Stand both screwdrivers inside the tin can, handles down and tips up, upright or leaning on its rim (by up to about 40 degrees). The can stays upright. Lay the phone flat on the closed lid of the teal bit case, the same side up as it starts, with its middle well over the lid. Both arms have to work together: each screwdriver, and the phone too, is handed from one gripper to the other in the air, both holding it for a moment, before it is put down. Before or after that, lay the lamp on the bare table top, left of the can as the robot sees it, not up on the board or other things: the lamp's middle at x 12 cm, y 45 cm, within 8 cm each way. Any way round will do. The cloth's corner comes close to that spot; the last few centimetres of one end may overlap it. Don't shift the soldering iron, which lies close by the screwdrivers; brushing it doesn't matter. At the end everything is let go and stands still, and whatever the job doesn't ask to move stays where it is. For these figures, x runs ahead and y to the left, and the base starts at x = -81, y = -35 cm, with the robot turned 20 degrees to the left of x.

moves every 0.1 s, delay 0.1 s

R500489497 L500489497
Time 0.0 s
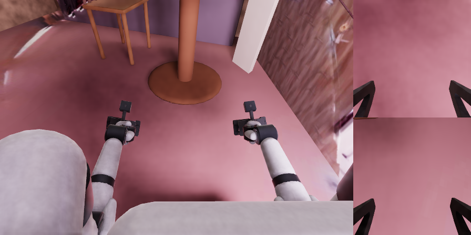C546 R586653387513564576598480500089e576603268 L445654384485564575598522501089e457603266

R502478493 L501481491
R502462488 L500464487
R503456483 L498457483
R505451480 L497452480
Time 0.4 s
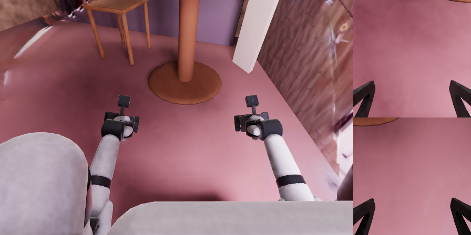C546 R584642385512564576598481501089e577604265 L445642382485564575598522500089e456604263

R505450479 L498452479e496502489
R504448480e504501494 L499450479e497501493
R504447481e504499499 L500451480
R502448481 L500449481
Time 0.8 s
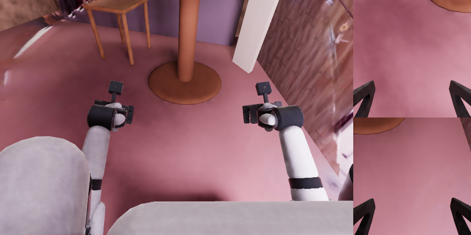C546 R586620377513564576598480500089e580604262 L444621374484564575597522502089e453604260

R500447482 L500449481
R500444483 L500445483
R500442484 L501445483
R500443484 L502446484
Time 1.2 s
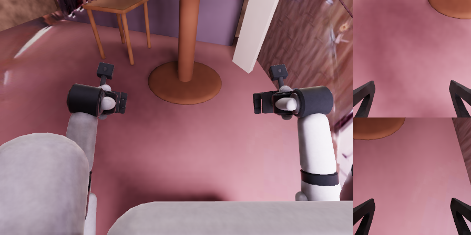C546 R585600369512565575598482500089e583602265 L444600367485565575598521502089e449601262

R506442486504498498500 L497444485503502502500
R503462490499500498500 L499464489499500501500
R502463494500497499500 L497463492500502500500
R499475495498498500500 L502478494497501499500
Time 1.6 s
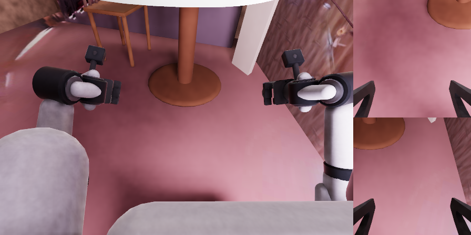C546 R586589365512562578598481500089e588599265 L443588363487562577598521500089e441598264

R503483495497502498500 L499486494497497501500
R498492495497503499500 L504496495497498501500
R499475495498499502500 L500478494497501498500
R500474495498499501500 L499476494497500499500
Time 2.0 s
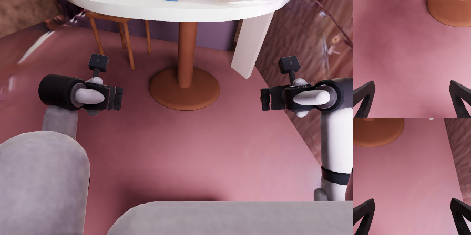C547 R584594364513565575598481499089e585601264 L442594364487565575598521499089e439600264

R502479497 L498482495500499502500
R498492495500501498500 L503496495
R501474495498500500500 L499479494497500500500
R501474495 L499476495
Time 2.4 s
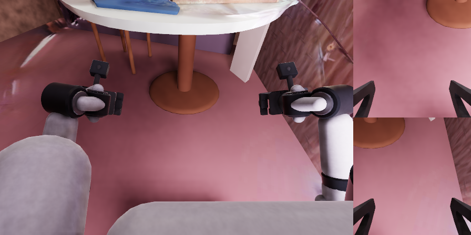C547 R583596361512566574598481501089e587599260 L441596358485565574598521501089e439598256

R501478499502500499500 L501480497502499500500
R499492496503501499500 L502496496e500474478
R500477494498499500500 L500481492497501499500
R501474496 L499476493498501500500
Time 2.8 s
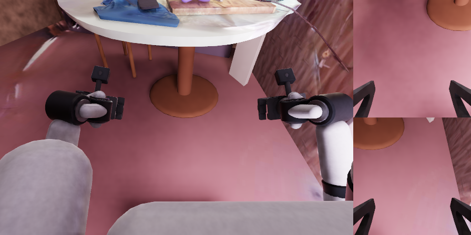C547 R582603359512566575598481500089e586603256 L440603358486565575598521500089e438601254

R501477498502501499500 L499479497501499502500
R500492495502501498500 L502496495
R499477495498499500500 L501479494497501499500
R501474496499499500500 L499475494499500500500e498469494
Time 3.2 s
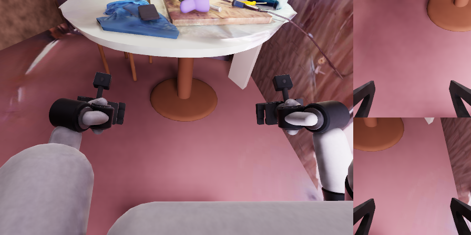C546 R584604360513565575598481499089e588600254 L442603359486565575598521500089e439599253

R501477499503501499500 L500481498
R501471497499499500500 L502475495498501499500
R499476495498499500500 L500477492498500501500
R502477498502501498500 L498482497
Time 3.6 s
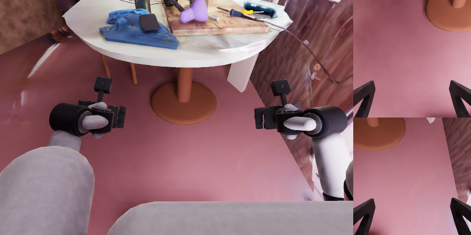C547 R578607356513566574598482498089e581601249 L436606357488565575598521498089e430599250

R502470498500499500500 L501473497499500500500
R498476495498499500500 L501478493498500500500
R502478498502501498500 L500481498
R501471498499499500500 L500473497499500499500
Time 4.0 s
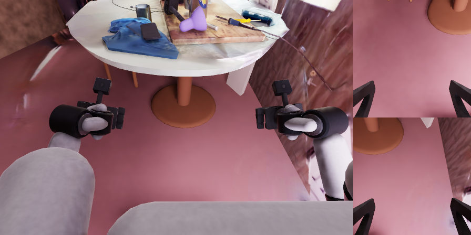C546 R585605361513565575598481499089e589598253 L442604360486565575598522500089e438596252

R499476496498499500500 L501477494498500500500
R501478499 L499483498
R501471500500499500500 L501473498499501499500
R499476496500500499500 L501478495498500500500e503473496
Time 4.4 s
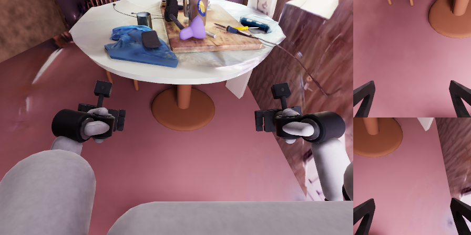C546 R584611356513565575598482499089e588602247 L441610356486564575598521500089e436600246

R503458502499499500500 L498461500499500500500
R501470498500500500500 L502473497499500500500
R500479497502501498500 L502483497
R501471499500500499500 L500473497
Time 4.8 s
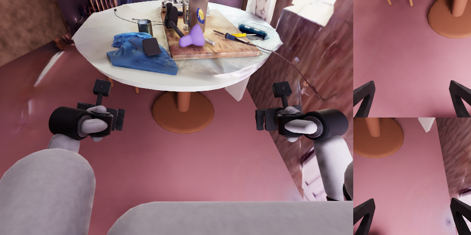C547 R585612357512564576598481500089e591603248 L442611354485564575598522501089e439601245

R498474496499499500500 L501477495
R503456504500499500500 L499459501500500499500
R501470499500500499500 L501471498500500500500
R501480498 L500484498
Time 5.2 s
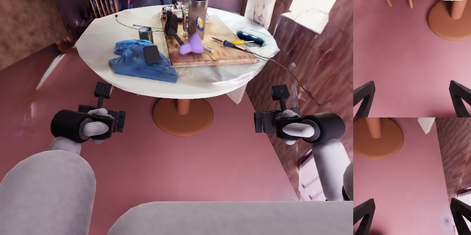C546 R580612361513565575598481500089e585603251 L437611360486565575598521499089e433601251

R501471499499500500500 L501474498499500500500
R498475497500500499500 L501478496e505474497
R501457504501499500500 L500461501
R500470498500500500500 L502471497
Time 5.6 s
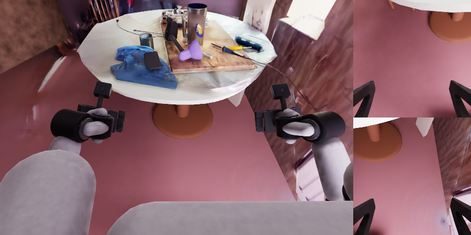C547 R583611357512565575598481500089e589602248 L440610354485565575597522500089e436600245

R500480497501501499500 L502483497
R501470499500500500500 L500472498
R497475496499499500500 L501477496e505473497
R503457503500499500500 L500461501
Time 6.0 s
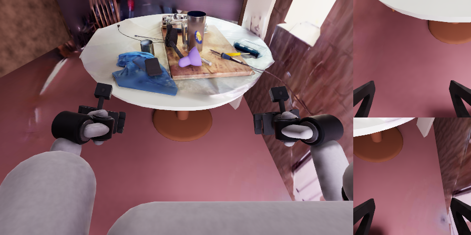C547 R584614353512566574598482500089e589603244 L442612352486565575598522500089e437601243

R502469499500500499500 L501472497
R501480498501501498500 L501483498
R501470500500500500500 L500473498
R498475497500500500500 L501477496e505475497
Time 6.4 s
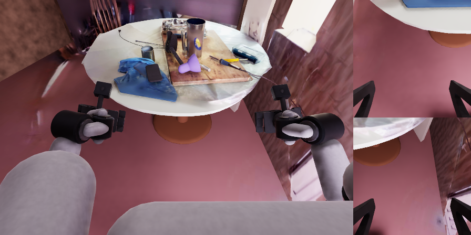C546 R586611356513565575598481499089e590600247 L443609355486564575598522500089e438598246

R503458503500499500500 L500462500
R500470499500500500500 L502472498
R500480498 L501483498
R501471500500500500500 L500473498
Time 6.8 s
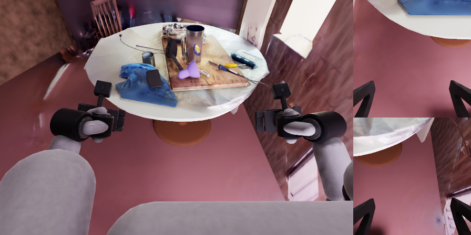C546 R586611359513565575598481499089e591602250 L443610357486564575598522500089e439600248

R498476497500500499500 L501478496e505474496
R501460503500499500500 L501463500
R499470497500500499500 L501473497
R500467500500500499500 L501469498
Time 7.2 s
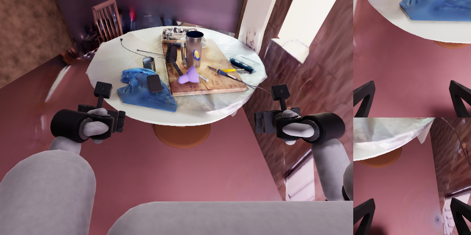C547 R581611356513565575598481499089e586602247 L438610355486565575598522499089e434600246

R501479498 L501482497
R498489498 L501490497
R498496499 L500497497
L500502497
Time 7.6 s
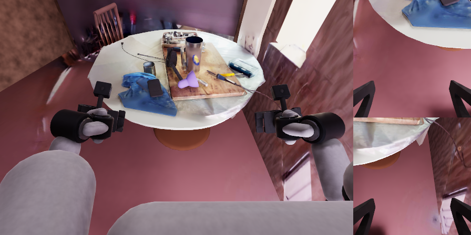C547 R583610357514565575598480499089e587600248 L439608357486565575598521500089e434598247

L500502498
L500502498
L500502498
hold
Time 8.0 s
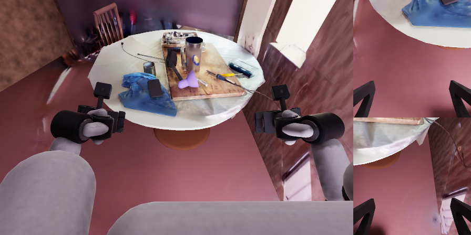C547 R582610357514565575598480499089e587600248 L439609356486565575598522500089e434598247

hold
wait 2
B505500501
B510501500
B515501500
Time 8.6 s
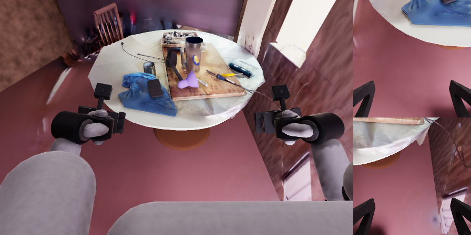C547 R582610358514565575598480499089e587600249 L439610356486565574598522500089e434598247

B518501500
B519502500
B519502500
B519502500
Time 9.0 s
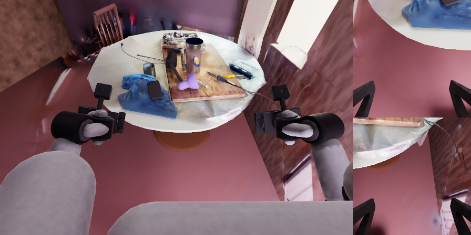C547 R582615357513565575598480500089e588605248 L439615354485565574598522501089e436603244

B519502500
B519502500
B519502500
B519502500
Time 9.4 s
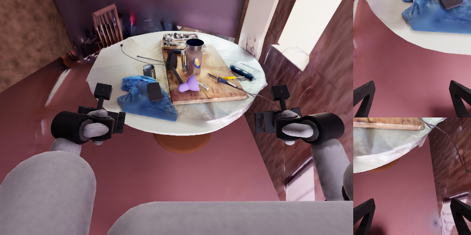C546 R589608358513565575598480500089e595599250 L446608355485565574598522501089e443597246

B519502500
B519501500
B519501500
B518501500
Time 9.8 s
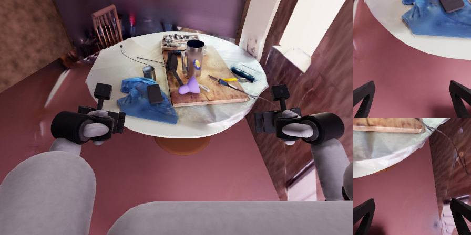C547 R585612357512565575598480501089e591602248 L442612353484565574598522501089e439601244

B518502500
B518502500
B519502500
B519502500
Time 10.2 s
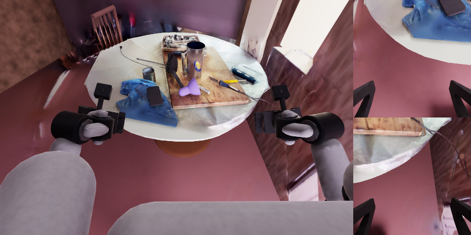C547 R583613362514565575598480499089e587604253 L439613361486565575598522499089e434602252

B519502500
B519502500
B519502500
B519502500
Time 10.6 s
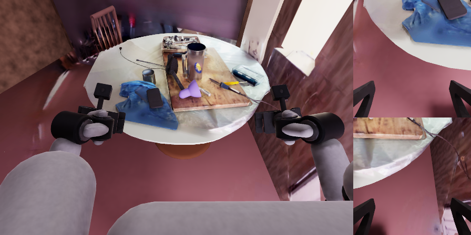C546 R585612359513565575598480500089e590603250 L442612356485565574598522501089e438601247

B519502500
B519502500
B519502500
B519502500
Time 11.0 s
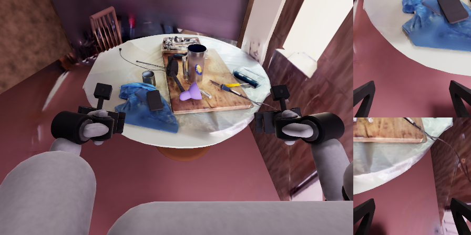C547 R579612359513565575598480500089e584602250 L435612356485565574598522500089e432601247

B519502500
B519502500
B519501500
B519501500
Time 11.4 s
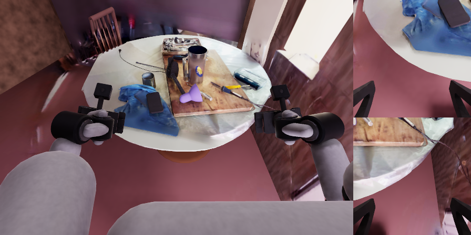C547 R584612351514565575598480499089e588602242 L441612350486565575598522500089e436601241

B519501500
B519502500
B519502500
B519502500
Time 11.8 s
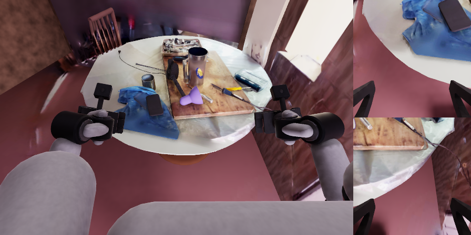C546 R582613358513565575598480500089e587603249 L439613356486565574598522500089e434601247

B518502500
B518502500
B518502500
B519502500
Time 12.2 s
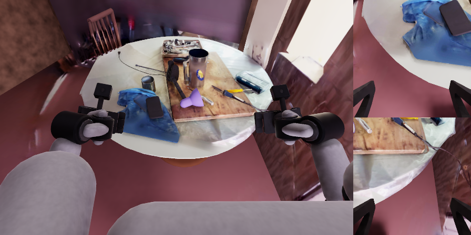C546 R583611359513565575598480501089e589601250 L440610355485565574598522501089e437599246

B519502500
B519502500
B519502500
B519502500
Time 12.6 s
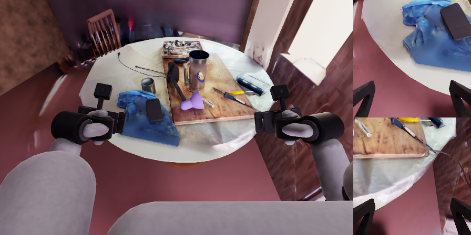C546 R584612358512565575598480501089e590602250 L440612355485565574598522501089e438601245

B519502500
B519502500
B519502500
B519501500
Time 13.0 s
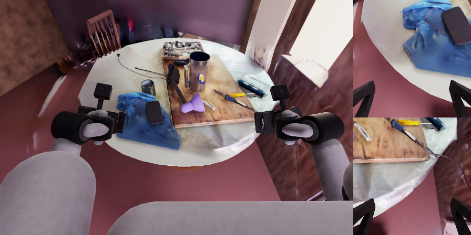C546 R585612357514565575598480499089e589602248 L441611355486565574598522500089e437600246

B519501500
B519501500
B519502500
B519502500
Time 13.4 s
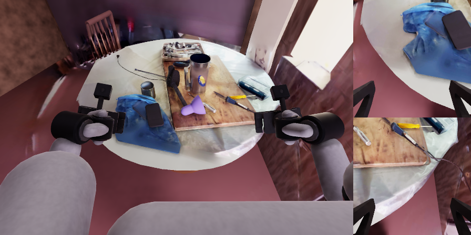C547 R589613357513565575598480500089e594603249 L446612355485565574598522500089e442601246

B519502500
B519502500
B519502500
B519502500
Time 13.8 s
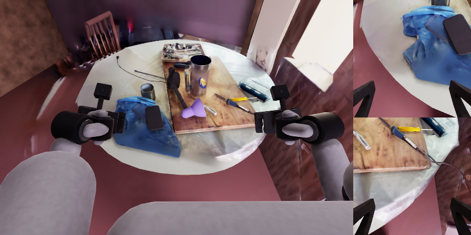C546 R582612360513565575598480500089e587602251 L439611358485565574598522500089e435600248

B519502500
B519502500
B518502500
B518502500
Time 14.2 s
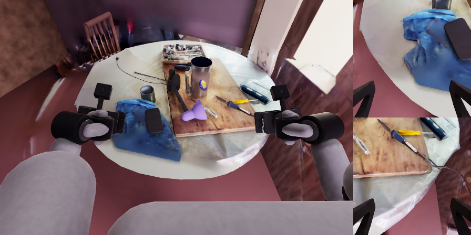C546 R582610356513565575598480500089e587600247 L439610354485565574598522500089e435599244

B518502500
B519502500
B519502500
B519501500
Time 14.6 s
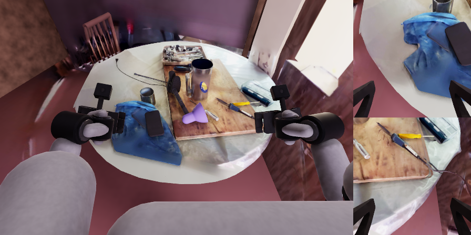C546 R585612357515565575598480498089e588602248 L442612358487565575598522498089e436600249

B519501500
B519501500
B519502500
B519502500
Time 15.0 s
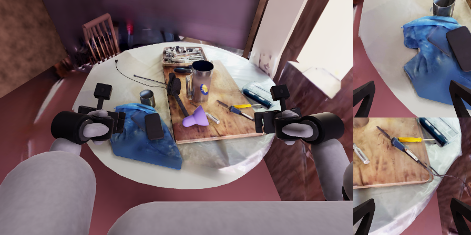C547 R584612357513565575598480500089e589603248 L440612355485565574598522500089e437601246

B519502500
B519502500
B519502500
B519502500
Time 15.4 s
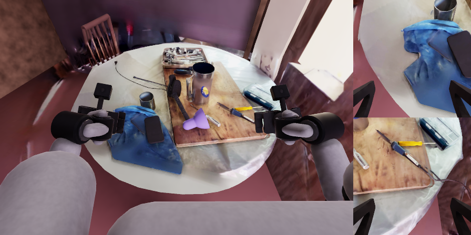C547 R584612354514565575598480499089e588602245 L441612354486565575598522499089e435600245

B519502500
B519502500
B519502500
B519502500
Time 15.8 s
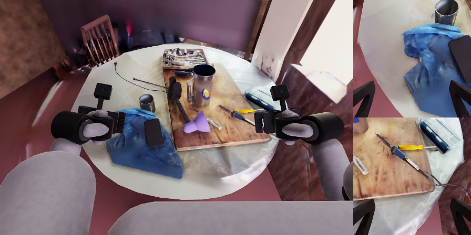C547 R583614358514565575598480499089e587604249 L439613357486565575598522499089e434602248

B519502500
B519502500
B519502500
B518502500
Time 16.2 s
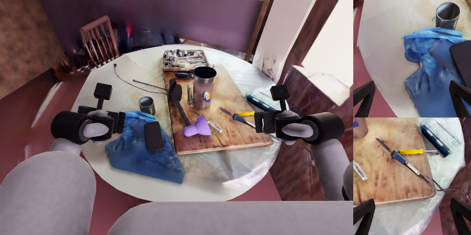C547 R586609359513565575598480500089e591599250 L443609356485565574598522500089e439597247

B518501500
B518501500
B519501500
B519502500
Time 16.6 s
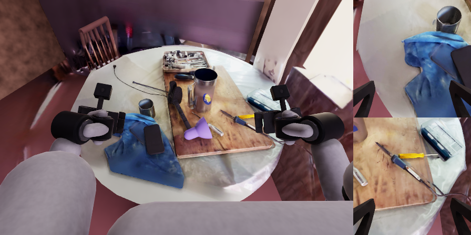C546 R583611360514565575598480499089e587601251 L440611360486565575598522499089e434599251

B519502500
B519502500
B519502500
B519502500
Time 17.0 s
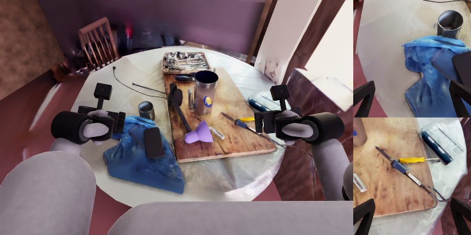C547 R585613357514565575598480499089e589603248 L441613355486565574598522500089e437601246

B519502500
B519502500
B519502500
B519502500
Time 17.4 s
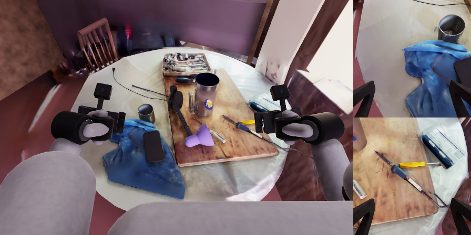C546 R586611357513565575598480499089e591601248 L443611355486565574598522500089e439600246

B519502500
B519502500
B519502500
B519502500
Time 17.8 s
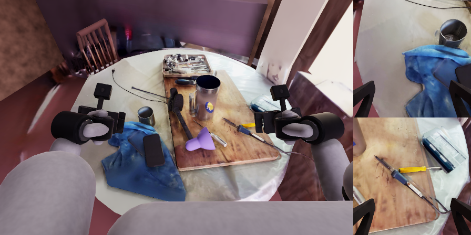C546 R585611358514565575598480499089e590602249 L442611357486565574598522500089e437600248

B519501500
B519501500
B519501500
B518502500
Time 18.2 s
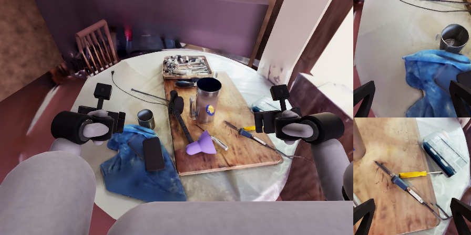C546 R585610358514565575598480499089e589600249 L442610356486565574598522500089e437598247

B518502500
B518502500
B519502500
B519502500
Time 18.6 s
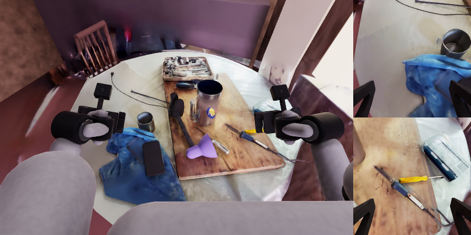C547 R585610358513565575598480500089e590601249 L441610355485565574598522501089e438599245

B519502500
B519502500
B519502500
B519502500
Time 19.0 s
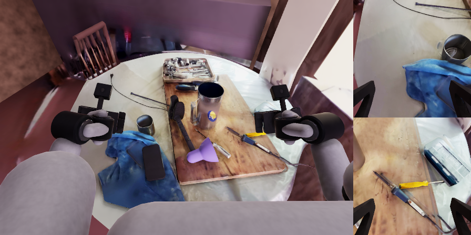C547 R585615362513565575598480500089e589605253 L441615360485565574598522500089e437604251

B519502500
B519502500
B519502500
B519501500
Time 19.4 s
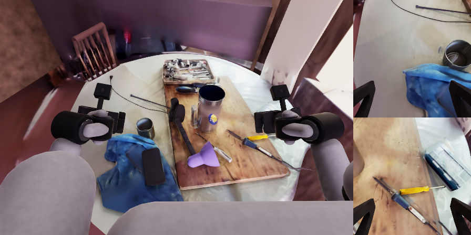C546 R584612360513565575598480501089e590602251 L441612356485565574598522501089e438601247

B519501500
B519501500
B519502500
B519502500
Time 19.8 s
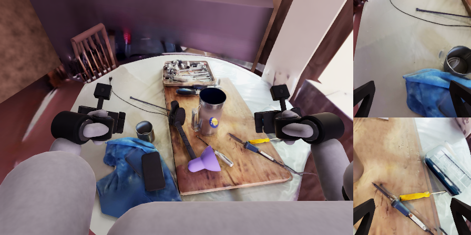C546 R583607355513565575598480500089e588597246 L440607353485565574598522500089e436596244

B519502500
B519502500
B519502500
B519502500
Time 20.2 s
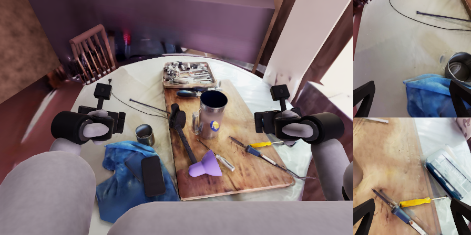C547 R584612357513565575598480500089e589602248 L441612354485565574598522501089e437601245

B519502500
B518502500
B518502500
B513501500
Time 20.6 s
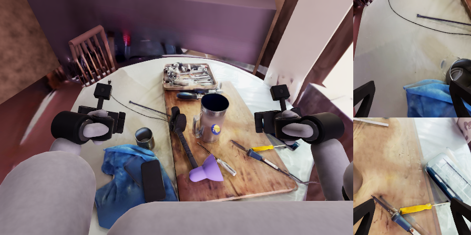C547 R584612357513565575598480499089e589603248 L441612356486565574598522500089e437601246

B509501500
hold
hold
hold
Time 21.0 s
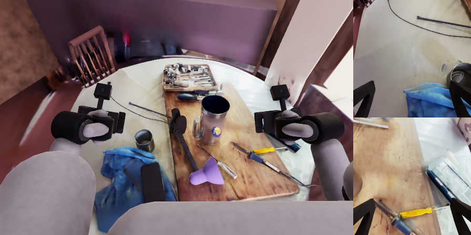C546 R583610357513565575598480500089e589600248 L440610354485565574598522501089e436599245

hold
hold
R501502500499496499460 L504499501500503502466
R502503500497493498460 L507500502500507503466
R505507499494489495472 L512500505500512505480
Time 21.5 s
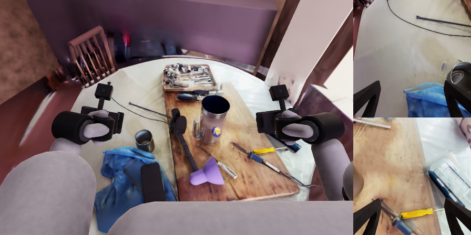C546 R582611357510565575598480504064e591599248 L441610354486565575597523498065e434597245

R506507499493486494493e529477500 L515500505499516507500
R508508500492484493500e534470501 L517501505498518508500
R510507501492484492500 L514498507499518509500
R511508500491483492500 L515499507499518509500e478473509
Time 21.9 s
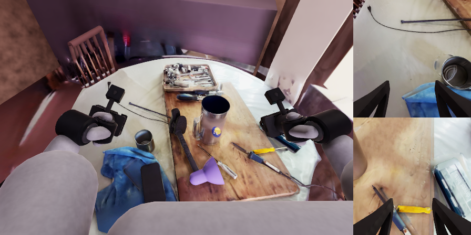C546 R583615356500572569593475526045e602590247 L447612356497566575592531476054e424589245

R510507500491483492500 L515500507499518509500e480472510
R510507500492484491500 L516500506499518508500
R510507501492483491500 L514499507499518508500
R509510499491483492500e522450514 L512500508499518509500
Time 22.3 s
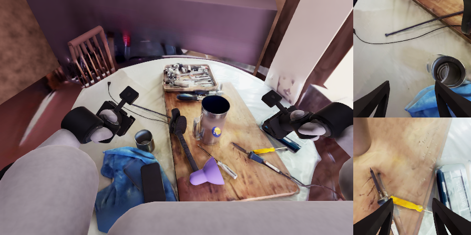C546 R585618356492580560581470551045e614574251 L455612358510568573579539453054e416578249

R511507500492484492500 L513500507499518509500
R511506501492484492500 L513499508499518509500
R510506501492483492500 L513498509500518508500e493467519
R510505501492483492500 L512497508500518508500e495471517
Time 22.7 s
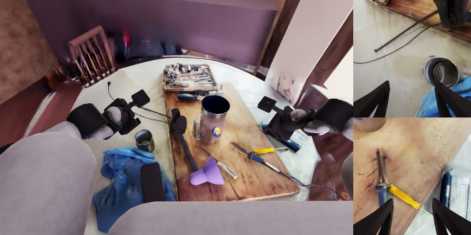C546 R587623355487587547562471573045e620558256 L463614360521571567559545433054e412567255

R511503503493484492500 L511495509500518509500
R510504503492484493500 L513496508500517509500
R509505503492484493500 L515499505499517508500
R506504503493484494500 L518499504499518507500e503488513
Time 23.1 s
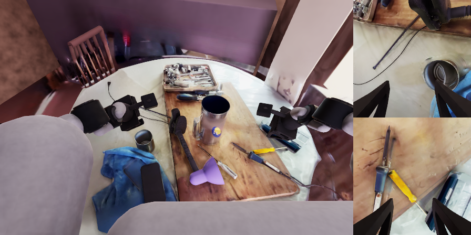C546 R590627355487594532539475589045e620552260 L468615361528576559534549420054e411559261

R505505503493484494500 L517497505500518507500e503487513
R507506502492484494500 L516496504500518507500
R506507502492484494500 L516496503500518507500
R506506502492484494500 L517499500499518507500
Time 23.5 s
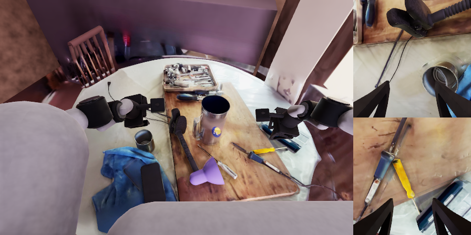C546 R592631355490598518514483598045e619554263 L475616362534580549507550414054e412556265

R505507501492484494500 L518500499499518507500
R505509502492484494500 L518500498499518507500
R505511502492484494500 L518500497499518507500
R502520502495489496500 L517500496499518507500
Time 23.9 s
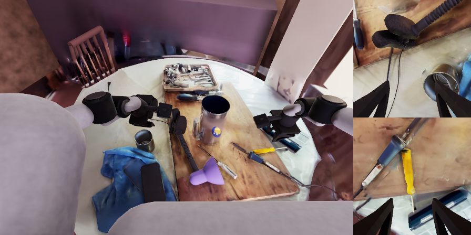C546 R595635354497600505489495599045e616557267 L482617360537585538479547414054e414556269

R501528502497494498500 L518499496499518507500
R499520500 L518499496499518507500
R498508499 L518499496499518507500
L518500496499518508500
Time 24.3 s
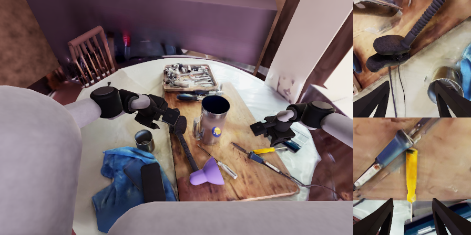C546 R595643354499600500481500598045e613562269 L489618358536590526453541422054e417556273

R501497502 L518500496499519508500
R501497502 L519499496499519507500
R500498501 L518499496499518507500
L518500495499518507500
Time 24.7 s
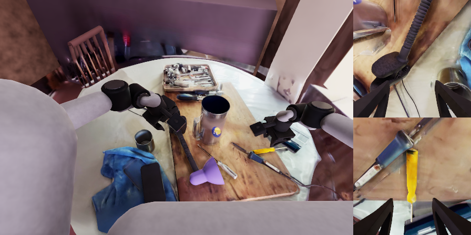C546 R595643354500600500481500598045e613562269 L495619355531594515430533436054e421557279

L518500495499518507500
L518500496499518507500
L517500497500516507500
L513499499500511504500
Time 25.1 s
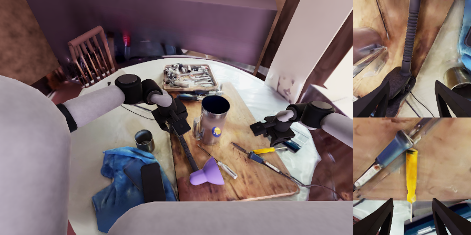C546 R595643354500600500481500598045e613562269 L501621352525597506415524453054e426558285

L508502500500506502500
L504505501500503502500
L504507499500503502500
L505506499
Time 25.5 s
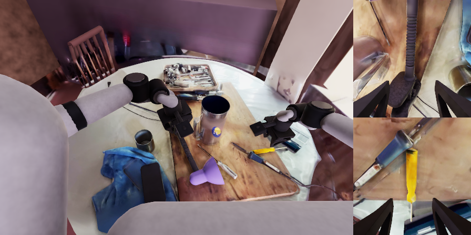C546 R595643354500600500481500598045e613562269 L504622352521598504410520462054e430559288

L504506500500502501500
L504506500500503501500
L504506499
L503503499
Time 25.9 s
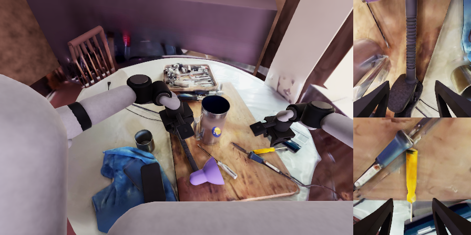C546 R595643354500600500481500598045e613562269 L505625352519598503408519465054e431560289

hold
hold
hold
R500509500 L504511499
R500518500500501500500 L507522497
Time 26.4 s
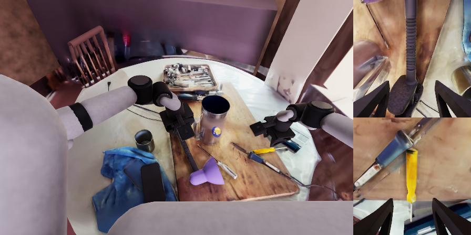C546 R595643355500600501481499598045e613563270 L505626352519598503408519466054e432561289

R499526499500502500500 L511532494
R498530498 L512535495498500499500
R497526496 L510527497
R497521497 L509524498
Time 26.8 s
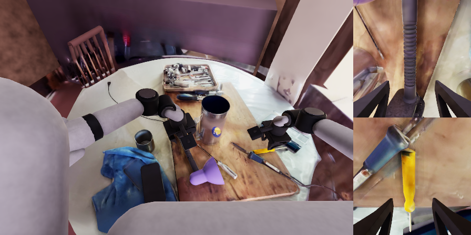C546 R596652355501600501483499599045e610567271 L508638351518598502408518465054e436567289

R498516499 L509523500
R498514499 L507522500
R497512499 L507518498
R498511498 L506514499
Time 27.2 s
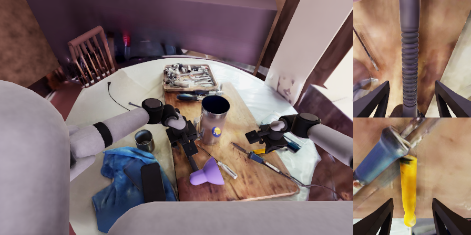C546 R596657355501600501483499599045e608570272 L510648351519598502408518465054e440571290

R498510498 L505511500
R498508498 L504509500
R498506498 L504507500
R498505498 L504506500
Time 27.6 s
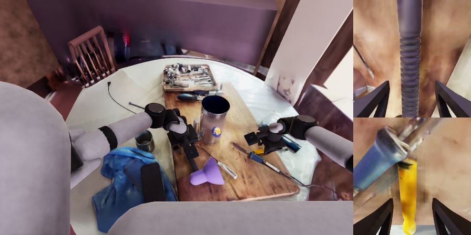C546 R596660356501600501483499599045e607572272 L511652351519598502408518465054e443574290

R499505497 L504506500
R499504498 L503505500
R499504497 L503504500
R499503498 L502503501
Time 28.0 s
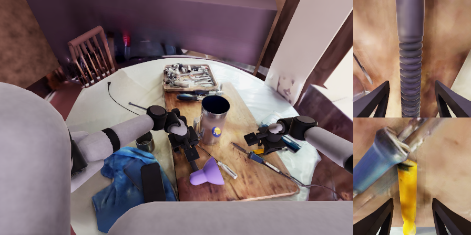C546 R596660355501600501483499599045e606572272 L512655350519598502408518465054e444575290

R498503498500500501460 L502501501500500499460
R498503498500500501460 L501500501500500499460
R499502498500500500469 L501499501500500500460
R499501498500500500484 L501499501500499500478
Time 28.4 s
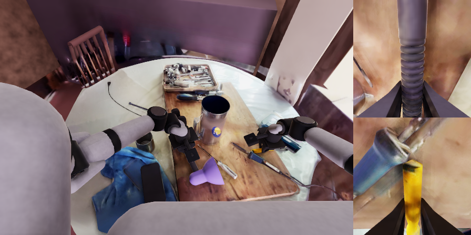C546 R595661355500600501483499599017e606572272 L513656350519598502408519466023e445575290

R499501498500500500484 L501499501501499500478
R499501498500500500484 L501498501501500500478
R499501498
R499501498
R500501498
R500501498
R499501498
R499501498
R499501498
R499501498
R499501498
R500501498
R500502498
R499501498
hold
R505495499 L498490499
R511491499 L497481499
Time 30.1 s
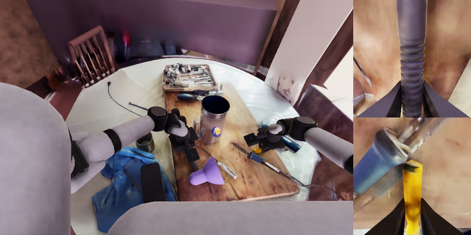C546 R595661355500600501483499598017e607572272 L512656350519598502408518466023e444575290

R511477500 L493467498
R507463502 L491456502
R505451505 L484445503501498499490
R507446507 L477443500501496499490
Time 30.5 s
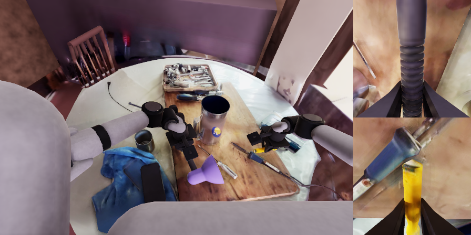C546 R596656353499600500482500598017e609569270 L510648347518598501408517466023e439571288

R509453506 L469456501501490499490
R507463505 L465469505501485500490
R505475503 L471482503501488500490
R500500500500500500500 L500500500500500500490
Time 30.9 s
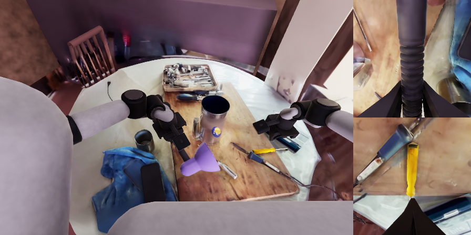C546 R597640354499600501482499598000e614560269 L498632347518598504414517452023e427562283

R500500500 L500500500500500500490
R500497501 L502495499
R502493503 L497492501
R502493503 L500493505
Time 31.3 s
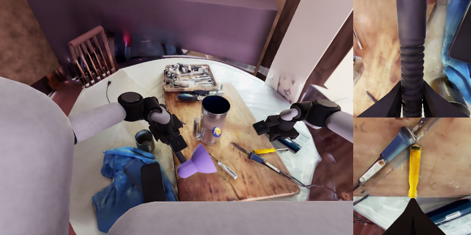C546 R597641353499600500482500598000e614560269 L496634345516599503414515451023e425561282

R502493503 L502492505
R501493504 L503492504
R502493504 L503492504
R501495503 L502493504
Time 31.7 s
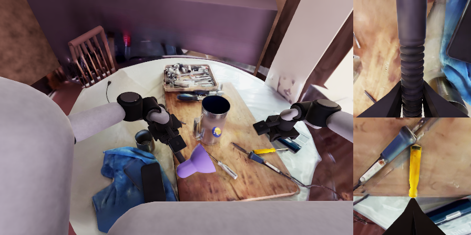C546 R597641353499600500482500598000e615560269 L495634346516599503415515450023e425561282

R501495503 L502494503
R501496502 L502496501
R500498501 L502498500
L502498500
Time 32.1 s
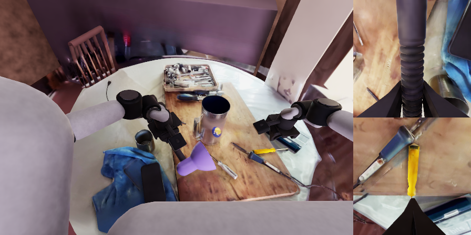C546 R597640354499600500482499598000e614560269 L495632347516599504415516450023e425560282

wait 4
R500511501500502500540
R499523502500504499540
R498531503500504499537
R496532500500503500517
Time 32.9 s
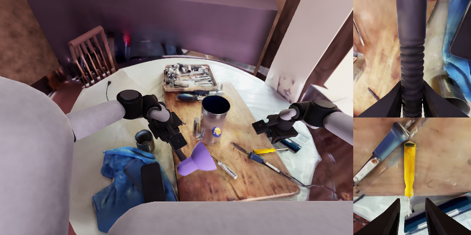C546 R598643356501600502484498599035e613562269 L496632347517599504415516450023e425560282

R496529498499502501505
R497517498
R498514498
R498514499
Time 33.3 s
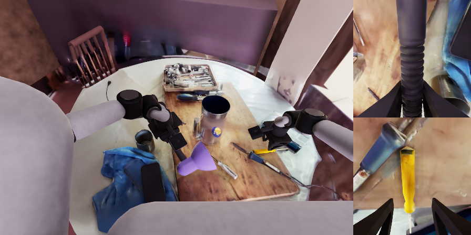C546 R597652356500600501488499599045e610568271 L496632347517599504415516450023e425560282

R498515498
R497511498
R497510497
R498511497
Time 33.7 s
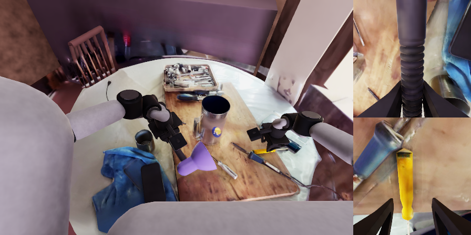C546 R597655356500600502488498599045e608570271 L496632347517599504415517450023e425560282

R498512497
R498512497
R497510497
R497509497
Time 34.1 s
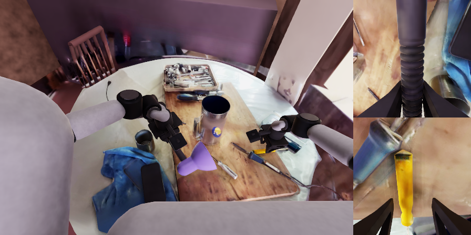C546 R597657356500600502488499599045e607571272 L496632347517599504415517450023e425560282

R497507497500499500460
R498505496500499500460
R498504496499499500470
R499505496499500500487
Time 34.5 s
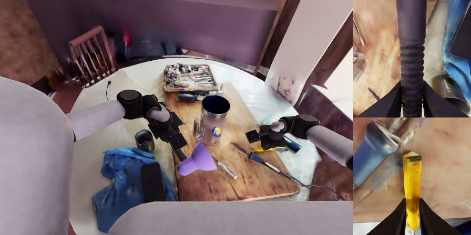C546 R597659357500600502488498599015e607572272 L496632347517599504415517450023e425560282

R498504496499500500487
R499504496499499500487
R499504496
R498503497
R499503497
R499503497
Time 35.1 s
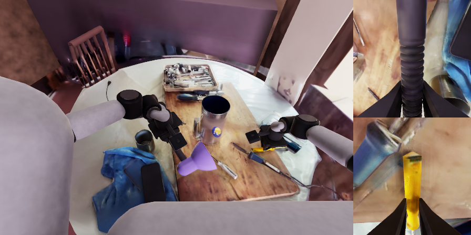C546 R597659356500600502488498599014e607572272 L496632347517599504415517450023e425560282

R499503497
R499503497
R499503497
R499503497
R499503497
R499503497
R499503497
R499503497
R499503497
R499503497499500500519
R499503497499500500519
R499503497499500500517
R501496504
R502492507
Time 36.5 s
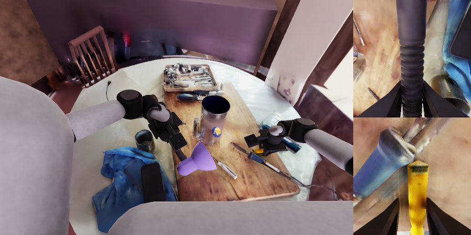C546 R596662353500600500487500599031e607572271 L496632347517599504415517450023e425560282

R501494505
R501495504
R501497503
R501497502
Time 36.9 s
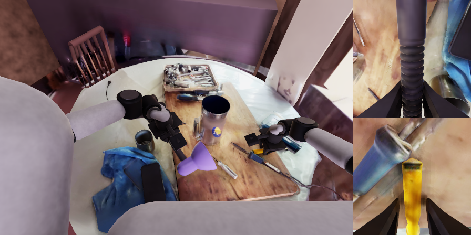C546 R596661354500600500487500599031e607572272 L496632347517599504415517450023e425560282

R500498501
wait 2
R499501499
R498502498
R498503498
R497503498
R497503498499500500469
R498503498499500500469
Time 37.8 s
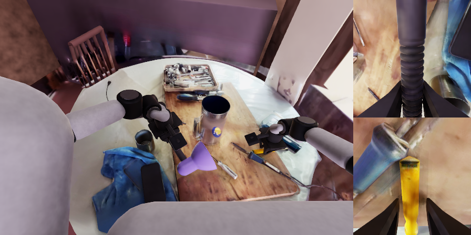C546 R596661355501600501487499599025e607572272 L496632347517599504415517450023e425560282

R498502499500500500483
R498502498500500501484
R499501498499500500484
R499502498499500500484
hold
R499501498
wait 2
R501499502 L493498500500496500490
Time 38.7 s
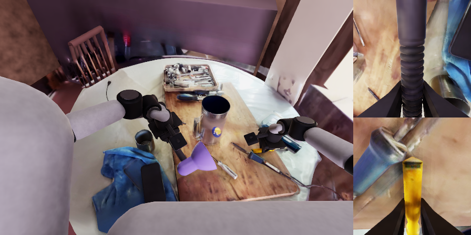C546 R596661355500600501487499599017e606572272 L496632347517599504415517450023e425560282

R503498505 L486497500500492500490
R504496507 L474496500500487500490
R505495508 L464498500500483501490
R504489506 L460497499500481501490
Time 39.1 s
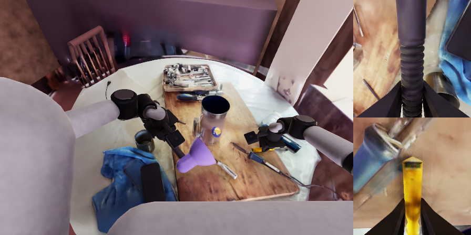C546 R596661357500600500487500599017e606572273 L491630347517598507422518440023e421557279

R503483504 L461496499500480500490
R503475503 L461496499500480500490
R505469504 L460496499500480501490
R506463504 L462497499499481501490
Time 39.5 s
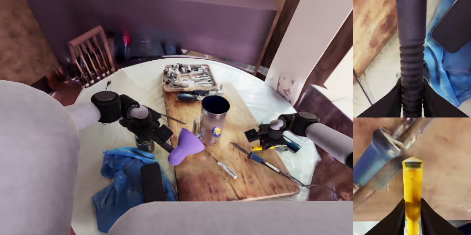C546 R596656357499600499486501599017e607570273 L477627347515598512441518422023e415551272

R505458503 L465498500500482501490
R505464504 L473499500500487501490
R507468504 L472500501500487501490
R505468502 L467499503500483500490
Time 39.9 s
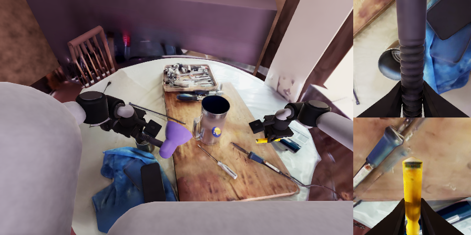C546 R596644357500600500486500599017e611564272 L466626347512598514459518410023e412546268

R503477501 L460499506501480501490
R505486504 L459501506500480502490
R503494502 L462503507500480501490
R502496501 L461504509500479501490
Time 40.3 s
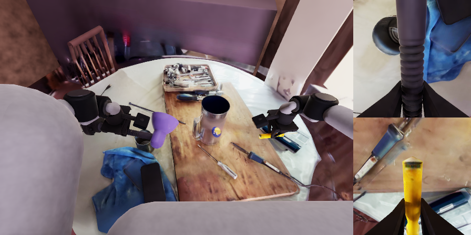C546 R597638358500600500486500599017e613560271 L454625349509598517483518403023e411543266

R501496501 L459506510500479502490
R502496501 L459507511500479502490
R502496501 L463508513500480501490
R501497501 L466509515501480500490
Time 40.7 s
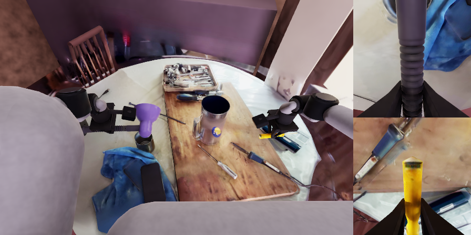C546 R597637358500600500487500599017e613560271 L440626354503598519511518402023e411544266

R492496498503497499490 L466510515501480500490
R484494494505494498490e506488493 L465511515500480501490
R475493490508491496490e508484490 L467511515500481501490
R471494486509490495490 L470510515500482501490
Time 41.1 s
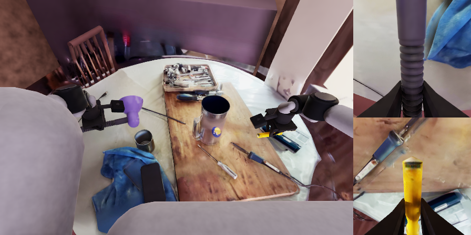C546 R592635356502600505482495598017e615558269 L427630360498598519537519409023e412550269

R479495491508492496490 L479507510500488501490
R480497490507492496490 L479512509500488501490
R476495489509491495490 L474516512500486501490
R472495488508491497490 L474516510500487502490
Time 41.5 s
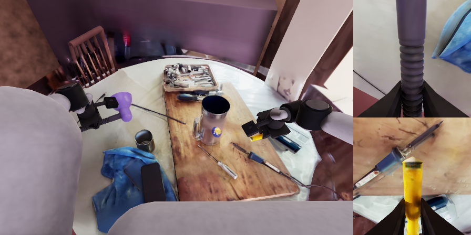C546 R583632352506598517469485594017e617554266 L419634365495598519554518418023e416556273

R476496490508492497490 L483523505500492502490
R479495491508492496490 L489530505501495502490
R472495488508490497490 L490537503500495501490
R469494488509490496490 L493538498499497501490
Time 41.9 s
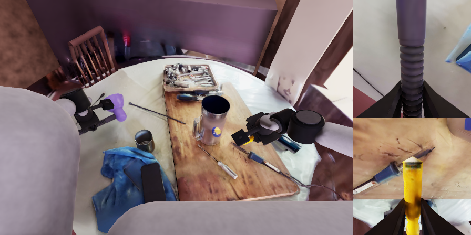C546 R572629348508595529457477587017e618553264 L413643368492598518564519425023e421563277

R468493487510489495490 L495533499
R472495489508491497490e498496502 L496523500
R473495490508491497490e497496504 L496515500
R471488497512490495490 L494512500
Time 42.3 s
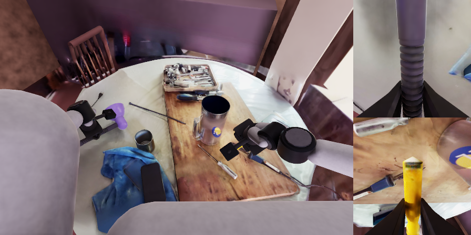C546 R560628341508591540444471578017e617554262 L413656367493598517565517426023e426569280

R474488500510492497490 L492509499
R467494493507491498490 L493510498
R466494494510489496490e492507508 L492511498
R467497493507490498490e492503510 L495508499
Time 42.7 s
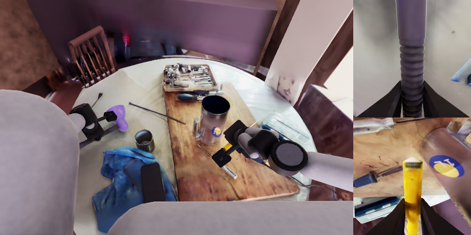C546 R550624340508584554433464565017e616556263 L413659368493598518565518426023e428571281

R472493503509491497490 L495505498
R470488509514490495490 L493504498
R470497497508491498490 L493503499
R471501498506491497490e489507513 L494501498
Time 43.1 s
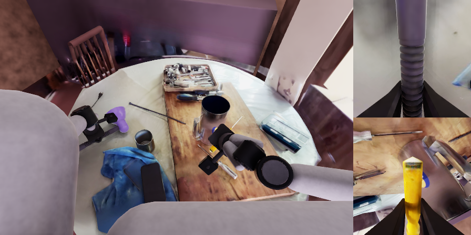C546 R539621340504576565425460552017e613560266 L413661367493598517566518427023e429572282

R468499503510488494490e486507517 L494501498
R469495503509490497490 L493502497
R470494506509491497490 L494501497500500502533
R467498507510489495490 L495500498500501502533
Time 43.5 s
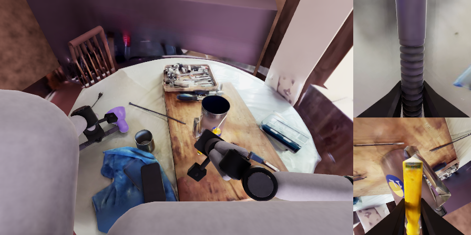C546 R527621339498568574417458536017e607564271 L413661368492598518565519427024e429572282

R469501502507490496490 L495501497499500501529
R468500505507490497490e485506516 L498492497499500500509
R465501509510488495490e481506519 L500481498
R469499508509489496490 L500481497
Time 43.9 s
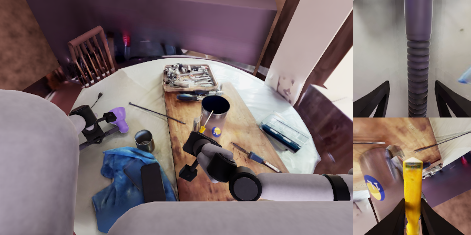C546 R517622342493559580411461522017e602568275 L411659368491598519564521426054e428571281

R470496508508490497490 L500478496
R470500508508490496490 L502472494
R467502509509489496490 L501466496
R466500509509489496490e479500520 L502462498499500499480
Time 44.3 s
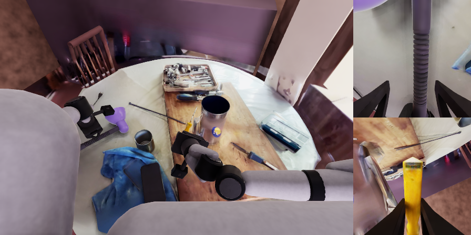C546 R506622346486550585407464507017e596571280 L411648368491598519564520426054e423566279

R468500509509489496490e479496522 L505464496498500499480
R468497511509489497490 L509466495497500498489
R477496508506493498490 L507478496
R476498506506493498490 L511479497498499498500
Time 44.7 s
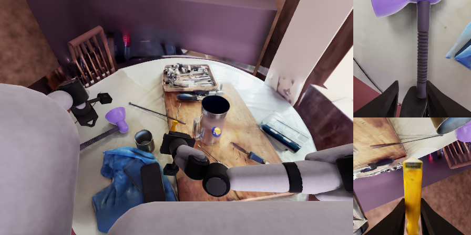C546 R496623349478542588406468491017e588572286 L413633369492598519564520426032e419558277

R473499509508491496490e479493518 L519477495497499496500
R470500511509490496490e475490522 L525474495497500495500
R476496507507492498490 L516479498498500497500
R476497506506492498490 L517481497497500497500
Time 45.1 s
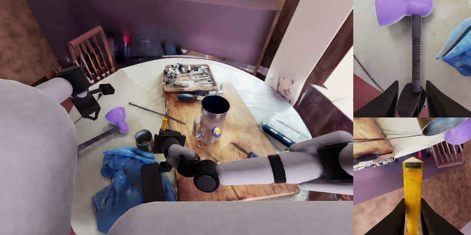C546 R487623352471535589406474479017e581571292 L419623369495598518565516426032e418553278

R474500506507491497490 L523481494496500496500
R471500508508490496490e473491516 L530477495496500495500
R476499504506492497490e476487516 L521480498498500496500
R480496504506494498490 L521481498498500496500
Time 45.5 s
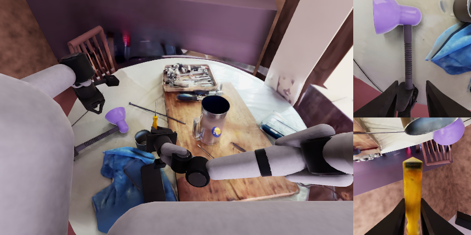C546 R480624355465530589407479470017e575570295 L426615368498599514566512426032e418549279

R481497506505494499490 L527482495496500495500
R481499505505493498490e480492509 L532478496496501494500
R485499502504495498490e482489510 L526482500498501495500
R490496500503497499490 L526484498498500495500
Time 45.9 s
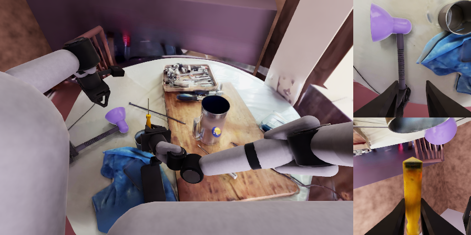C546 R473624358459525588409484462017e568568298 L434605369504599513567507426032e419544281

R494496500 L531485495496500494500
R498500499 L538482495495501493500
R498501499e492490505 L528484498497501495500
R498501498e491489506 L528486498497501495500
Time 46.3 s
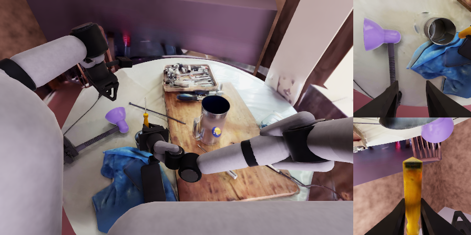C546 R472624358458524588409484461017e566566300 L444598369510599510567501426032e421541285

R496498500 L532488496496500495500
R498496501 L540487495495501493500
L528488498497500495500
L525491497497500495500
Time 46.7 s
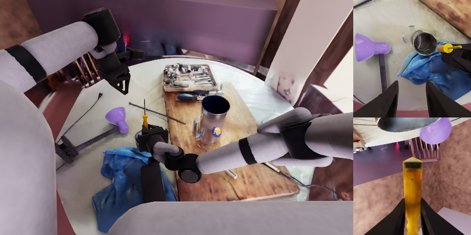C546 R471624357457524587410485460017e564564301 L456592369516598508566495425032e425538288

Re494492504 L527494495496500495500
Re494492504 L530494495495500495500e511491510
L526494496496500496500e510489508
L518493499498500497500
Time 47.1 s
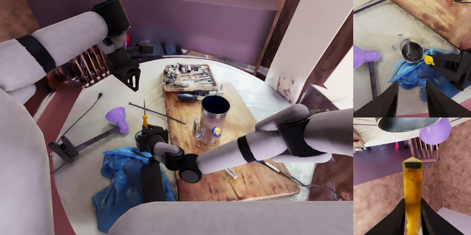C546 R471624357456524587410485459017e563562302 L465588368521598504566488426032e428536291

L511497498
L510505495497500498500
L510508494497500498500
L511509493497500498500
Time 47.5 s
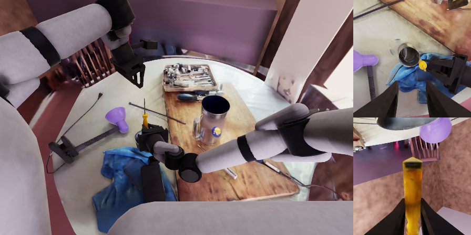C546 R471623357457523587410485459017e563562302 L469586369523597504565488425032e430534293

L510509493498500498500
L510509494498500498500
L511507494498500497500e502499501
Re496495502 L509506495498500498500e502497501
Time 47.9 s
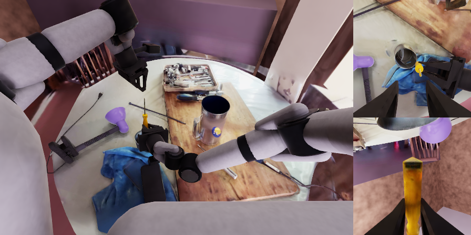C546 R471623357457523587410485459017e563562302 L471589368525597503566485426032e430536293

Re496495502 L503502497
R499498501 L502501499
L502502498
L502503498
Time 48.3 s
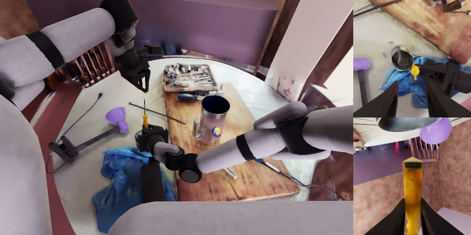C546 R471624357457524587410485459017e562561302 L473589367526597502566484426032e430535293

L502503497
L502502498
L501501498
hold
hold
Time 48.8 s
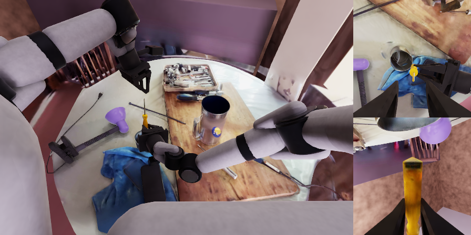C546 R471624357457523587410485459017e562561302 L473590367526597502565484426032e430536293

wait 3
L500510496499500499500
L500519493498500498500
L499518493
L497513496
L499509498
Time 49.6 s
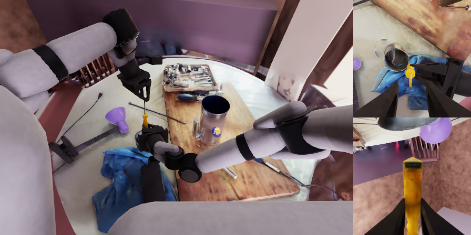C546 R471623357457523587410485459017e562561302 L473597364527596498566480427032e429540293

L500510498
L499513496e497501497
L498507498e498496498
L497503499
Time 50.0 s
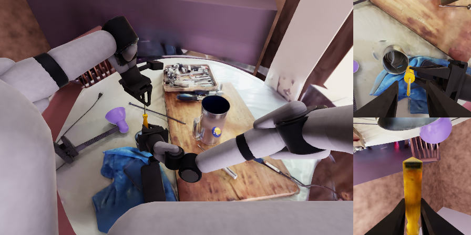C546 R471623357457523587410485459017e562561302 L474601363528596499565480426032e429543292

L496504500
L498506499
L499507498
L499504499
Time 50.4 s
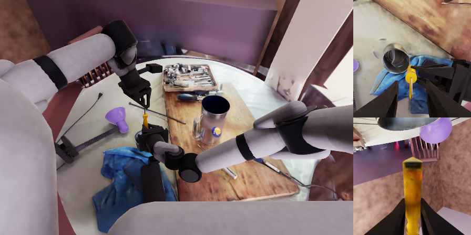C546 R471623357457523587410485459017e562561302 L473604362527596499565481427032e428543291

L500501500e499493499
L500499500500500499467e499492500
L497498502500499500467
L496498502501499500481
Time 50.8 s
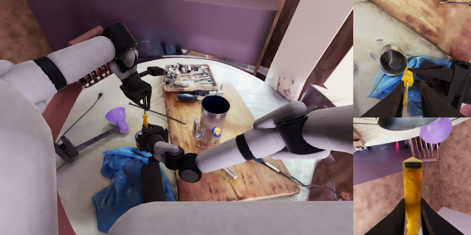C546 R471623357457523587410485459017e562561302 L474605362527596499565481426011e428542291

L500498499
L500497500
hold
hold
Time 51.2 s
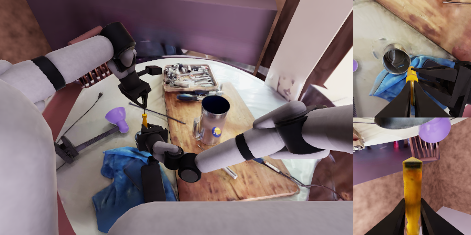C546 R471623357456523587410485459017e561561302 L473605362527596500565481427004e428542291

hold
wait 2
R500500500500500500533
R500500500500500500533
R500500500500500500527
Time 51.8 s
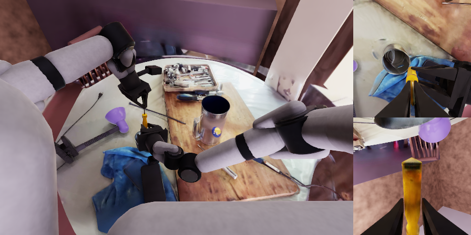C546 R471623357457523587410485459031e561561302 L473605362528596500565481427004e428542291

R500499500500500500507
hold
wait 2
R504497489
R509494479
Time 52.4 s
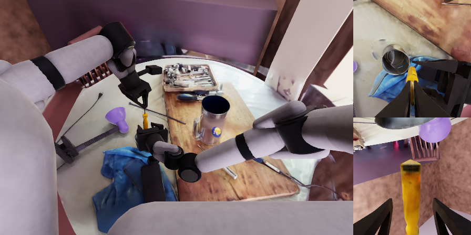C546 R471623357457523587410485459047e561561302 L473604362528596500565481427004e428542291

R518493472497502503505
R524492473495505506505
R521494481497504505500 Le501491501
R519499493494506507500 L495500500502499499497e494495495
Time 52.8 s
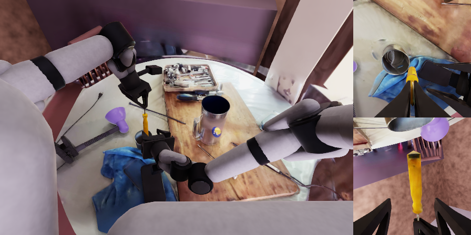C546 R478621347459525588409479464051e568559301 L473605362528596499565480427004e427542290

R520500502491510511500 L489499502505498497497
R522502503489512513500 L481501502509496495497
R521504502489511513500 L480505497511496493497
R521504502489511514500 L476508495511495492497
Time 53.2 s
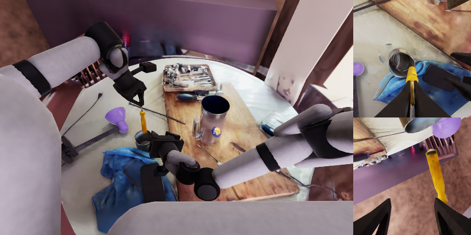C546 R486622347467531589409463479051e573560299 L469603363533594510566485427004e422544285

R522502503489512514500 L474510495511495492497e474503464
R522503502489512513500 L480516495508496494497e482501473
R521503502490511513500 L485519496505497496497
R521503502490511514500 L495512498503498498497
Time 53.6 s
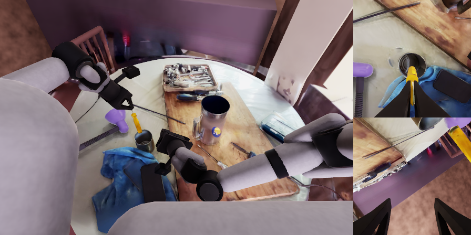C546 R494623349475539588416446500051e579563296 L460607363540588526569489428004e414547274

R522503502489512514500 L500504498
R522503502489512513500 L502498500
R522503502490512513500 L501496501
R522503502490512513500 L501496501
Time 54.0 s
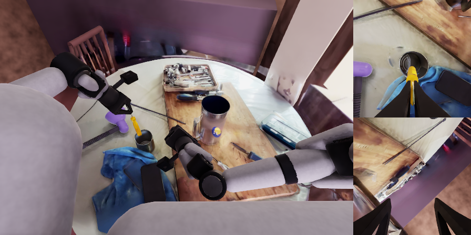C546 R501625350480548586427434520051e584566292 L460611361541587527569489429004e413549272

R522504501489512513500 L501497501
R522503500489512513500 L500497502
R522503499490512512500 L501498501
R521504497490512512500
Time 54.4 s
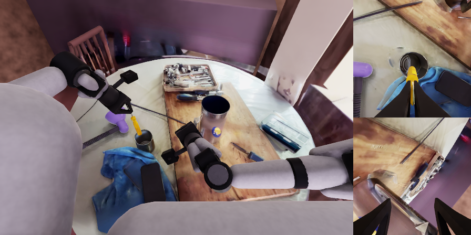C546 R511626352485559580447427544051e591569286 L460610362541587527570489429004e413548272

R521504497490513512500
R521504495490514511500
R521504494489514510500
R520503492489514510500
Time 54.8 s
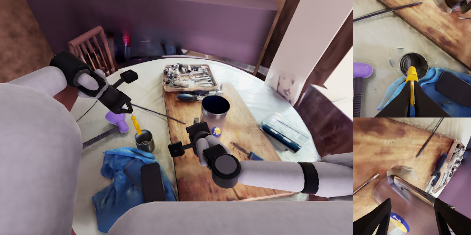C546 R518628351489567574466428560051e595571281 L460610362541587528570490429004e413548272

R521502492489515509500
R520505489488515508500
R518505489489515508500
R518504488489515508500
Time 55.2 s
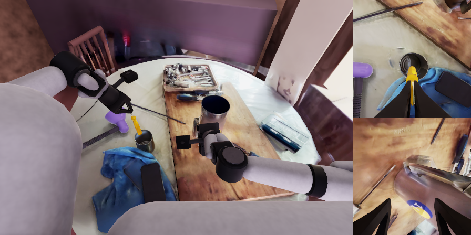C546 R526629349494576564488435575051e598574277 L460610362541587528570490429004e413548272

R518504486488516508500
R518504486489516507500
R517503486489515507500
R517504485488515508500
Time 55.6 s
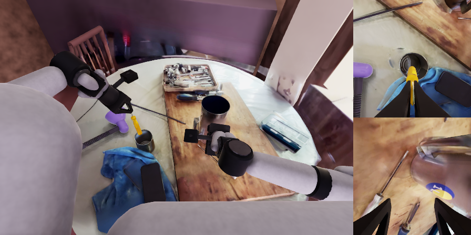C546 R534631344499586552515449585051e599577274 L460610362541587528570490429004e413548272

R518503486489515508500
R517504485489515507500
R517505485488515507500
R516503486488515508500
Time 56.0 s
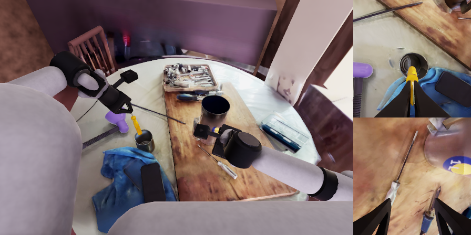C546 R542633339499593538538465586051e600579270 L460610362541587528570490429004e413548272

R518503487490513509500
R509503489493509504500
R509504487491511503500e512478514
R510503485488515505500e514475517
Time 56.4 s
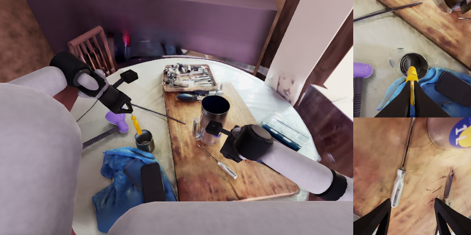C546 R547635335495596527553480583051e602581266 L460610362541587528570490429004e413548272

R522498489488521505500e514479512
R526495489487523506500e512486504
R520495488488519507500e509492500
R515499493492514505500e506495499
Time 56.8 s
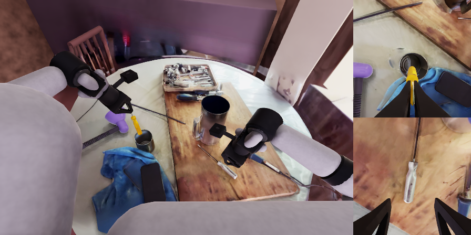C546 R551637331492598516566493575051e604578269 L460610362541587528570490429004e413548272

R509505498496507502500
R501511498
R500509500
R501507501500501500500
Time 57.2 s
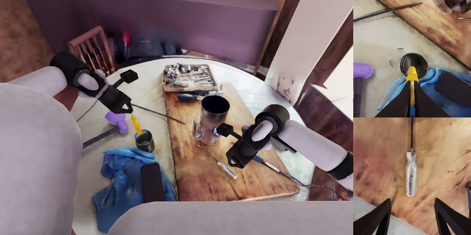C546 R554640330491599511572499569051e605577269 L460610362541587528570490429004e413548272

R501506501
R500506501500501501500
R499506501
R499504499
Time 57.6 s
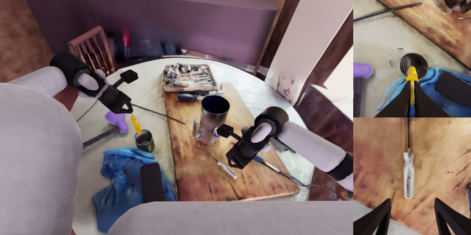C546 R555642331491599511573499568051e605576269 L460610362541587528570490429004e413548272

hold
hold
hold
hold
hold
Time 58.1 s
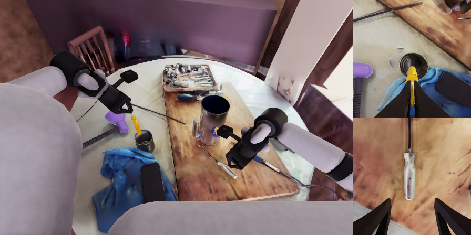C546 R554643331491599511573499568051e605577269 L460610362541587528570490429004e413548272

hold
R498509500 L501507500499497500497
R497519500 L502515500498494500497
R496528499 L503526498498496499497
R494530502500501500500 L500535497
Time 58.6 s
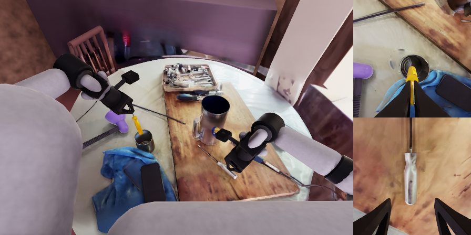C546 R554648330491599511573499568051e605577269 L461612362540587529572490432004e414551272

R495518502 L497524499
R496511503 L500521499
R498510503 L499519501
R497511502 L498521501
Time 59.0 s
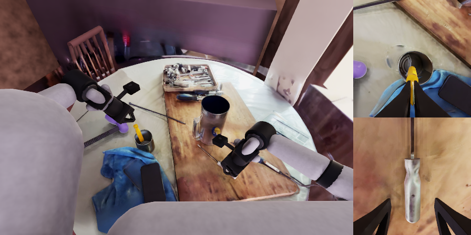C546 R553656330491599511574499567051e602579269 L460622362540587529573489433004e415555272

R498506502 L500517497
R498505503 L501512498
R498505503 L501510499
R498506502 L500511500
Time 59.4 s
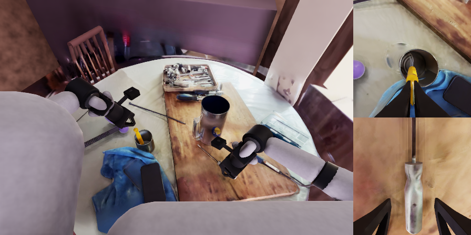C546 R553660331491599511574499567051e601580270 L459628362540587529573489433004e416558272

R498503502 L500509498
R498501502 L501509498
R499501502 L501508499
R499501502 L500510499
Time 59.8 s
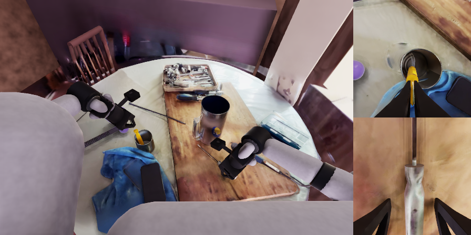C546 R552662331491599511574499567051e601581270 L459630363540587530573489433004e416559272

R499501502 L500508498
R499500502 L500506498
R499500502 L501505499
R499500502500501500460 L501504499
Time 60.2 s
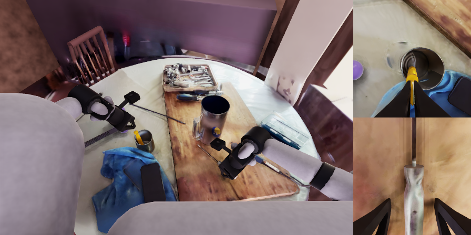C546 R552662331491599510574500568051e600580270 L459632363540587529573489433004e417560272

R499500501500501500460 L501503498
R500497500500500500463 L501502498
R500497499500500500481 L501502499
R501498500500500500481 L501502499
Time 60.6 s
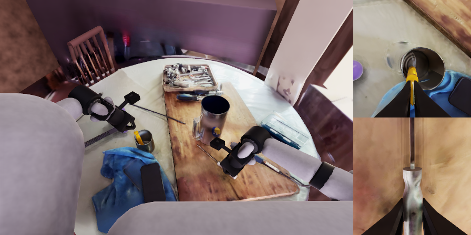C546 R552662331491599511574500568020e600581270 L459633362540587529573489433004e417561272

R500498499500500500481
R500498500
R500498500
R501498500
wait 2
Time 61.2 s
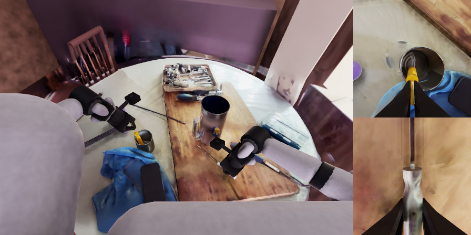C546 R552662331491599511574500568020e600581270 L459634362540587529573489433004e417561272

hold
hold
L500499500500500500529
L500499500500500500529
L500499500500500500522
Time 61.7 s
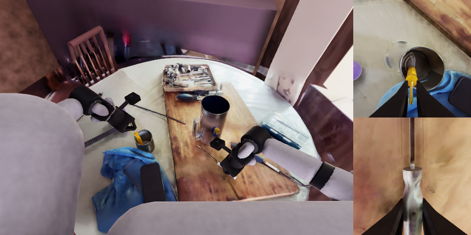C546 R552661331491599511574500568020e600580270 L459634362540587529573489433019e417561272

hold
hold
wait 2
R500490500 L498489500
R500480499 L496479500
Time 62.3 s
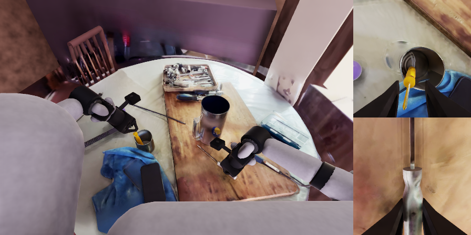C546 R552661331490599511574500568020e601580270 L459634362540587529573489433031e417560272

R499468499502500501490 L495464499
R498463498503500502490 L492451503
R491476495505499505490 L495450503500500500500
R484491492507498508490 L499456500
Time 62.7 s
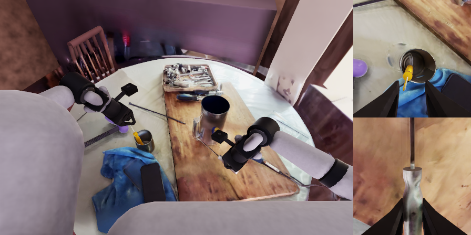C546 R550648331487598515573500568020e604579268 L458621362541587528573488433031e414554272

R482498491508498509490 L503462498499501500500
R482498492508498509490 L508464497498502500500
R481499495509498509490 L513463497497503499500
R482500494508498508490 L517463498498503498500
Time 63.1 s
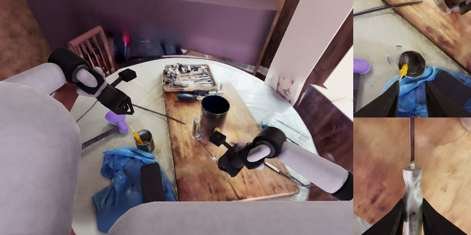C546 R542646328474593525571501570020e607579261 L460607361541588525572485432031e413547273

R480500492508498509490 L524468497497504497500
R477499491509497510490 L530472494496506496500
R479500491508497509490 L530476494496506497500
R476500491509497510490 L525492494497504498500
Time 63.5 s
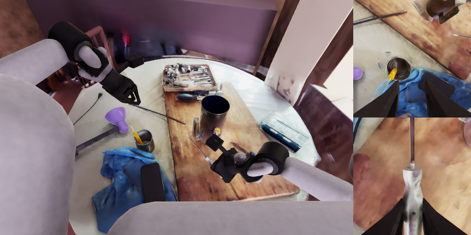C546 R534645326462585536570500572020e609579255 L468596360545587519567480429031e415544276

R471498493511496513490 L523505494497503498500
R466498493512496514490 L514508494497501498500
R467498496512496514490 L506505496
R466498502512496514490
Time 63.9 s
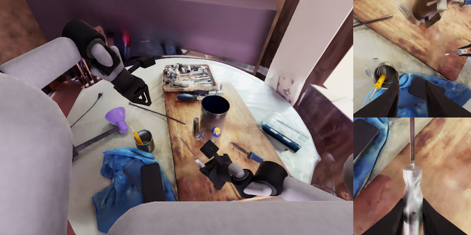C546 R523644325446570548566500575020e608581250 L476596358549586514563476426031e417545280

R465499508512496514490 L499499499e499490499
R464497514512497513490 L499499499e499489499
R464496517511497513490e477522504 L497497501
R473496514508497510490e482515506 L497496503
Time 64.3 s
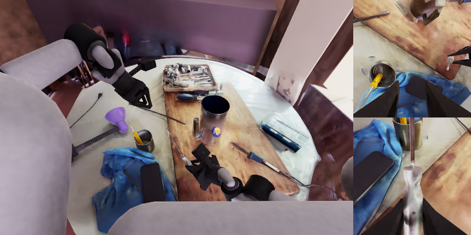C546 R510643328433550555563499578020e602589247 L477597357549586512563475427031e417544279

R476495519507497508490 L498499501
R475494527509498508490
R472493531510498509490
R483494520506498505490
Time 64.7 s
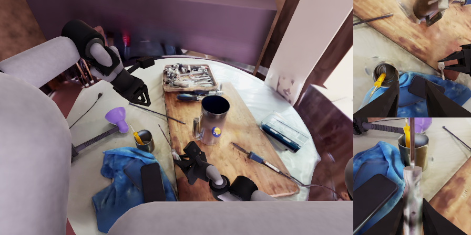C546 R499643335426535557560499580020e593595249 L476596358548586514564476427031e417543279

R485493521505498504490
R484495524505498504490
R483495527506499505490 Le500492500
R485493522506499505490 Le500492500
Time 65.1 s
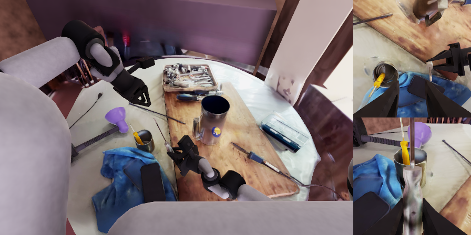C546 R493642343423527557559498581020e585600253 L476596358549586513564475427031e417543279

R490495515503499503490 L499498500
R491496512503499502490 L500498501
R492496511503499502490
R493497511502499502490
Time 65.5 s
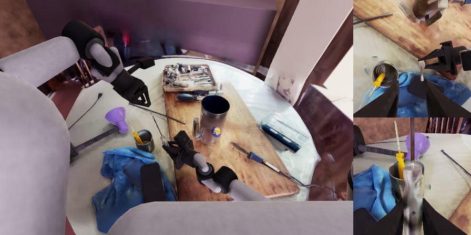C546 R489640348421521558559497581020e580602256 L476596358548586513564475427031e417542279

R494496510502499502490
R495496510503499501490
R495497508503499501490
R494497508
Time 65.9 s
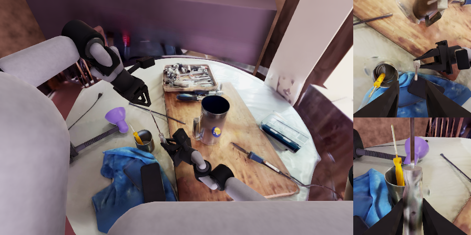C546 R487640351421518558558497581020e577603258 L476596358548586514564476427031e417542279

R495497507
R497497505
R499498503
R499500502
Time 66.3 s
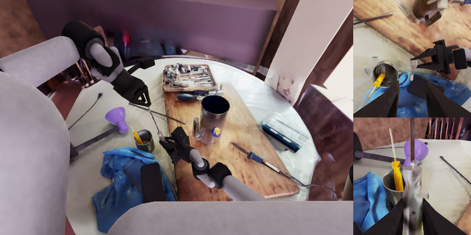C546 R486640353420517558559497581020e575603259 L476596358548586514564475427031e417541279

R499499502
R499499502
R499498502
hold
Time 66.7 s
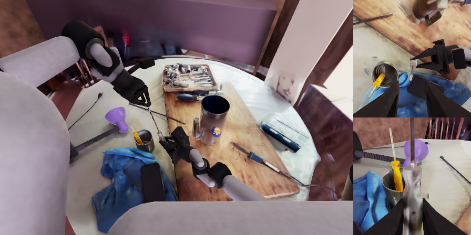C546 R486640353420517558558496581020e575603259 L476596358548586514564475427031e417541279

hold
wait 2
L501507500499500499500
L503515500498501497500
L506523498498501497500
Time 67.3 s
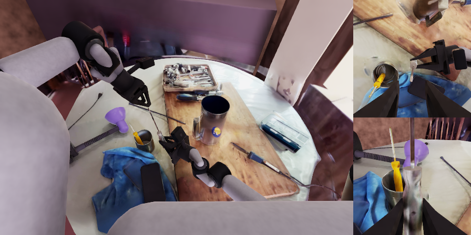C546 R486640353420517558558496581020e575603259 L476597358549586514564475427031e417542279

L509526495
L509522495
L507517498
L506513499
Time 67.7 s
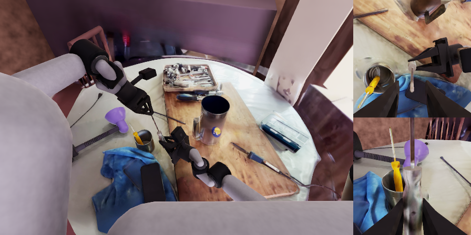C546 R486640353420517558558496581020e575603259 L478606357551585512563472428031e418546279

L506511499
L504510499
L503506500
L503506500
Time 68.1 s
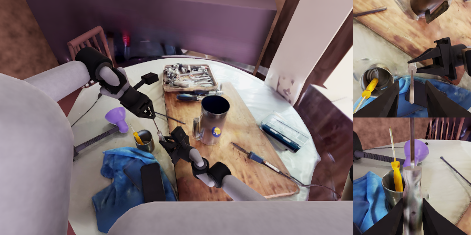C546 R486640353420517558558496581020e575603259 L479610356551585512563472428031e418549279

L504507499
L504509499
L503507499
L503504500
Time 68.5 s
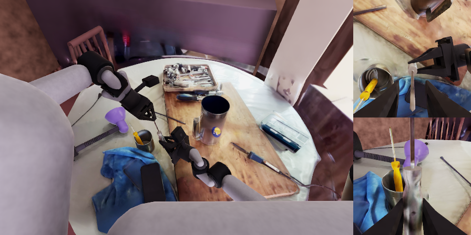C546 R486640353420517558558496581020e575603259 L480612356551585512563472428031e418550279

L503503500
L503503500500500500469
L502503500500500500469
L502502500500500500483
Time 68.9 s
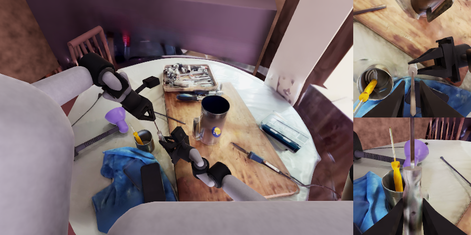C546 R486640353420517558558496581020e575603259 L480613356551585512563472428017e419550279

L502501500
L502501499
L502501499
hold
hold
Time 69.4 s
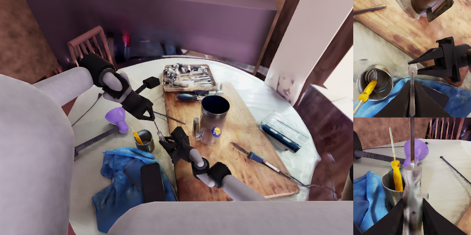C546 R486640353420517558558496581020e575603259 L480613356551585512563472428005e419551279

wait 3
R500499500500500501529
R500499500500500501529
R500498500501500501525
R501500499500500500506 L499498501
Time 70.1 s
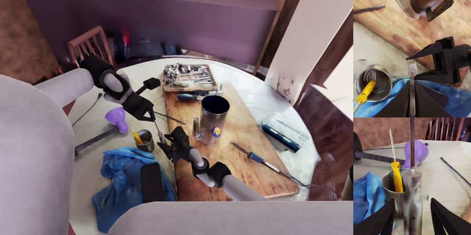C546 R486639353420516558558496581044e575603259 L480614356551585512563472428005e419551279

L499498501
R501502499 L499498501
hold
R510499493
R519496486
R530496482499499498540
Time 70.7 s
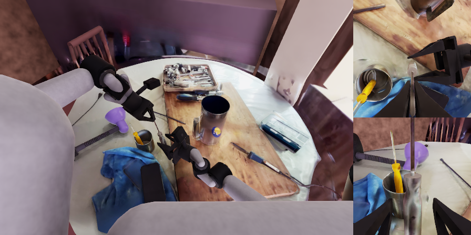C546 R486639353420515558558495582047e575603259 L480614356551585512563472428005e419551279

R534497481498497497540
R535496483498497497529
R535495486498494495510 L499494502500500501496
R534493488497492494500 L497489504501499503496
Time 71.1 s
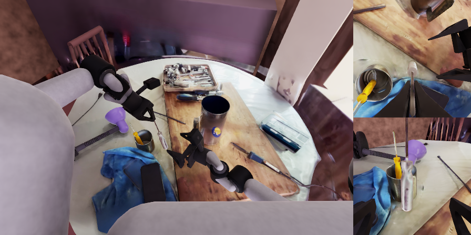C546 R500635346418517554554495584088e589597254 L480614356551585512563472428005e419551280

R537492491497492493500 L498485505501499505496
R526493496498494495500 L500490503
R525494495498494495500 L502484504500500503496
R528491493497492495500 L499480506500498506496
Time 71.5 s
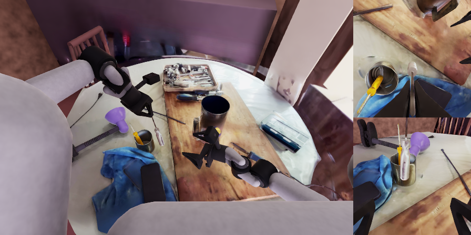C546 R512632343414525545545494589089e602587254 L478610357545588513566477429005e420549281

R536490493497491493500 L499474509501498507496
R526492497499494495500 L501480507501499504496
R524491495499494496500 L498486507501498505496
R527488492498492496500 L496487508500497508496
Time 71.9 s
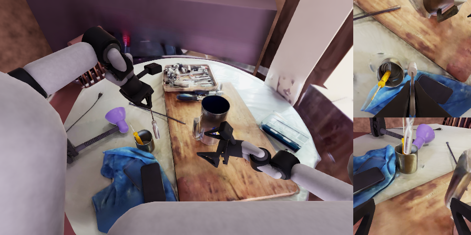C546 R523629342412532536536494593089e610577255 L477602360537592515569484430005e422545285

R537487493498491493500 L497486509500497509496e511480513
R526489498499494495500 L501487507501499506496e508477509
R523490496499494496500 L500493507501499505496
R527489493498492496500 L498499509501498507496
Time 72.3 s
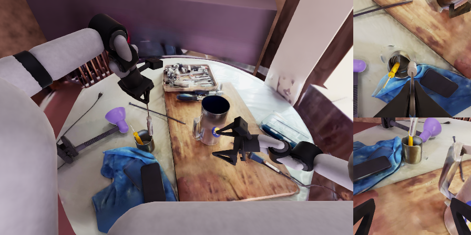C546 R535625340412539526526494596089e616565257 L475598363525595516573492432005e425540288

R537489493497491493500 L497504508500498509496
R527489498499494495500 L499503505500499506496e509488507
R527492497499494496500 L500505504501499503496e506486504
R527492494498493496500 L500506504501499502496
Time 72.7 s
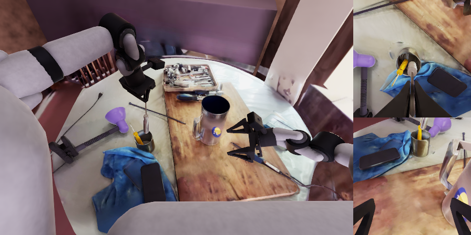C546 R545621337412545515515496599089e620555258 L474600365516597517575500434005e428538292

R531492496498494494500 L498507504501499502496
R525490499499495495500 L501508502500500502496
R516494499499497498500 L501506502e505491503
R512496498499498499500 L501504500e504488502
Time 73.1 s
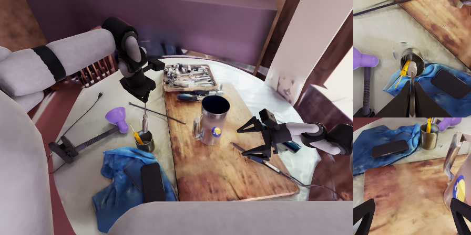C546 R554618336414550506506498600089e621549258 L473603367513598518576503435005e430537292

R512496498499498498500 L502498500
R513496499500498498500 L502494504
R511495501500498498500 L501499501
R510496500 Le502490500
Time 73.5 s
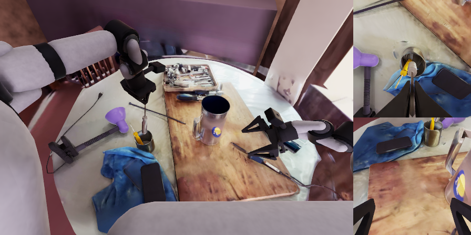C546 R558617335414551503503498600089e621547258 L473603366511598518575503434005e430535292

R509496500499499499500 L502500499e503489500
R510497500500498498500 L500498500
R509496500 L500498501
R506497500
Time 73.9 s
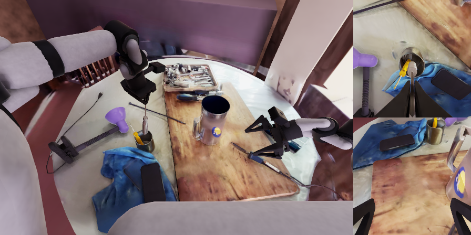C546 R561616334415553500500499600089e621545259 L473603366512598518576502435005e431532292

R504499500
R502499501
R502499501
hold
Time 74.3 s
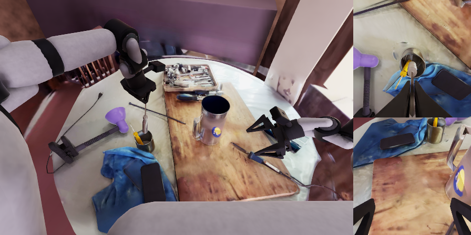C546 R562616334416554500500499600089e622544259 L473603367512598518576503435005e431532292

hold
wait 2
L503509496501500502496
L506518493502500504496
L506530492
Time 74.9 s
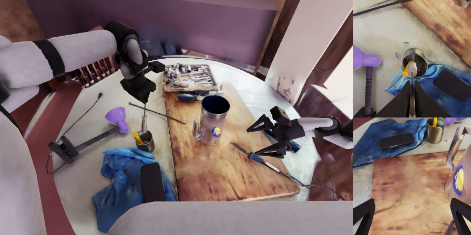C546 R562616334415553501500499600089e622544259 L472603367510597520576505435005e431532293

L507536494
L503535498
L500534500
L500528499
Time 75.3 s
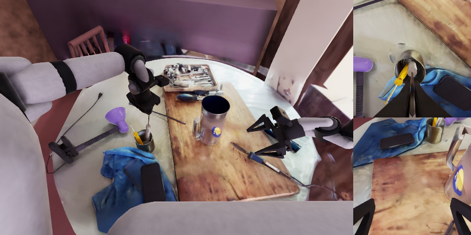C546 R562616335416553501500499600089e622544259 L475617366509597521576507435005e432540294

L501522499
L501515499
L501512500
L501509499
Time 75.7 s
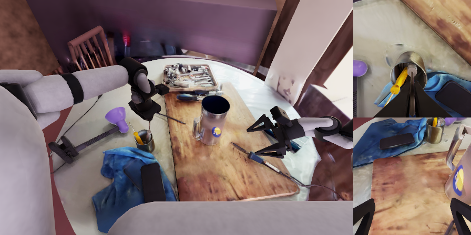C546 R562616334416553501500499600089e622544259 L475625366509598520576507435005e433544294

L501508499
L500505499
L499502499
L500501499500500500528
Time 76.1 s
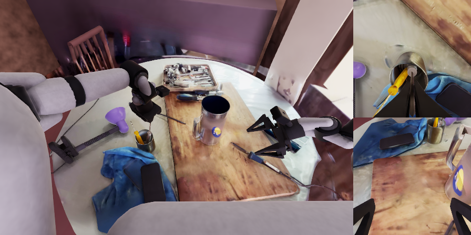C546 R562616335416553501500499600089e622544259 L475627366509598520576507435005e434545294

L500501499500500500528
L500501499500500500522
hold
hold
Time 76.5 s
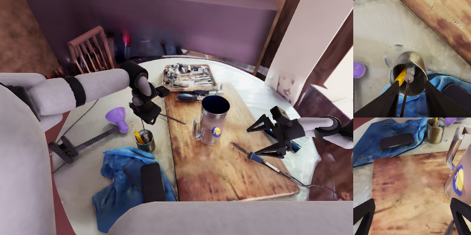C546 R562616334416554501500499600089e622544259 L475627365509598520576506435031e434545294

hold
hold
L501488501
L503476502
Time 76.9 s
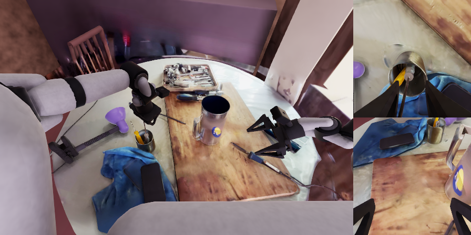C546 R562616334416554501500499600089e622544259 L475627365509598520576507435031e434545294

L508458503500502499540
L509444505501503500540
L512452498500510499540
L515465491499517498526
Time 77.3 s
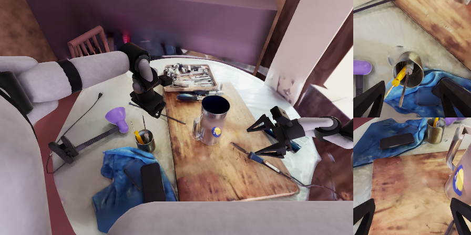C546 R562616335416554501500499600089e622544259 L479612366510597520573506432070e434538295

L511477486499520499514
L510480487499519499505
L509483488500519499500
L508486490500519499500
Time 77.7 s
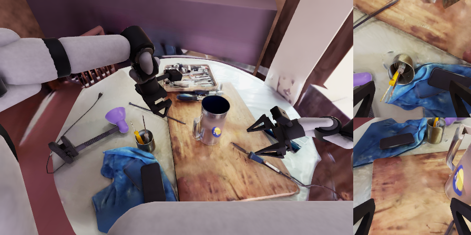C546 R562616335416554501500499600089e622544259 L485604361517597514552503415088e432528292

L504494487499519499500
L501497487499519499500
L499501487499520499500
L497504488499519499500
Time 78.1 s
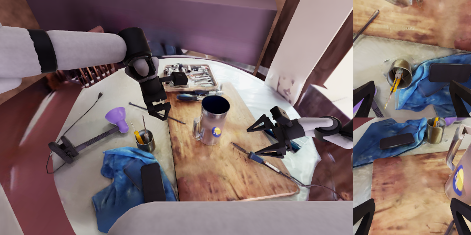C546 R562616335416554501500499600089e622544259 L488603356523597507526501403088e431522289

L496508487499519499500
L495511486498519499500
L493513486498519499500
L492515487499519499500
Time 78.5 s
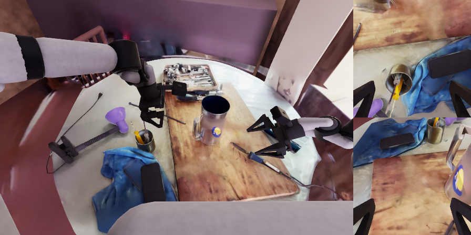C546 R562616335416554501500499600089e622544259 L488606351526597499497500400089e429521286

L490518487498519499500
L488520486497518499500
L489520487498518499500
L489520486498519500500
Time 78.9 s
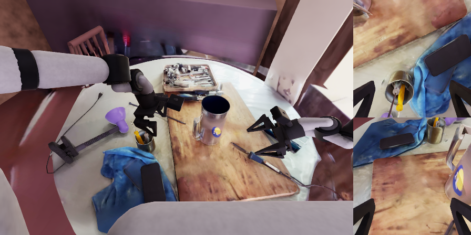C546 R562616335416554501500499600089e622544259 L486613346527596491469500405089e427523285

L490520486498519500500
L491519486498519499500
L491519486498519499500e497516501
L493520486498519499500e499517503
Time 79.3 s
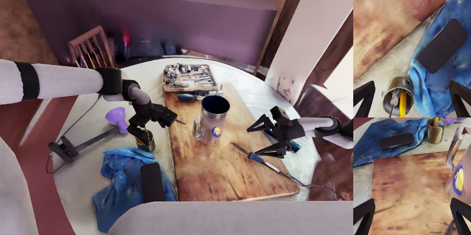C546 R562616335416554501500499600089e622544259 L483620341525595482444499417089e426527285

L493519487498519499500
L492519488498519500500
L495518487498520499500
L496517488498520498500
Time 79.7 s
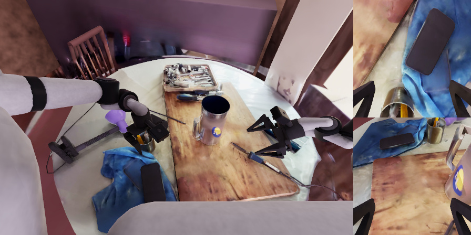C546 R562616335416554501500499600089e622544259 L480628335520594473423498436089e427533286

L494518489499519499500
L494519489499519499500
L496522490499517499500
L497523492499514499500
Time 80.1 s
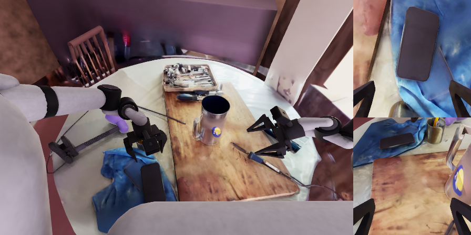C546 R562616334416554501500499600089e622544259 L477636330513593467408499460089e429539289

L499520493499511499500
L501511497500506499500
L502509501
L501510502
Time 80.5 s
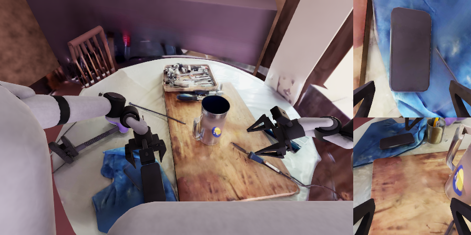C546 R562616334416553501500499600089e622544259 L476643327510593464404499472089e431545291

L501510501500501500500
L501509499
L501507502
L501506502
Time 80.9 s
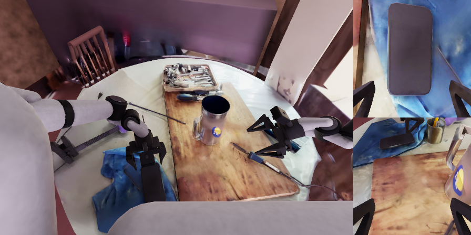C546 R562616334416553501500499600089e622544259 L476647327509593464404499473089e433548292

L501507501
L501506501
L501503501
L501500502
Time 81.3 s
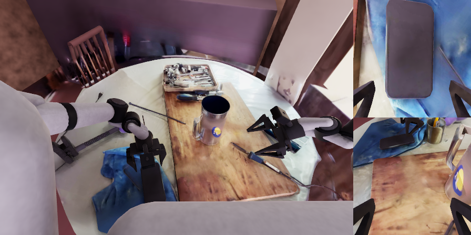C546 R562616334416553501500499600089e622544259 L476649327509593464404499473089e433549292

L501499503
L501499502
L501499502
hold
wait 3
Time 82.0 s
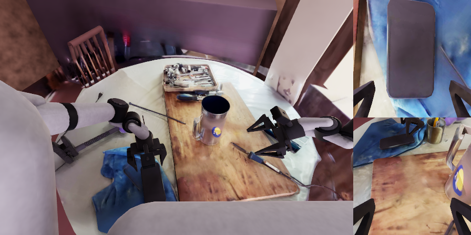C546 R562616334416553501500499600089e622544259 L477650327510593464404500473089e434550292

hold
L500503500
L501506499500501500500
L502508497
L502508497
L501508499
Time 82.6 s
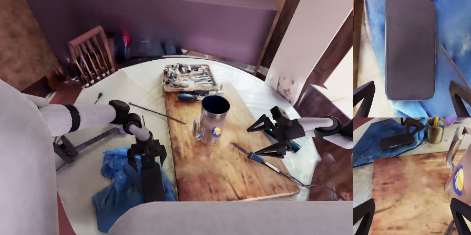C546 R562616334416553501500499600089e622544259 L477652327509593464404499474089e434551293

L500507499
L501505498
L501505499
L501506499
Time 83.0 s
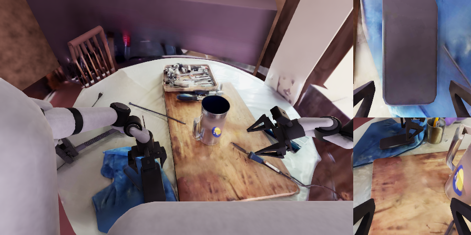C546 R562616335416553501500499600089e622544259 L477655327509593464404499474089e435553293

L501506499
L501503498
hold
hold
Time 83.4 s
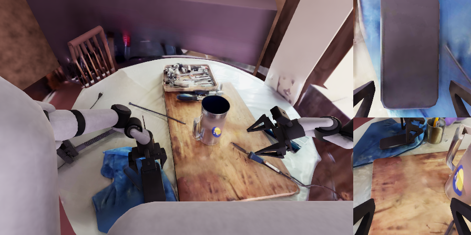C546 R562616335416553501500499600089e622544259 L477656327509593464404499474089e436555293

hold
L502502498
L502504498
L502508498
L501509499
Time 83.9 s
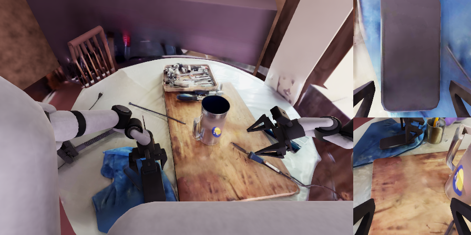C546 R562616335416553501500499600089e622544259 L477658327509593464403500474089e437555293

L500507499
L500506499
L501507500
L501508499
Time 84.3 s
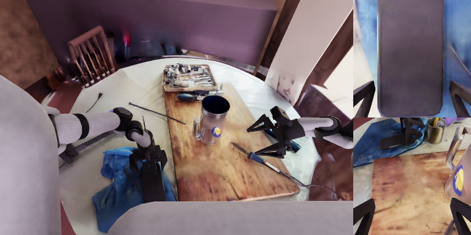C546 R562616334416553501500499600089e622544259 L477661327509593464404499474089e438557293

L501505498
L501503498
L500502500
L500502500500500500460
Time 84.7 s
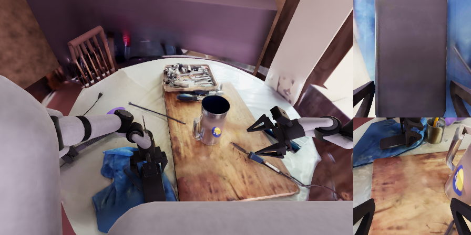C546 R562616334416553501500499600089e622544259 L477662327509593464403500474089e439559293

L500501500500499500460
L502500499500499500460
L502500499500500500460
L500500499500500500460
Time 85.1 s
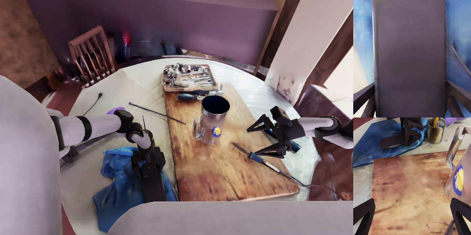C546 R562616335416553501500499600089e622544259 L477663327509593464403499474077e439559294

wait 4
L500493499
L501486500
L500475499
L497467504
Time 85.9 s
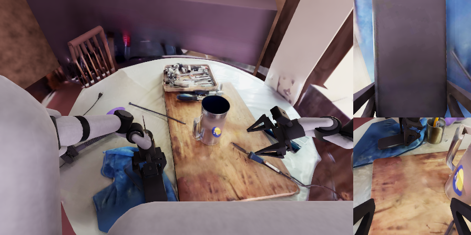C546 R562616334416553501500499600089e622544259 L478660325510593464404500474077e437557293

L499462507501495501490
L504461507501491501490
L504471503500493501490
L507481504500489501490
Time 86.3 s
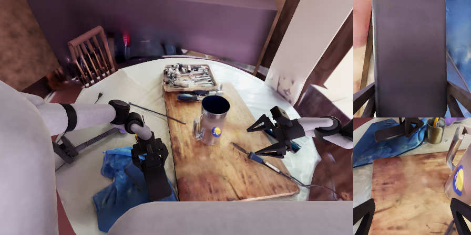C546 R562616335416553501500499600089e622544259 L481647327513593465406501466077e432548291

L512489504500483501490
L518490503499482500490
L519489505500482500490
L520489505500481500490
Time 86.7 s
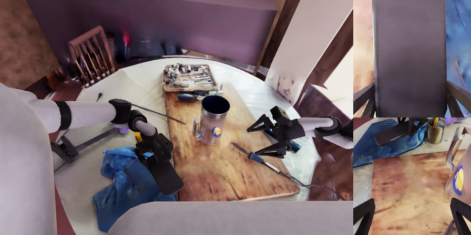C546 R562616335416553501500499600089e622544259 L486644329520593469416500445077e430545290

L519489504500481500490
L519489505500481500490
L519489505500481500490
L520489505500481500490
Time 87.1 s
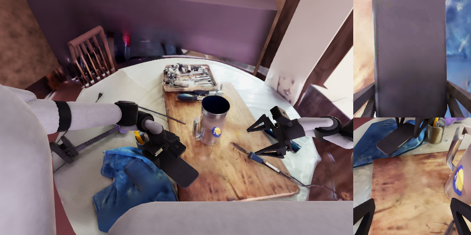C546 R562616335416553501500499600089e622544259 L494641331528593476435500424077e429544289

L520490504500481500490
R493504500 L520490503500482500490
R485508500 L521489503500482499490
R477513500 L524489503500482499490e502508501
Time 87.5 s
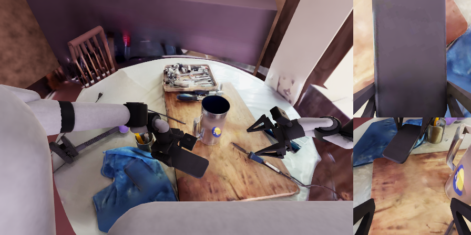C546 R562617335416554500500499600089e621545259 L501639333533593485460499408077e429544289

R472513500499500500500 L525490502500483499490e503511502
R481509499 L519493500500490498490
R483508498 L516494500500492498490
R484509500 L514493504500489499490
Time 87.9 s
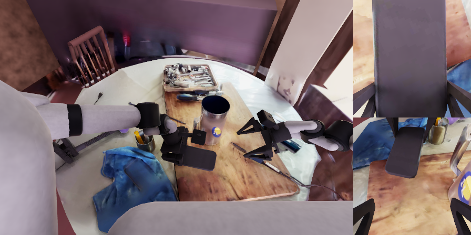C546 R555620335416554500500499600089e620551259 L507637333535593492479500402077e430547289

R481509499 L517491503500490499490
R485506499 L515491501500494498490
R488506499 L511493501500496498490
R489506499 L508495501500497499490
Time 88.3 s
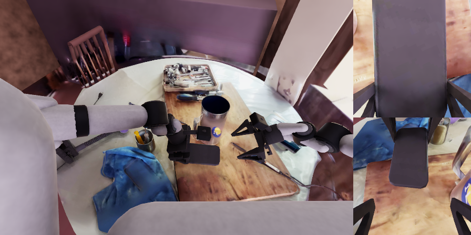C546 R551623335416555500500499600089e619555259 L511636335536593497492500400077e431549290

R488505498 L509494501500497499490
R489504498 L510493501500497498490
R489505498 L510493501500497498490
R490505498 L508494501500498499490
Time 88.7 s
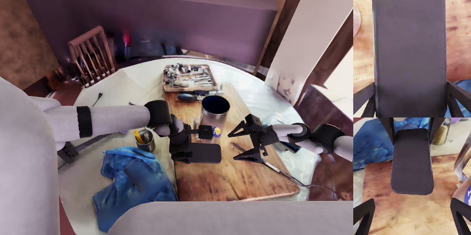C546 R548625335416555500500499600089e619558260 L512635335536593499499500400077e432551290

R491504498 L508494501
R494502498 L507494501
R495501498 L506494501
R496502498 L505495501
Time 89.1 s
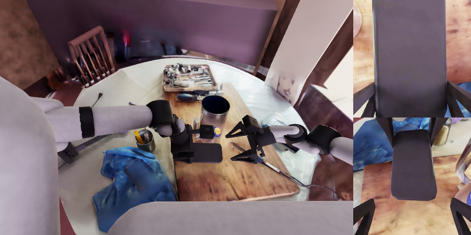C546 R546626335416555500500499600089e618559260 L513635335536593500500500400077e432551291

R497502498 L505495501
R497502498 L504495501
R497501499 L502497500
L501498500
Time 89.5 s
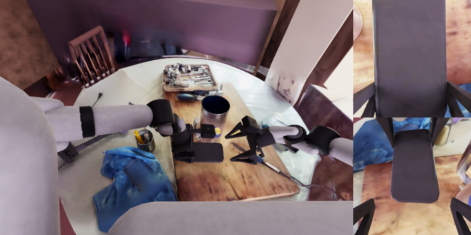C546 R545626335416555500500500600089e618559260 L514635335537593500500500400077e432551291

hold
hold
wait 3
R498501502500499501500
R497504503499498501500
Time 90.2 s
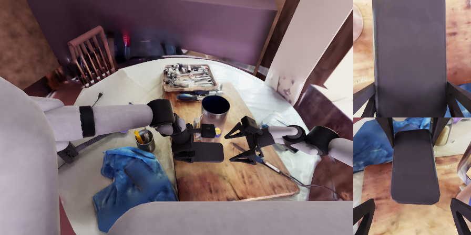C546 R545627335416554500500499600089e618560260 L514634335537593500500500400077e433551291

R495504502
R496505501
R496503501
R496503501
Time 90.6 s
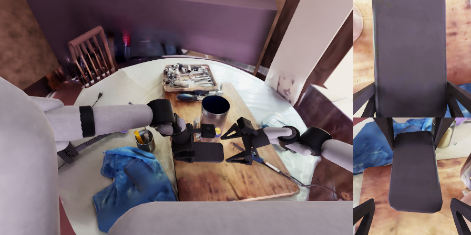C546 R542628335415553498498500600089e616564260 L514634335537593500500500400077e433551291

R496504501
R496504501
R498503502
R501501502
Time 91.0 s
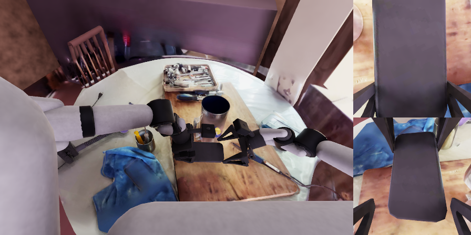C546 R539630334415553497497500600089e615566260 L514634335537593500500500400077e433551291

R503501502
R503500502
R503500502
R503500502
R503500501
hold
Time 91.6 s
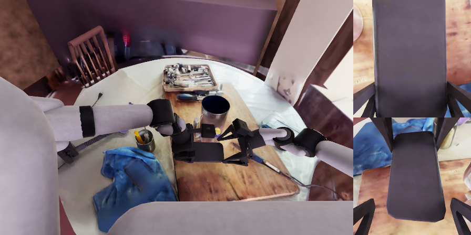C546 R539630335415553498498500600089e615566261 L514634335537593500500500400077e433551291

hold
R499503501
R498505502
R495506501
R491505499
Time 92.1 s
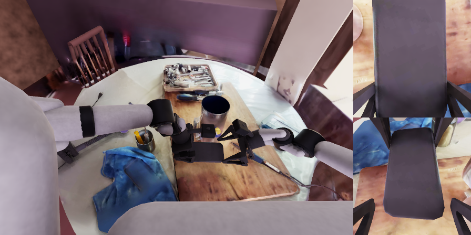C546 R540631336416554499498500600089e615567261 L514634335537593500500500400077e433551291

R491505499
R492504499
R494503500
R494503500
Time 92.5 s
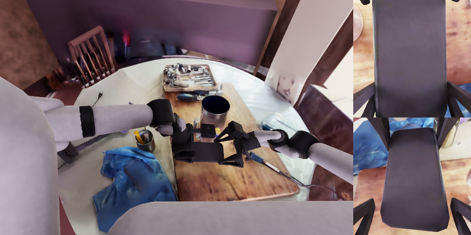C546 R536633335416554498498500600089e613570261 L514634335537593500500500400077e433551291

R494503500
R494503500
R496502500
R497501500
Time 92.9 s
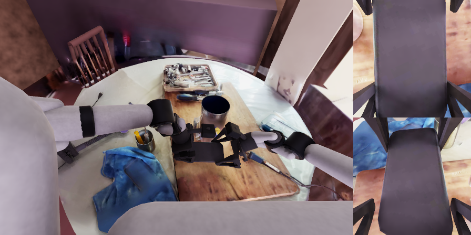C546 R534635335416554498498501600089e612571261 L514634335537593500500500400077e433551291

R498501500500500499460
R499500500500500499460
R499499500501500500460
R499499500501500500460
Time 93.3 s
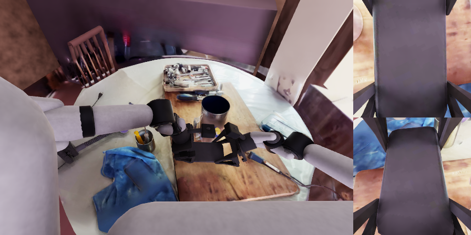C546 R534635335416554498498501600076e612571261 L514634335537593500500500400077e433551291

R499499500501500500460
hold
hold
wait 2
L500499500500499500514
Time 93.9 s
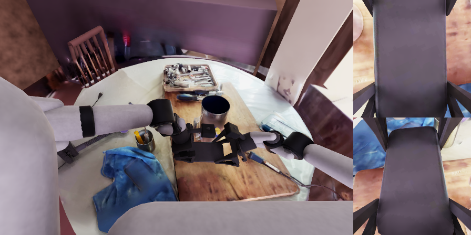C546 R534635335416554498498500600076e612571261 L514634335537593500500500400077e433551291

L500499500500499500514
L501499499500500500513
R499498498 L498502499
R499498498 L498502500
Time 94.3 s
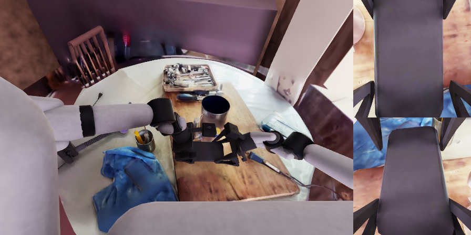C546 R534635336416555500499499600076e612571261 L515633335538593500500500400088e433551291

R500499499
hold
L498497499
L496493499
L494488500
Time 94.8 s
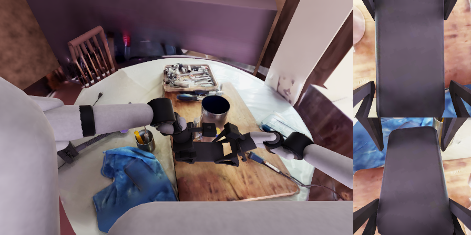C546 R534635336416555499499500600076e612571261 L515633335538593500500501400088e432551291

L491484501
L487478500
L485472501
R511499501500502500490 L484469503
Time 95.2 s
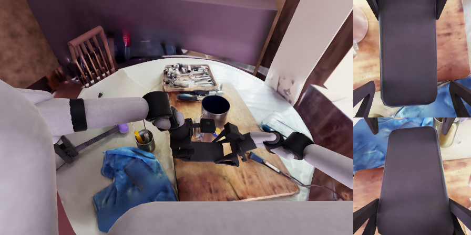C546 R534635336416555499499500600076e612571261 L513626335538593500499500400088e430546289

R523499503500504500490 L484471502
R534499505500506499490 L487479501
R539500506500508499490 L490485501
R539499506501508499490 L493489500
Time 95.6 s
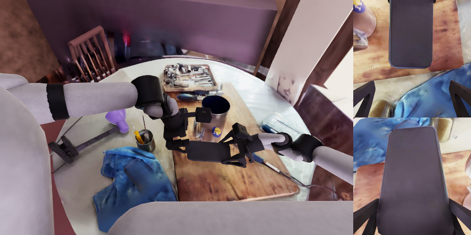C546 R542635336416554502503502600076e614568260 L508616335538593501499501400088e426539287

R539500506501508499490 L495493500
R539500506501508499490 L496497501
R539499507501508499490 L498499499
R527499505501505499490 L498499499
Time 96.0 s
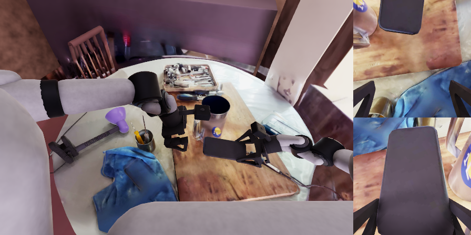C546 R557635337416554511514502599076e618563257 L507614335538593501499501400088e425537286

R527499506502506499490 L498499499
R532498508502509500490 L498499499
R540499509501510499490 L498499500
R529500507500507498490
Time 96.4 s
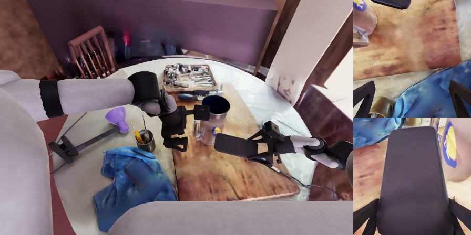C546 R568635340418553519524501597076e619559256 L507615335537593500500501400088e425537286

R526498508501507499490
R530496511502509500490
R541497513502512499490
R529498508501508498490
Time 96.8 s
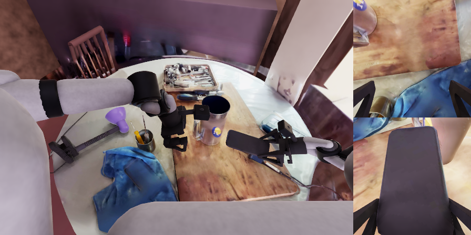C546 R580636342420553528534502594076e620558256 L507614335537593500500500400088e425537286

R525497509501508499490
R531497513501511499490
R540497516502514498490
R540497517501515498490
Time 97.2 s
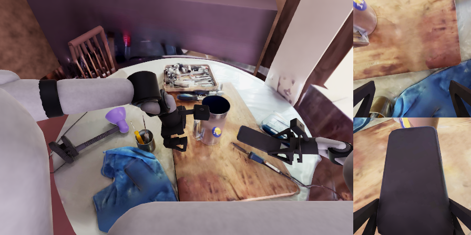C546 R591636346425554538547502588076e620556256 L507614335537593500500500400088e425537286

R538497517501515499490
R532497515501513499490
R532497517501515499490
R532498520501517500490
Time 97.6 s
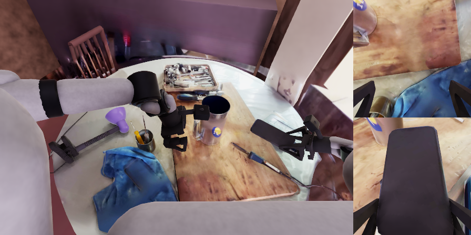C546 R605636351434555552563501578076e620556256 L507614335537593500500500400088e425537286

R526497517501513499490
R526494518501513499490
R531494522501517499490
R526494518502513499490
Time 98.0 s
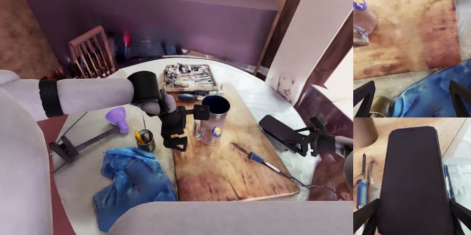C546 R615636357446555563577502564076e620558256 L507614335537593500500500400088e425537286

R525494517502512499490
R530496520501516500490
R526495518501514499490
R521495517502511499490
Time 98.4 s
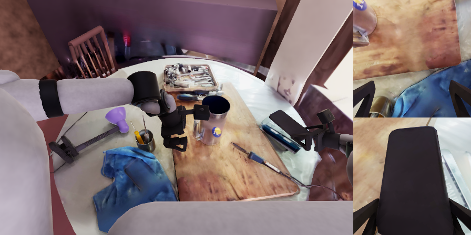C546 R626637363459556572588501548076e619561257 L507614335537593500500500400088e425537286

R521497516502511499490
R523499515501512499490
R516498512501508499490
R510500511501505499490
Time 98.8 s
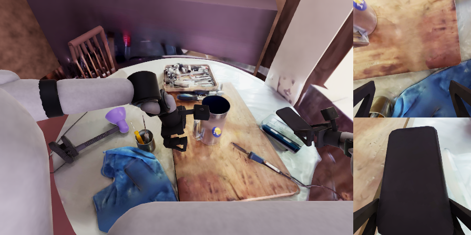C546 R632638367470555578593501536076e617564260 L507614335537593500500500400088e425537286

R507503509501503499490
R505504507
R504503506501502499490
R504501506
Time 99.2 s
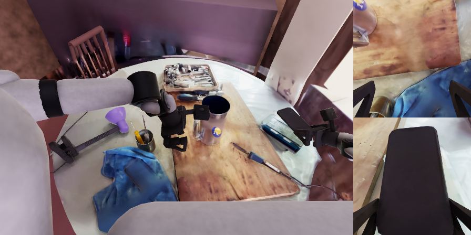C546 R634641369473555579595501532076e615567262 L507614335537593500500500400088e425537286

R505501507
R505501506501502499490
R502499506
R502497505
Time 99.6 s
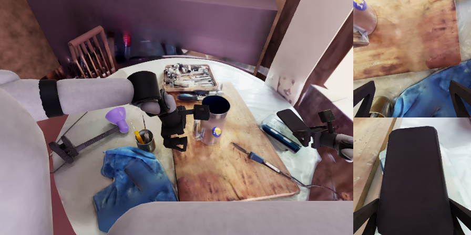C546 R635643370474555579595501530076e613570263 L507614335537593500500500400088e425537286

R504495504
R504494504
R504494504
R504494504
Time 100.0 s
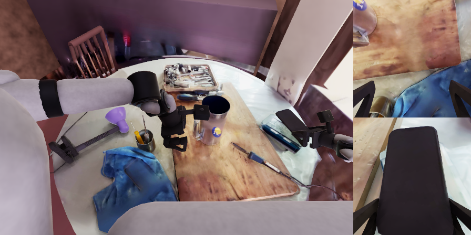C546 R635644370474555579595501530076e612570264 L507614335537593500500500400088e425537286

R503495503
R501498501
hold
hold
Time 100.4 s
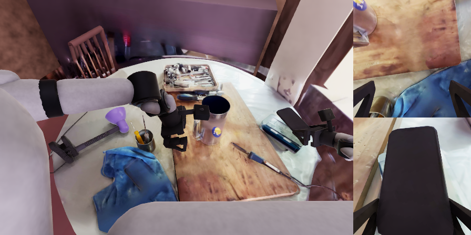C546 R635643371475555580595500530076e612571265 L507614335537593500500500400088e425537286

R500509502
R500518504
R495522505
R491519507
R493512508
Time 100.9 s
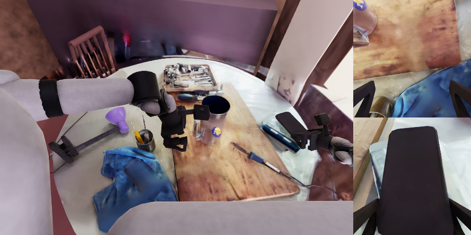C546 R637650372477556580596499529076e607575269 L507614335537593500500500400088e425537286

R495508507
R495504505
R495503504
R497501502
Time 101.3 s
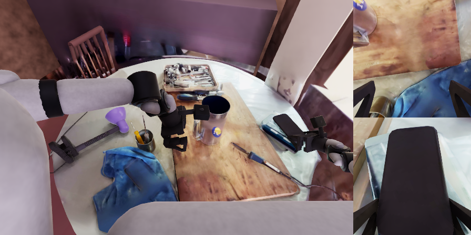C546 R636655373476555580596499529076e602577275 L507614335537593500500500400088e425537286

R497498503
R497498501500499500516
R498498501500499500516
R498499500500499500514
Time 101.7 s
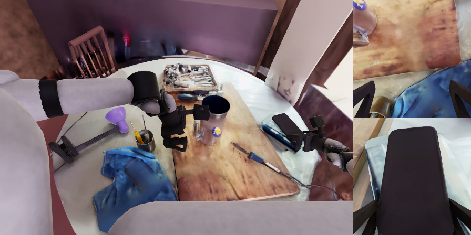C546 R636655374476555580596500529076e601577276 L507614335537593500500500400088e425537286

R498501498
R498502498
hold
R500502498
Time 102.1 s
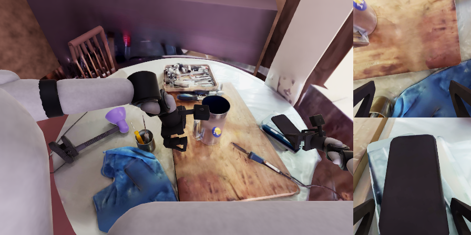C546 R635653374476554580596499529089e601577276 L507614335537593500500500400088e425537286

R500499499
R500495501
R502493499
R504491499
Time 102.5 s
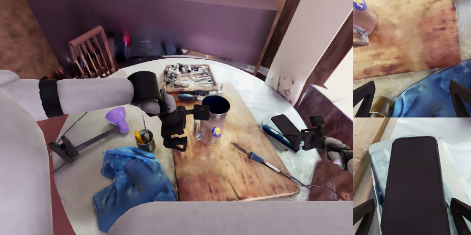C546 R635653374475554580595499530089e602577276 L507614335537593500500500400088e425537286

R504492497
R503492497
R502487497
R503482497
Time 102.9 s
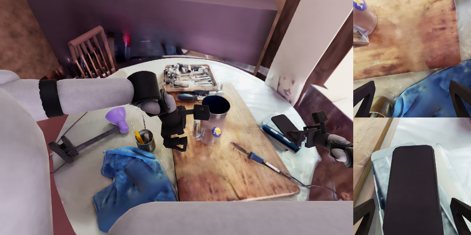C546 R635648375475553581595499530089e606574271 L507614335537593500500500400088e425537286

R504476497
R504474497
R503477497
R504481496
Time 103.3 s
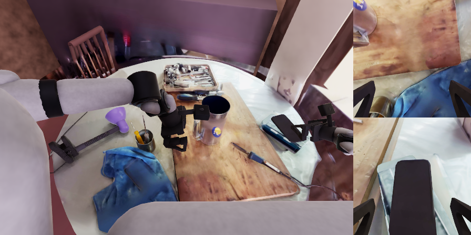C546 R635637375475553581595499530089e612569266 L507614335537593500500500400088e425537286

R502492496
R501501496
R500505496
R499504497
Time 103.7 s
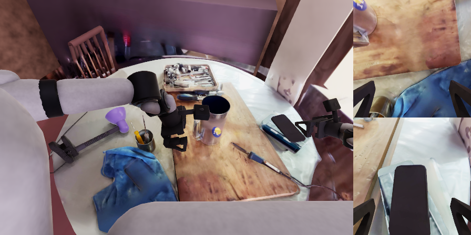C546 R636633375476553581595498530089e615565264 L507614335537593500500500400088e425537286

R499502498
hold
hold
hold
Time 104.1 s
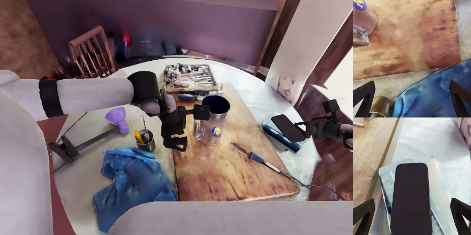C546 R636634374476554581596499530089e615565264 L507614335537593500500500400088e425537286

hold
hold
hold
hold
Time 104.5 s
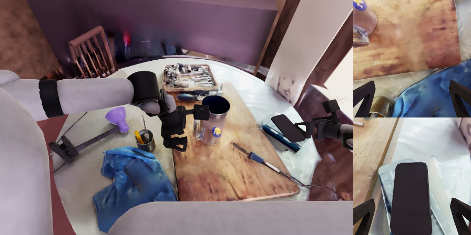C546 R636634374476554580596499529089e615565263 L507614335537593500500500400088e425537286

hold
hold
hold
hold
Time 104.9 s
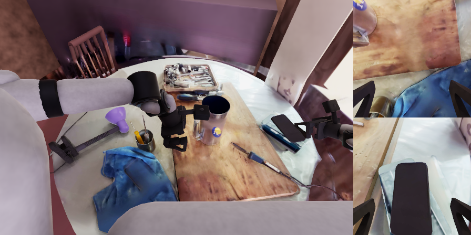C546 R636634374476554580596499529089e615565263 L507614335537593500500500400088e425537286

hold
hold
hold
hold
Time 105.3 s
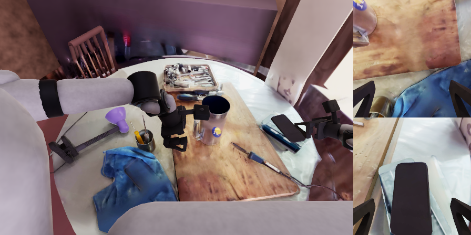C546 R636634374476554580596499529089e615565263 L507614335537593500500500400088e425537286

done
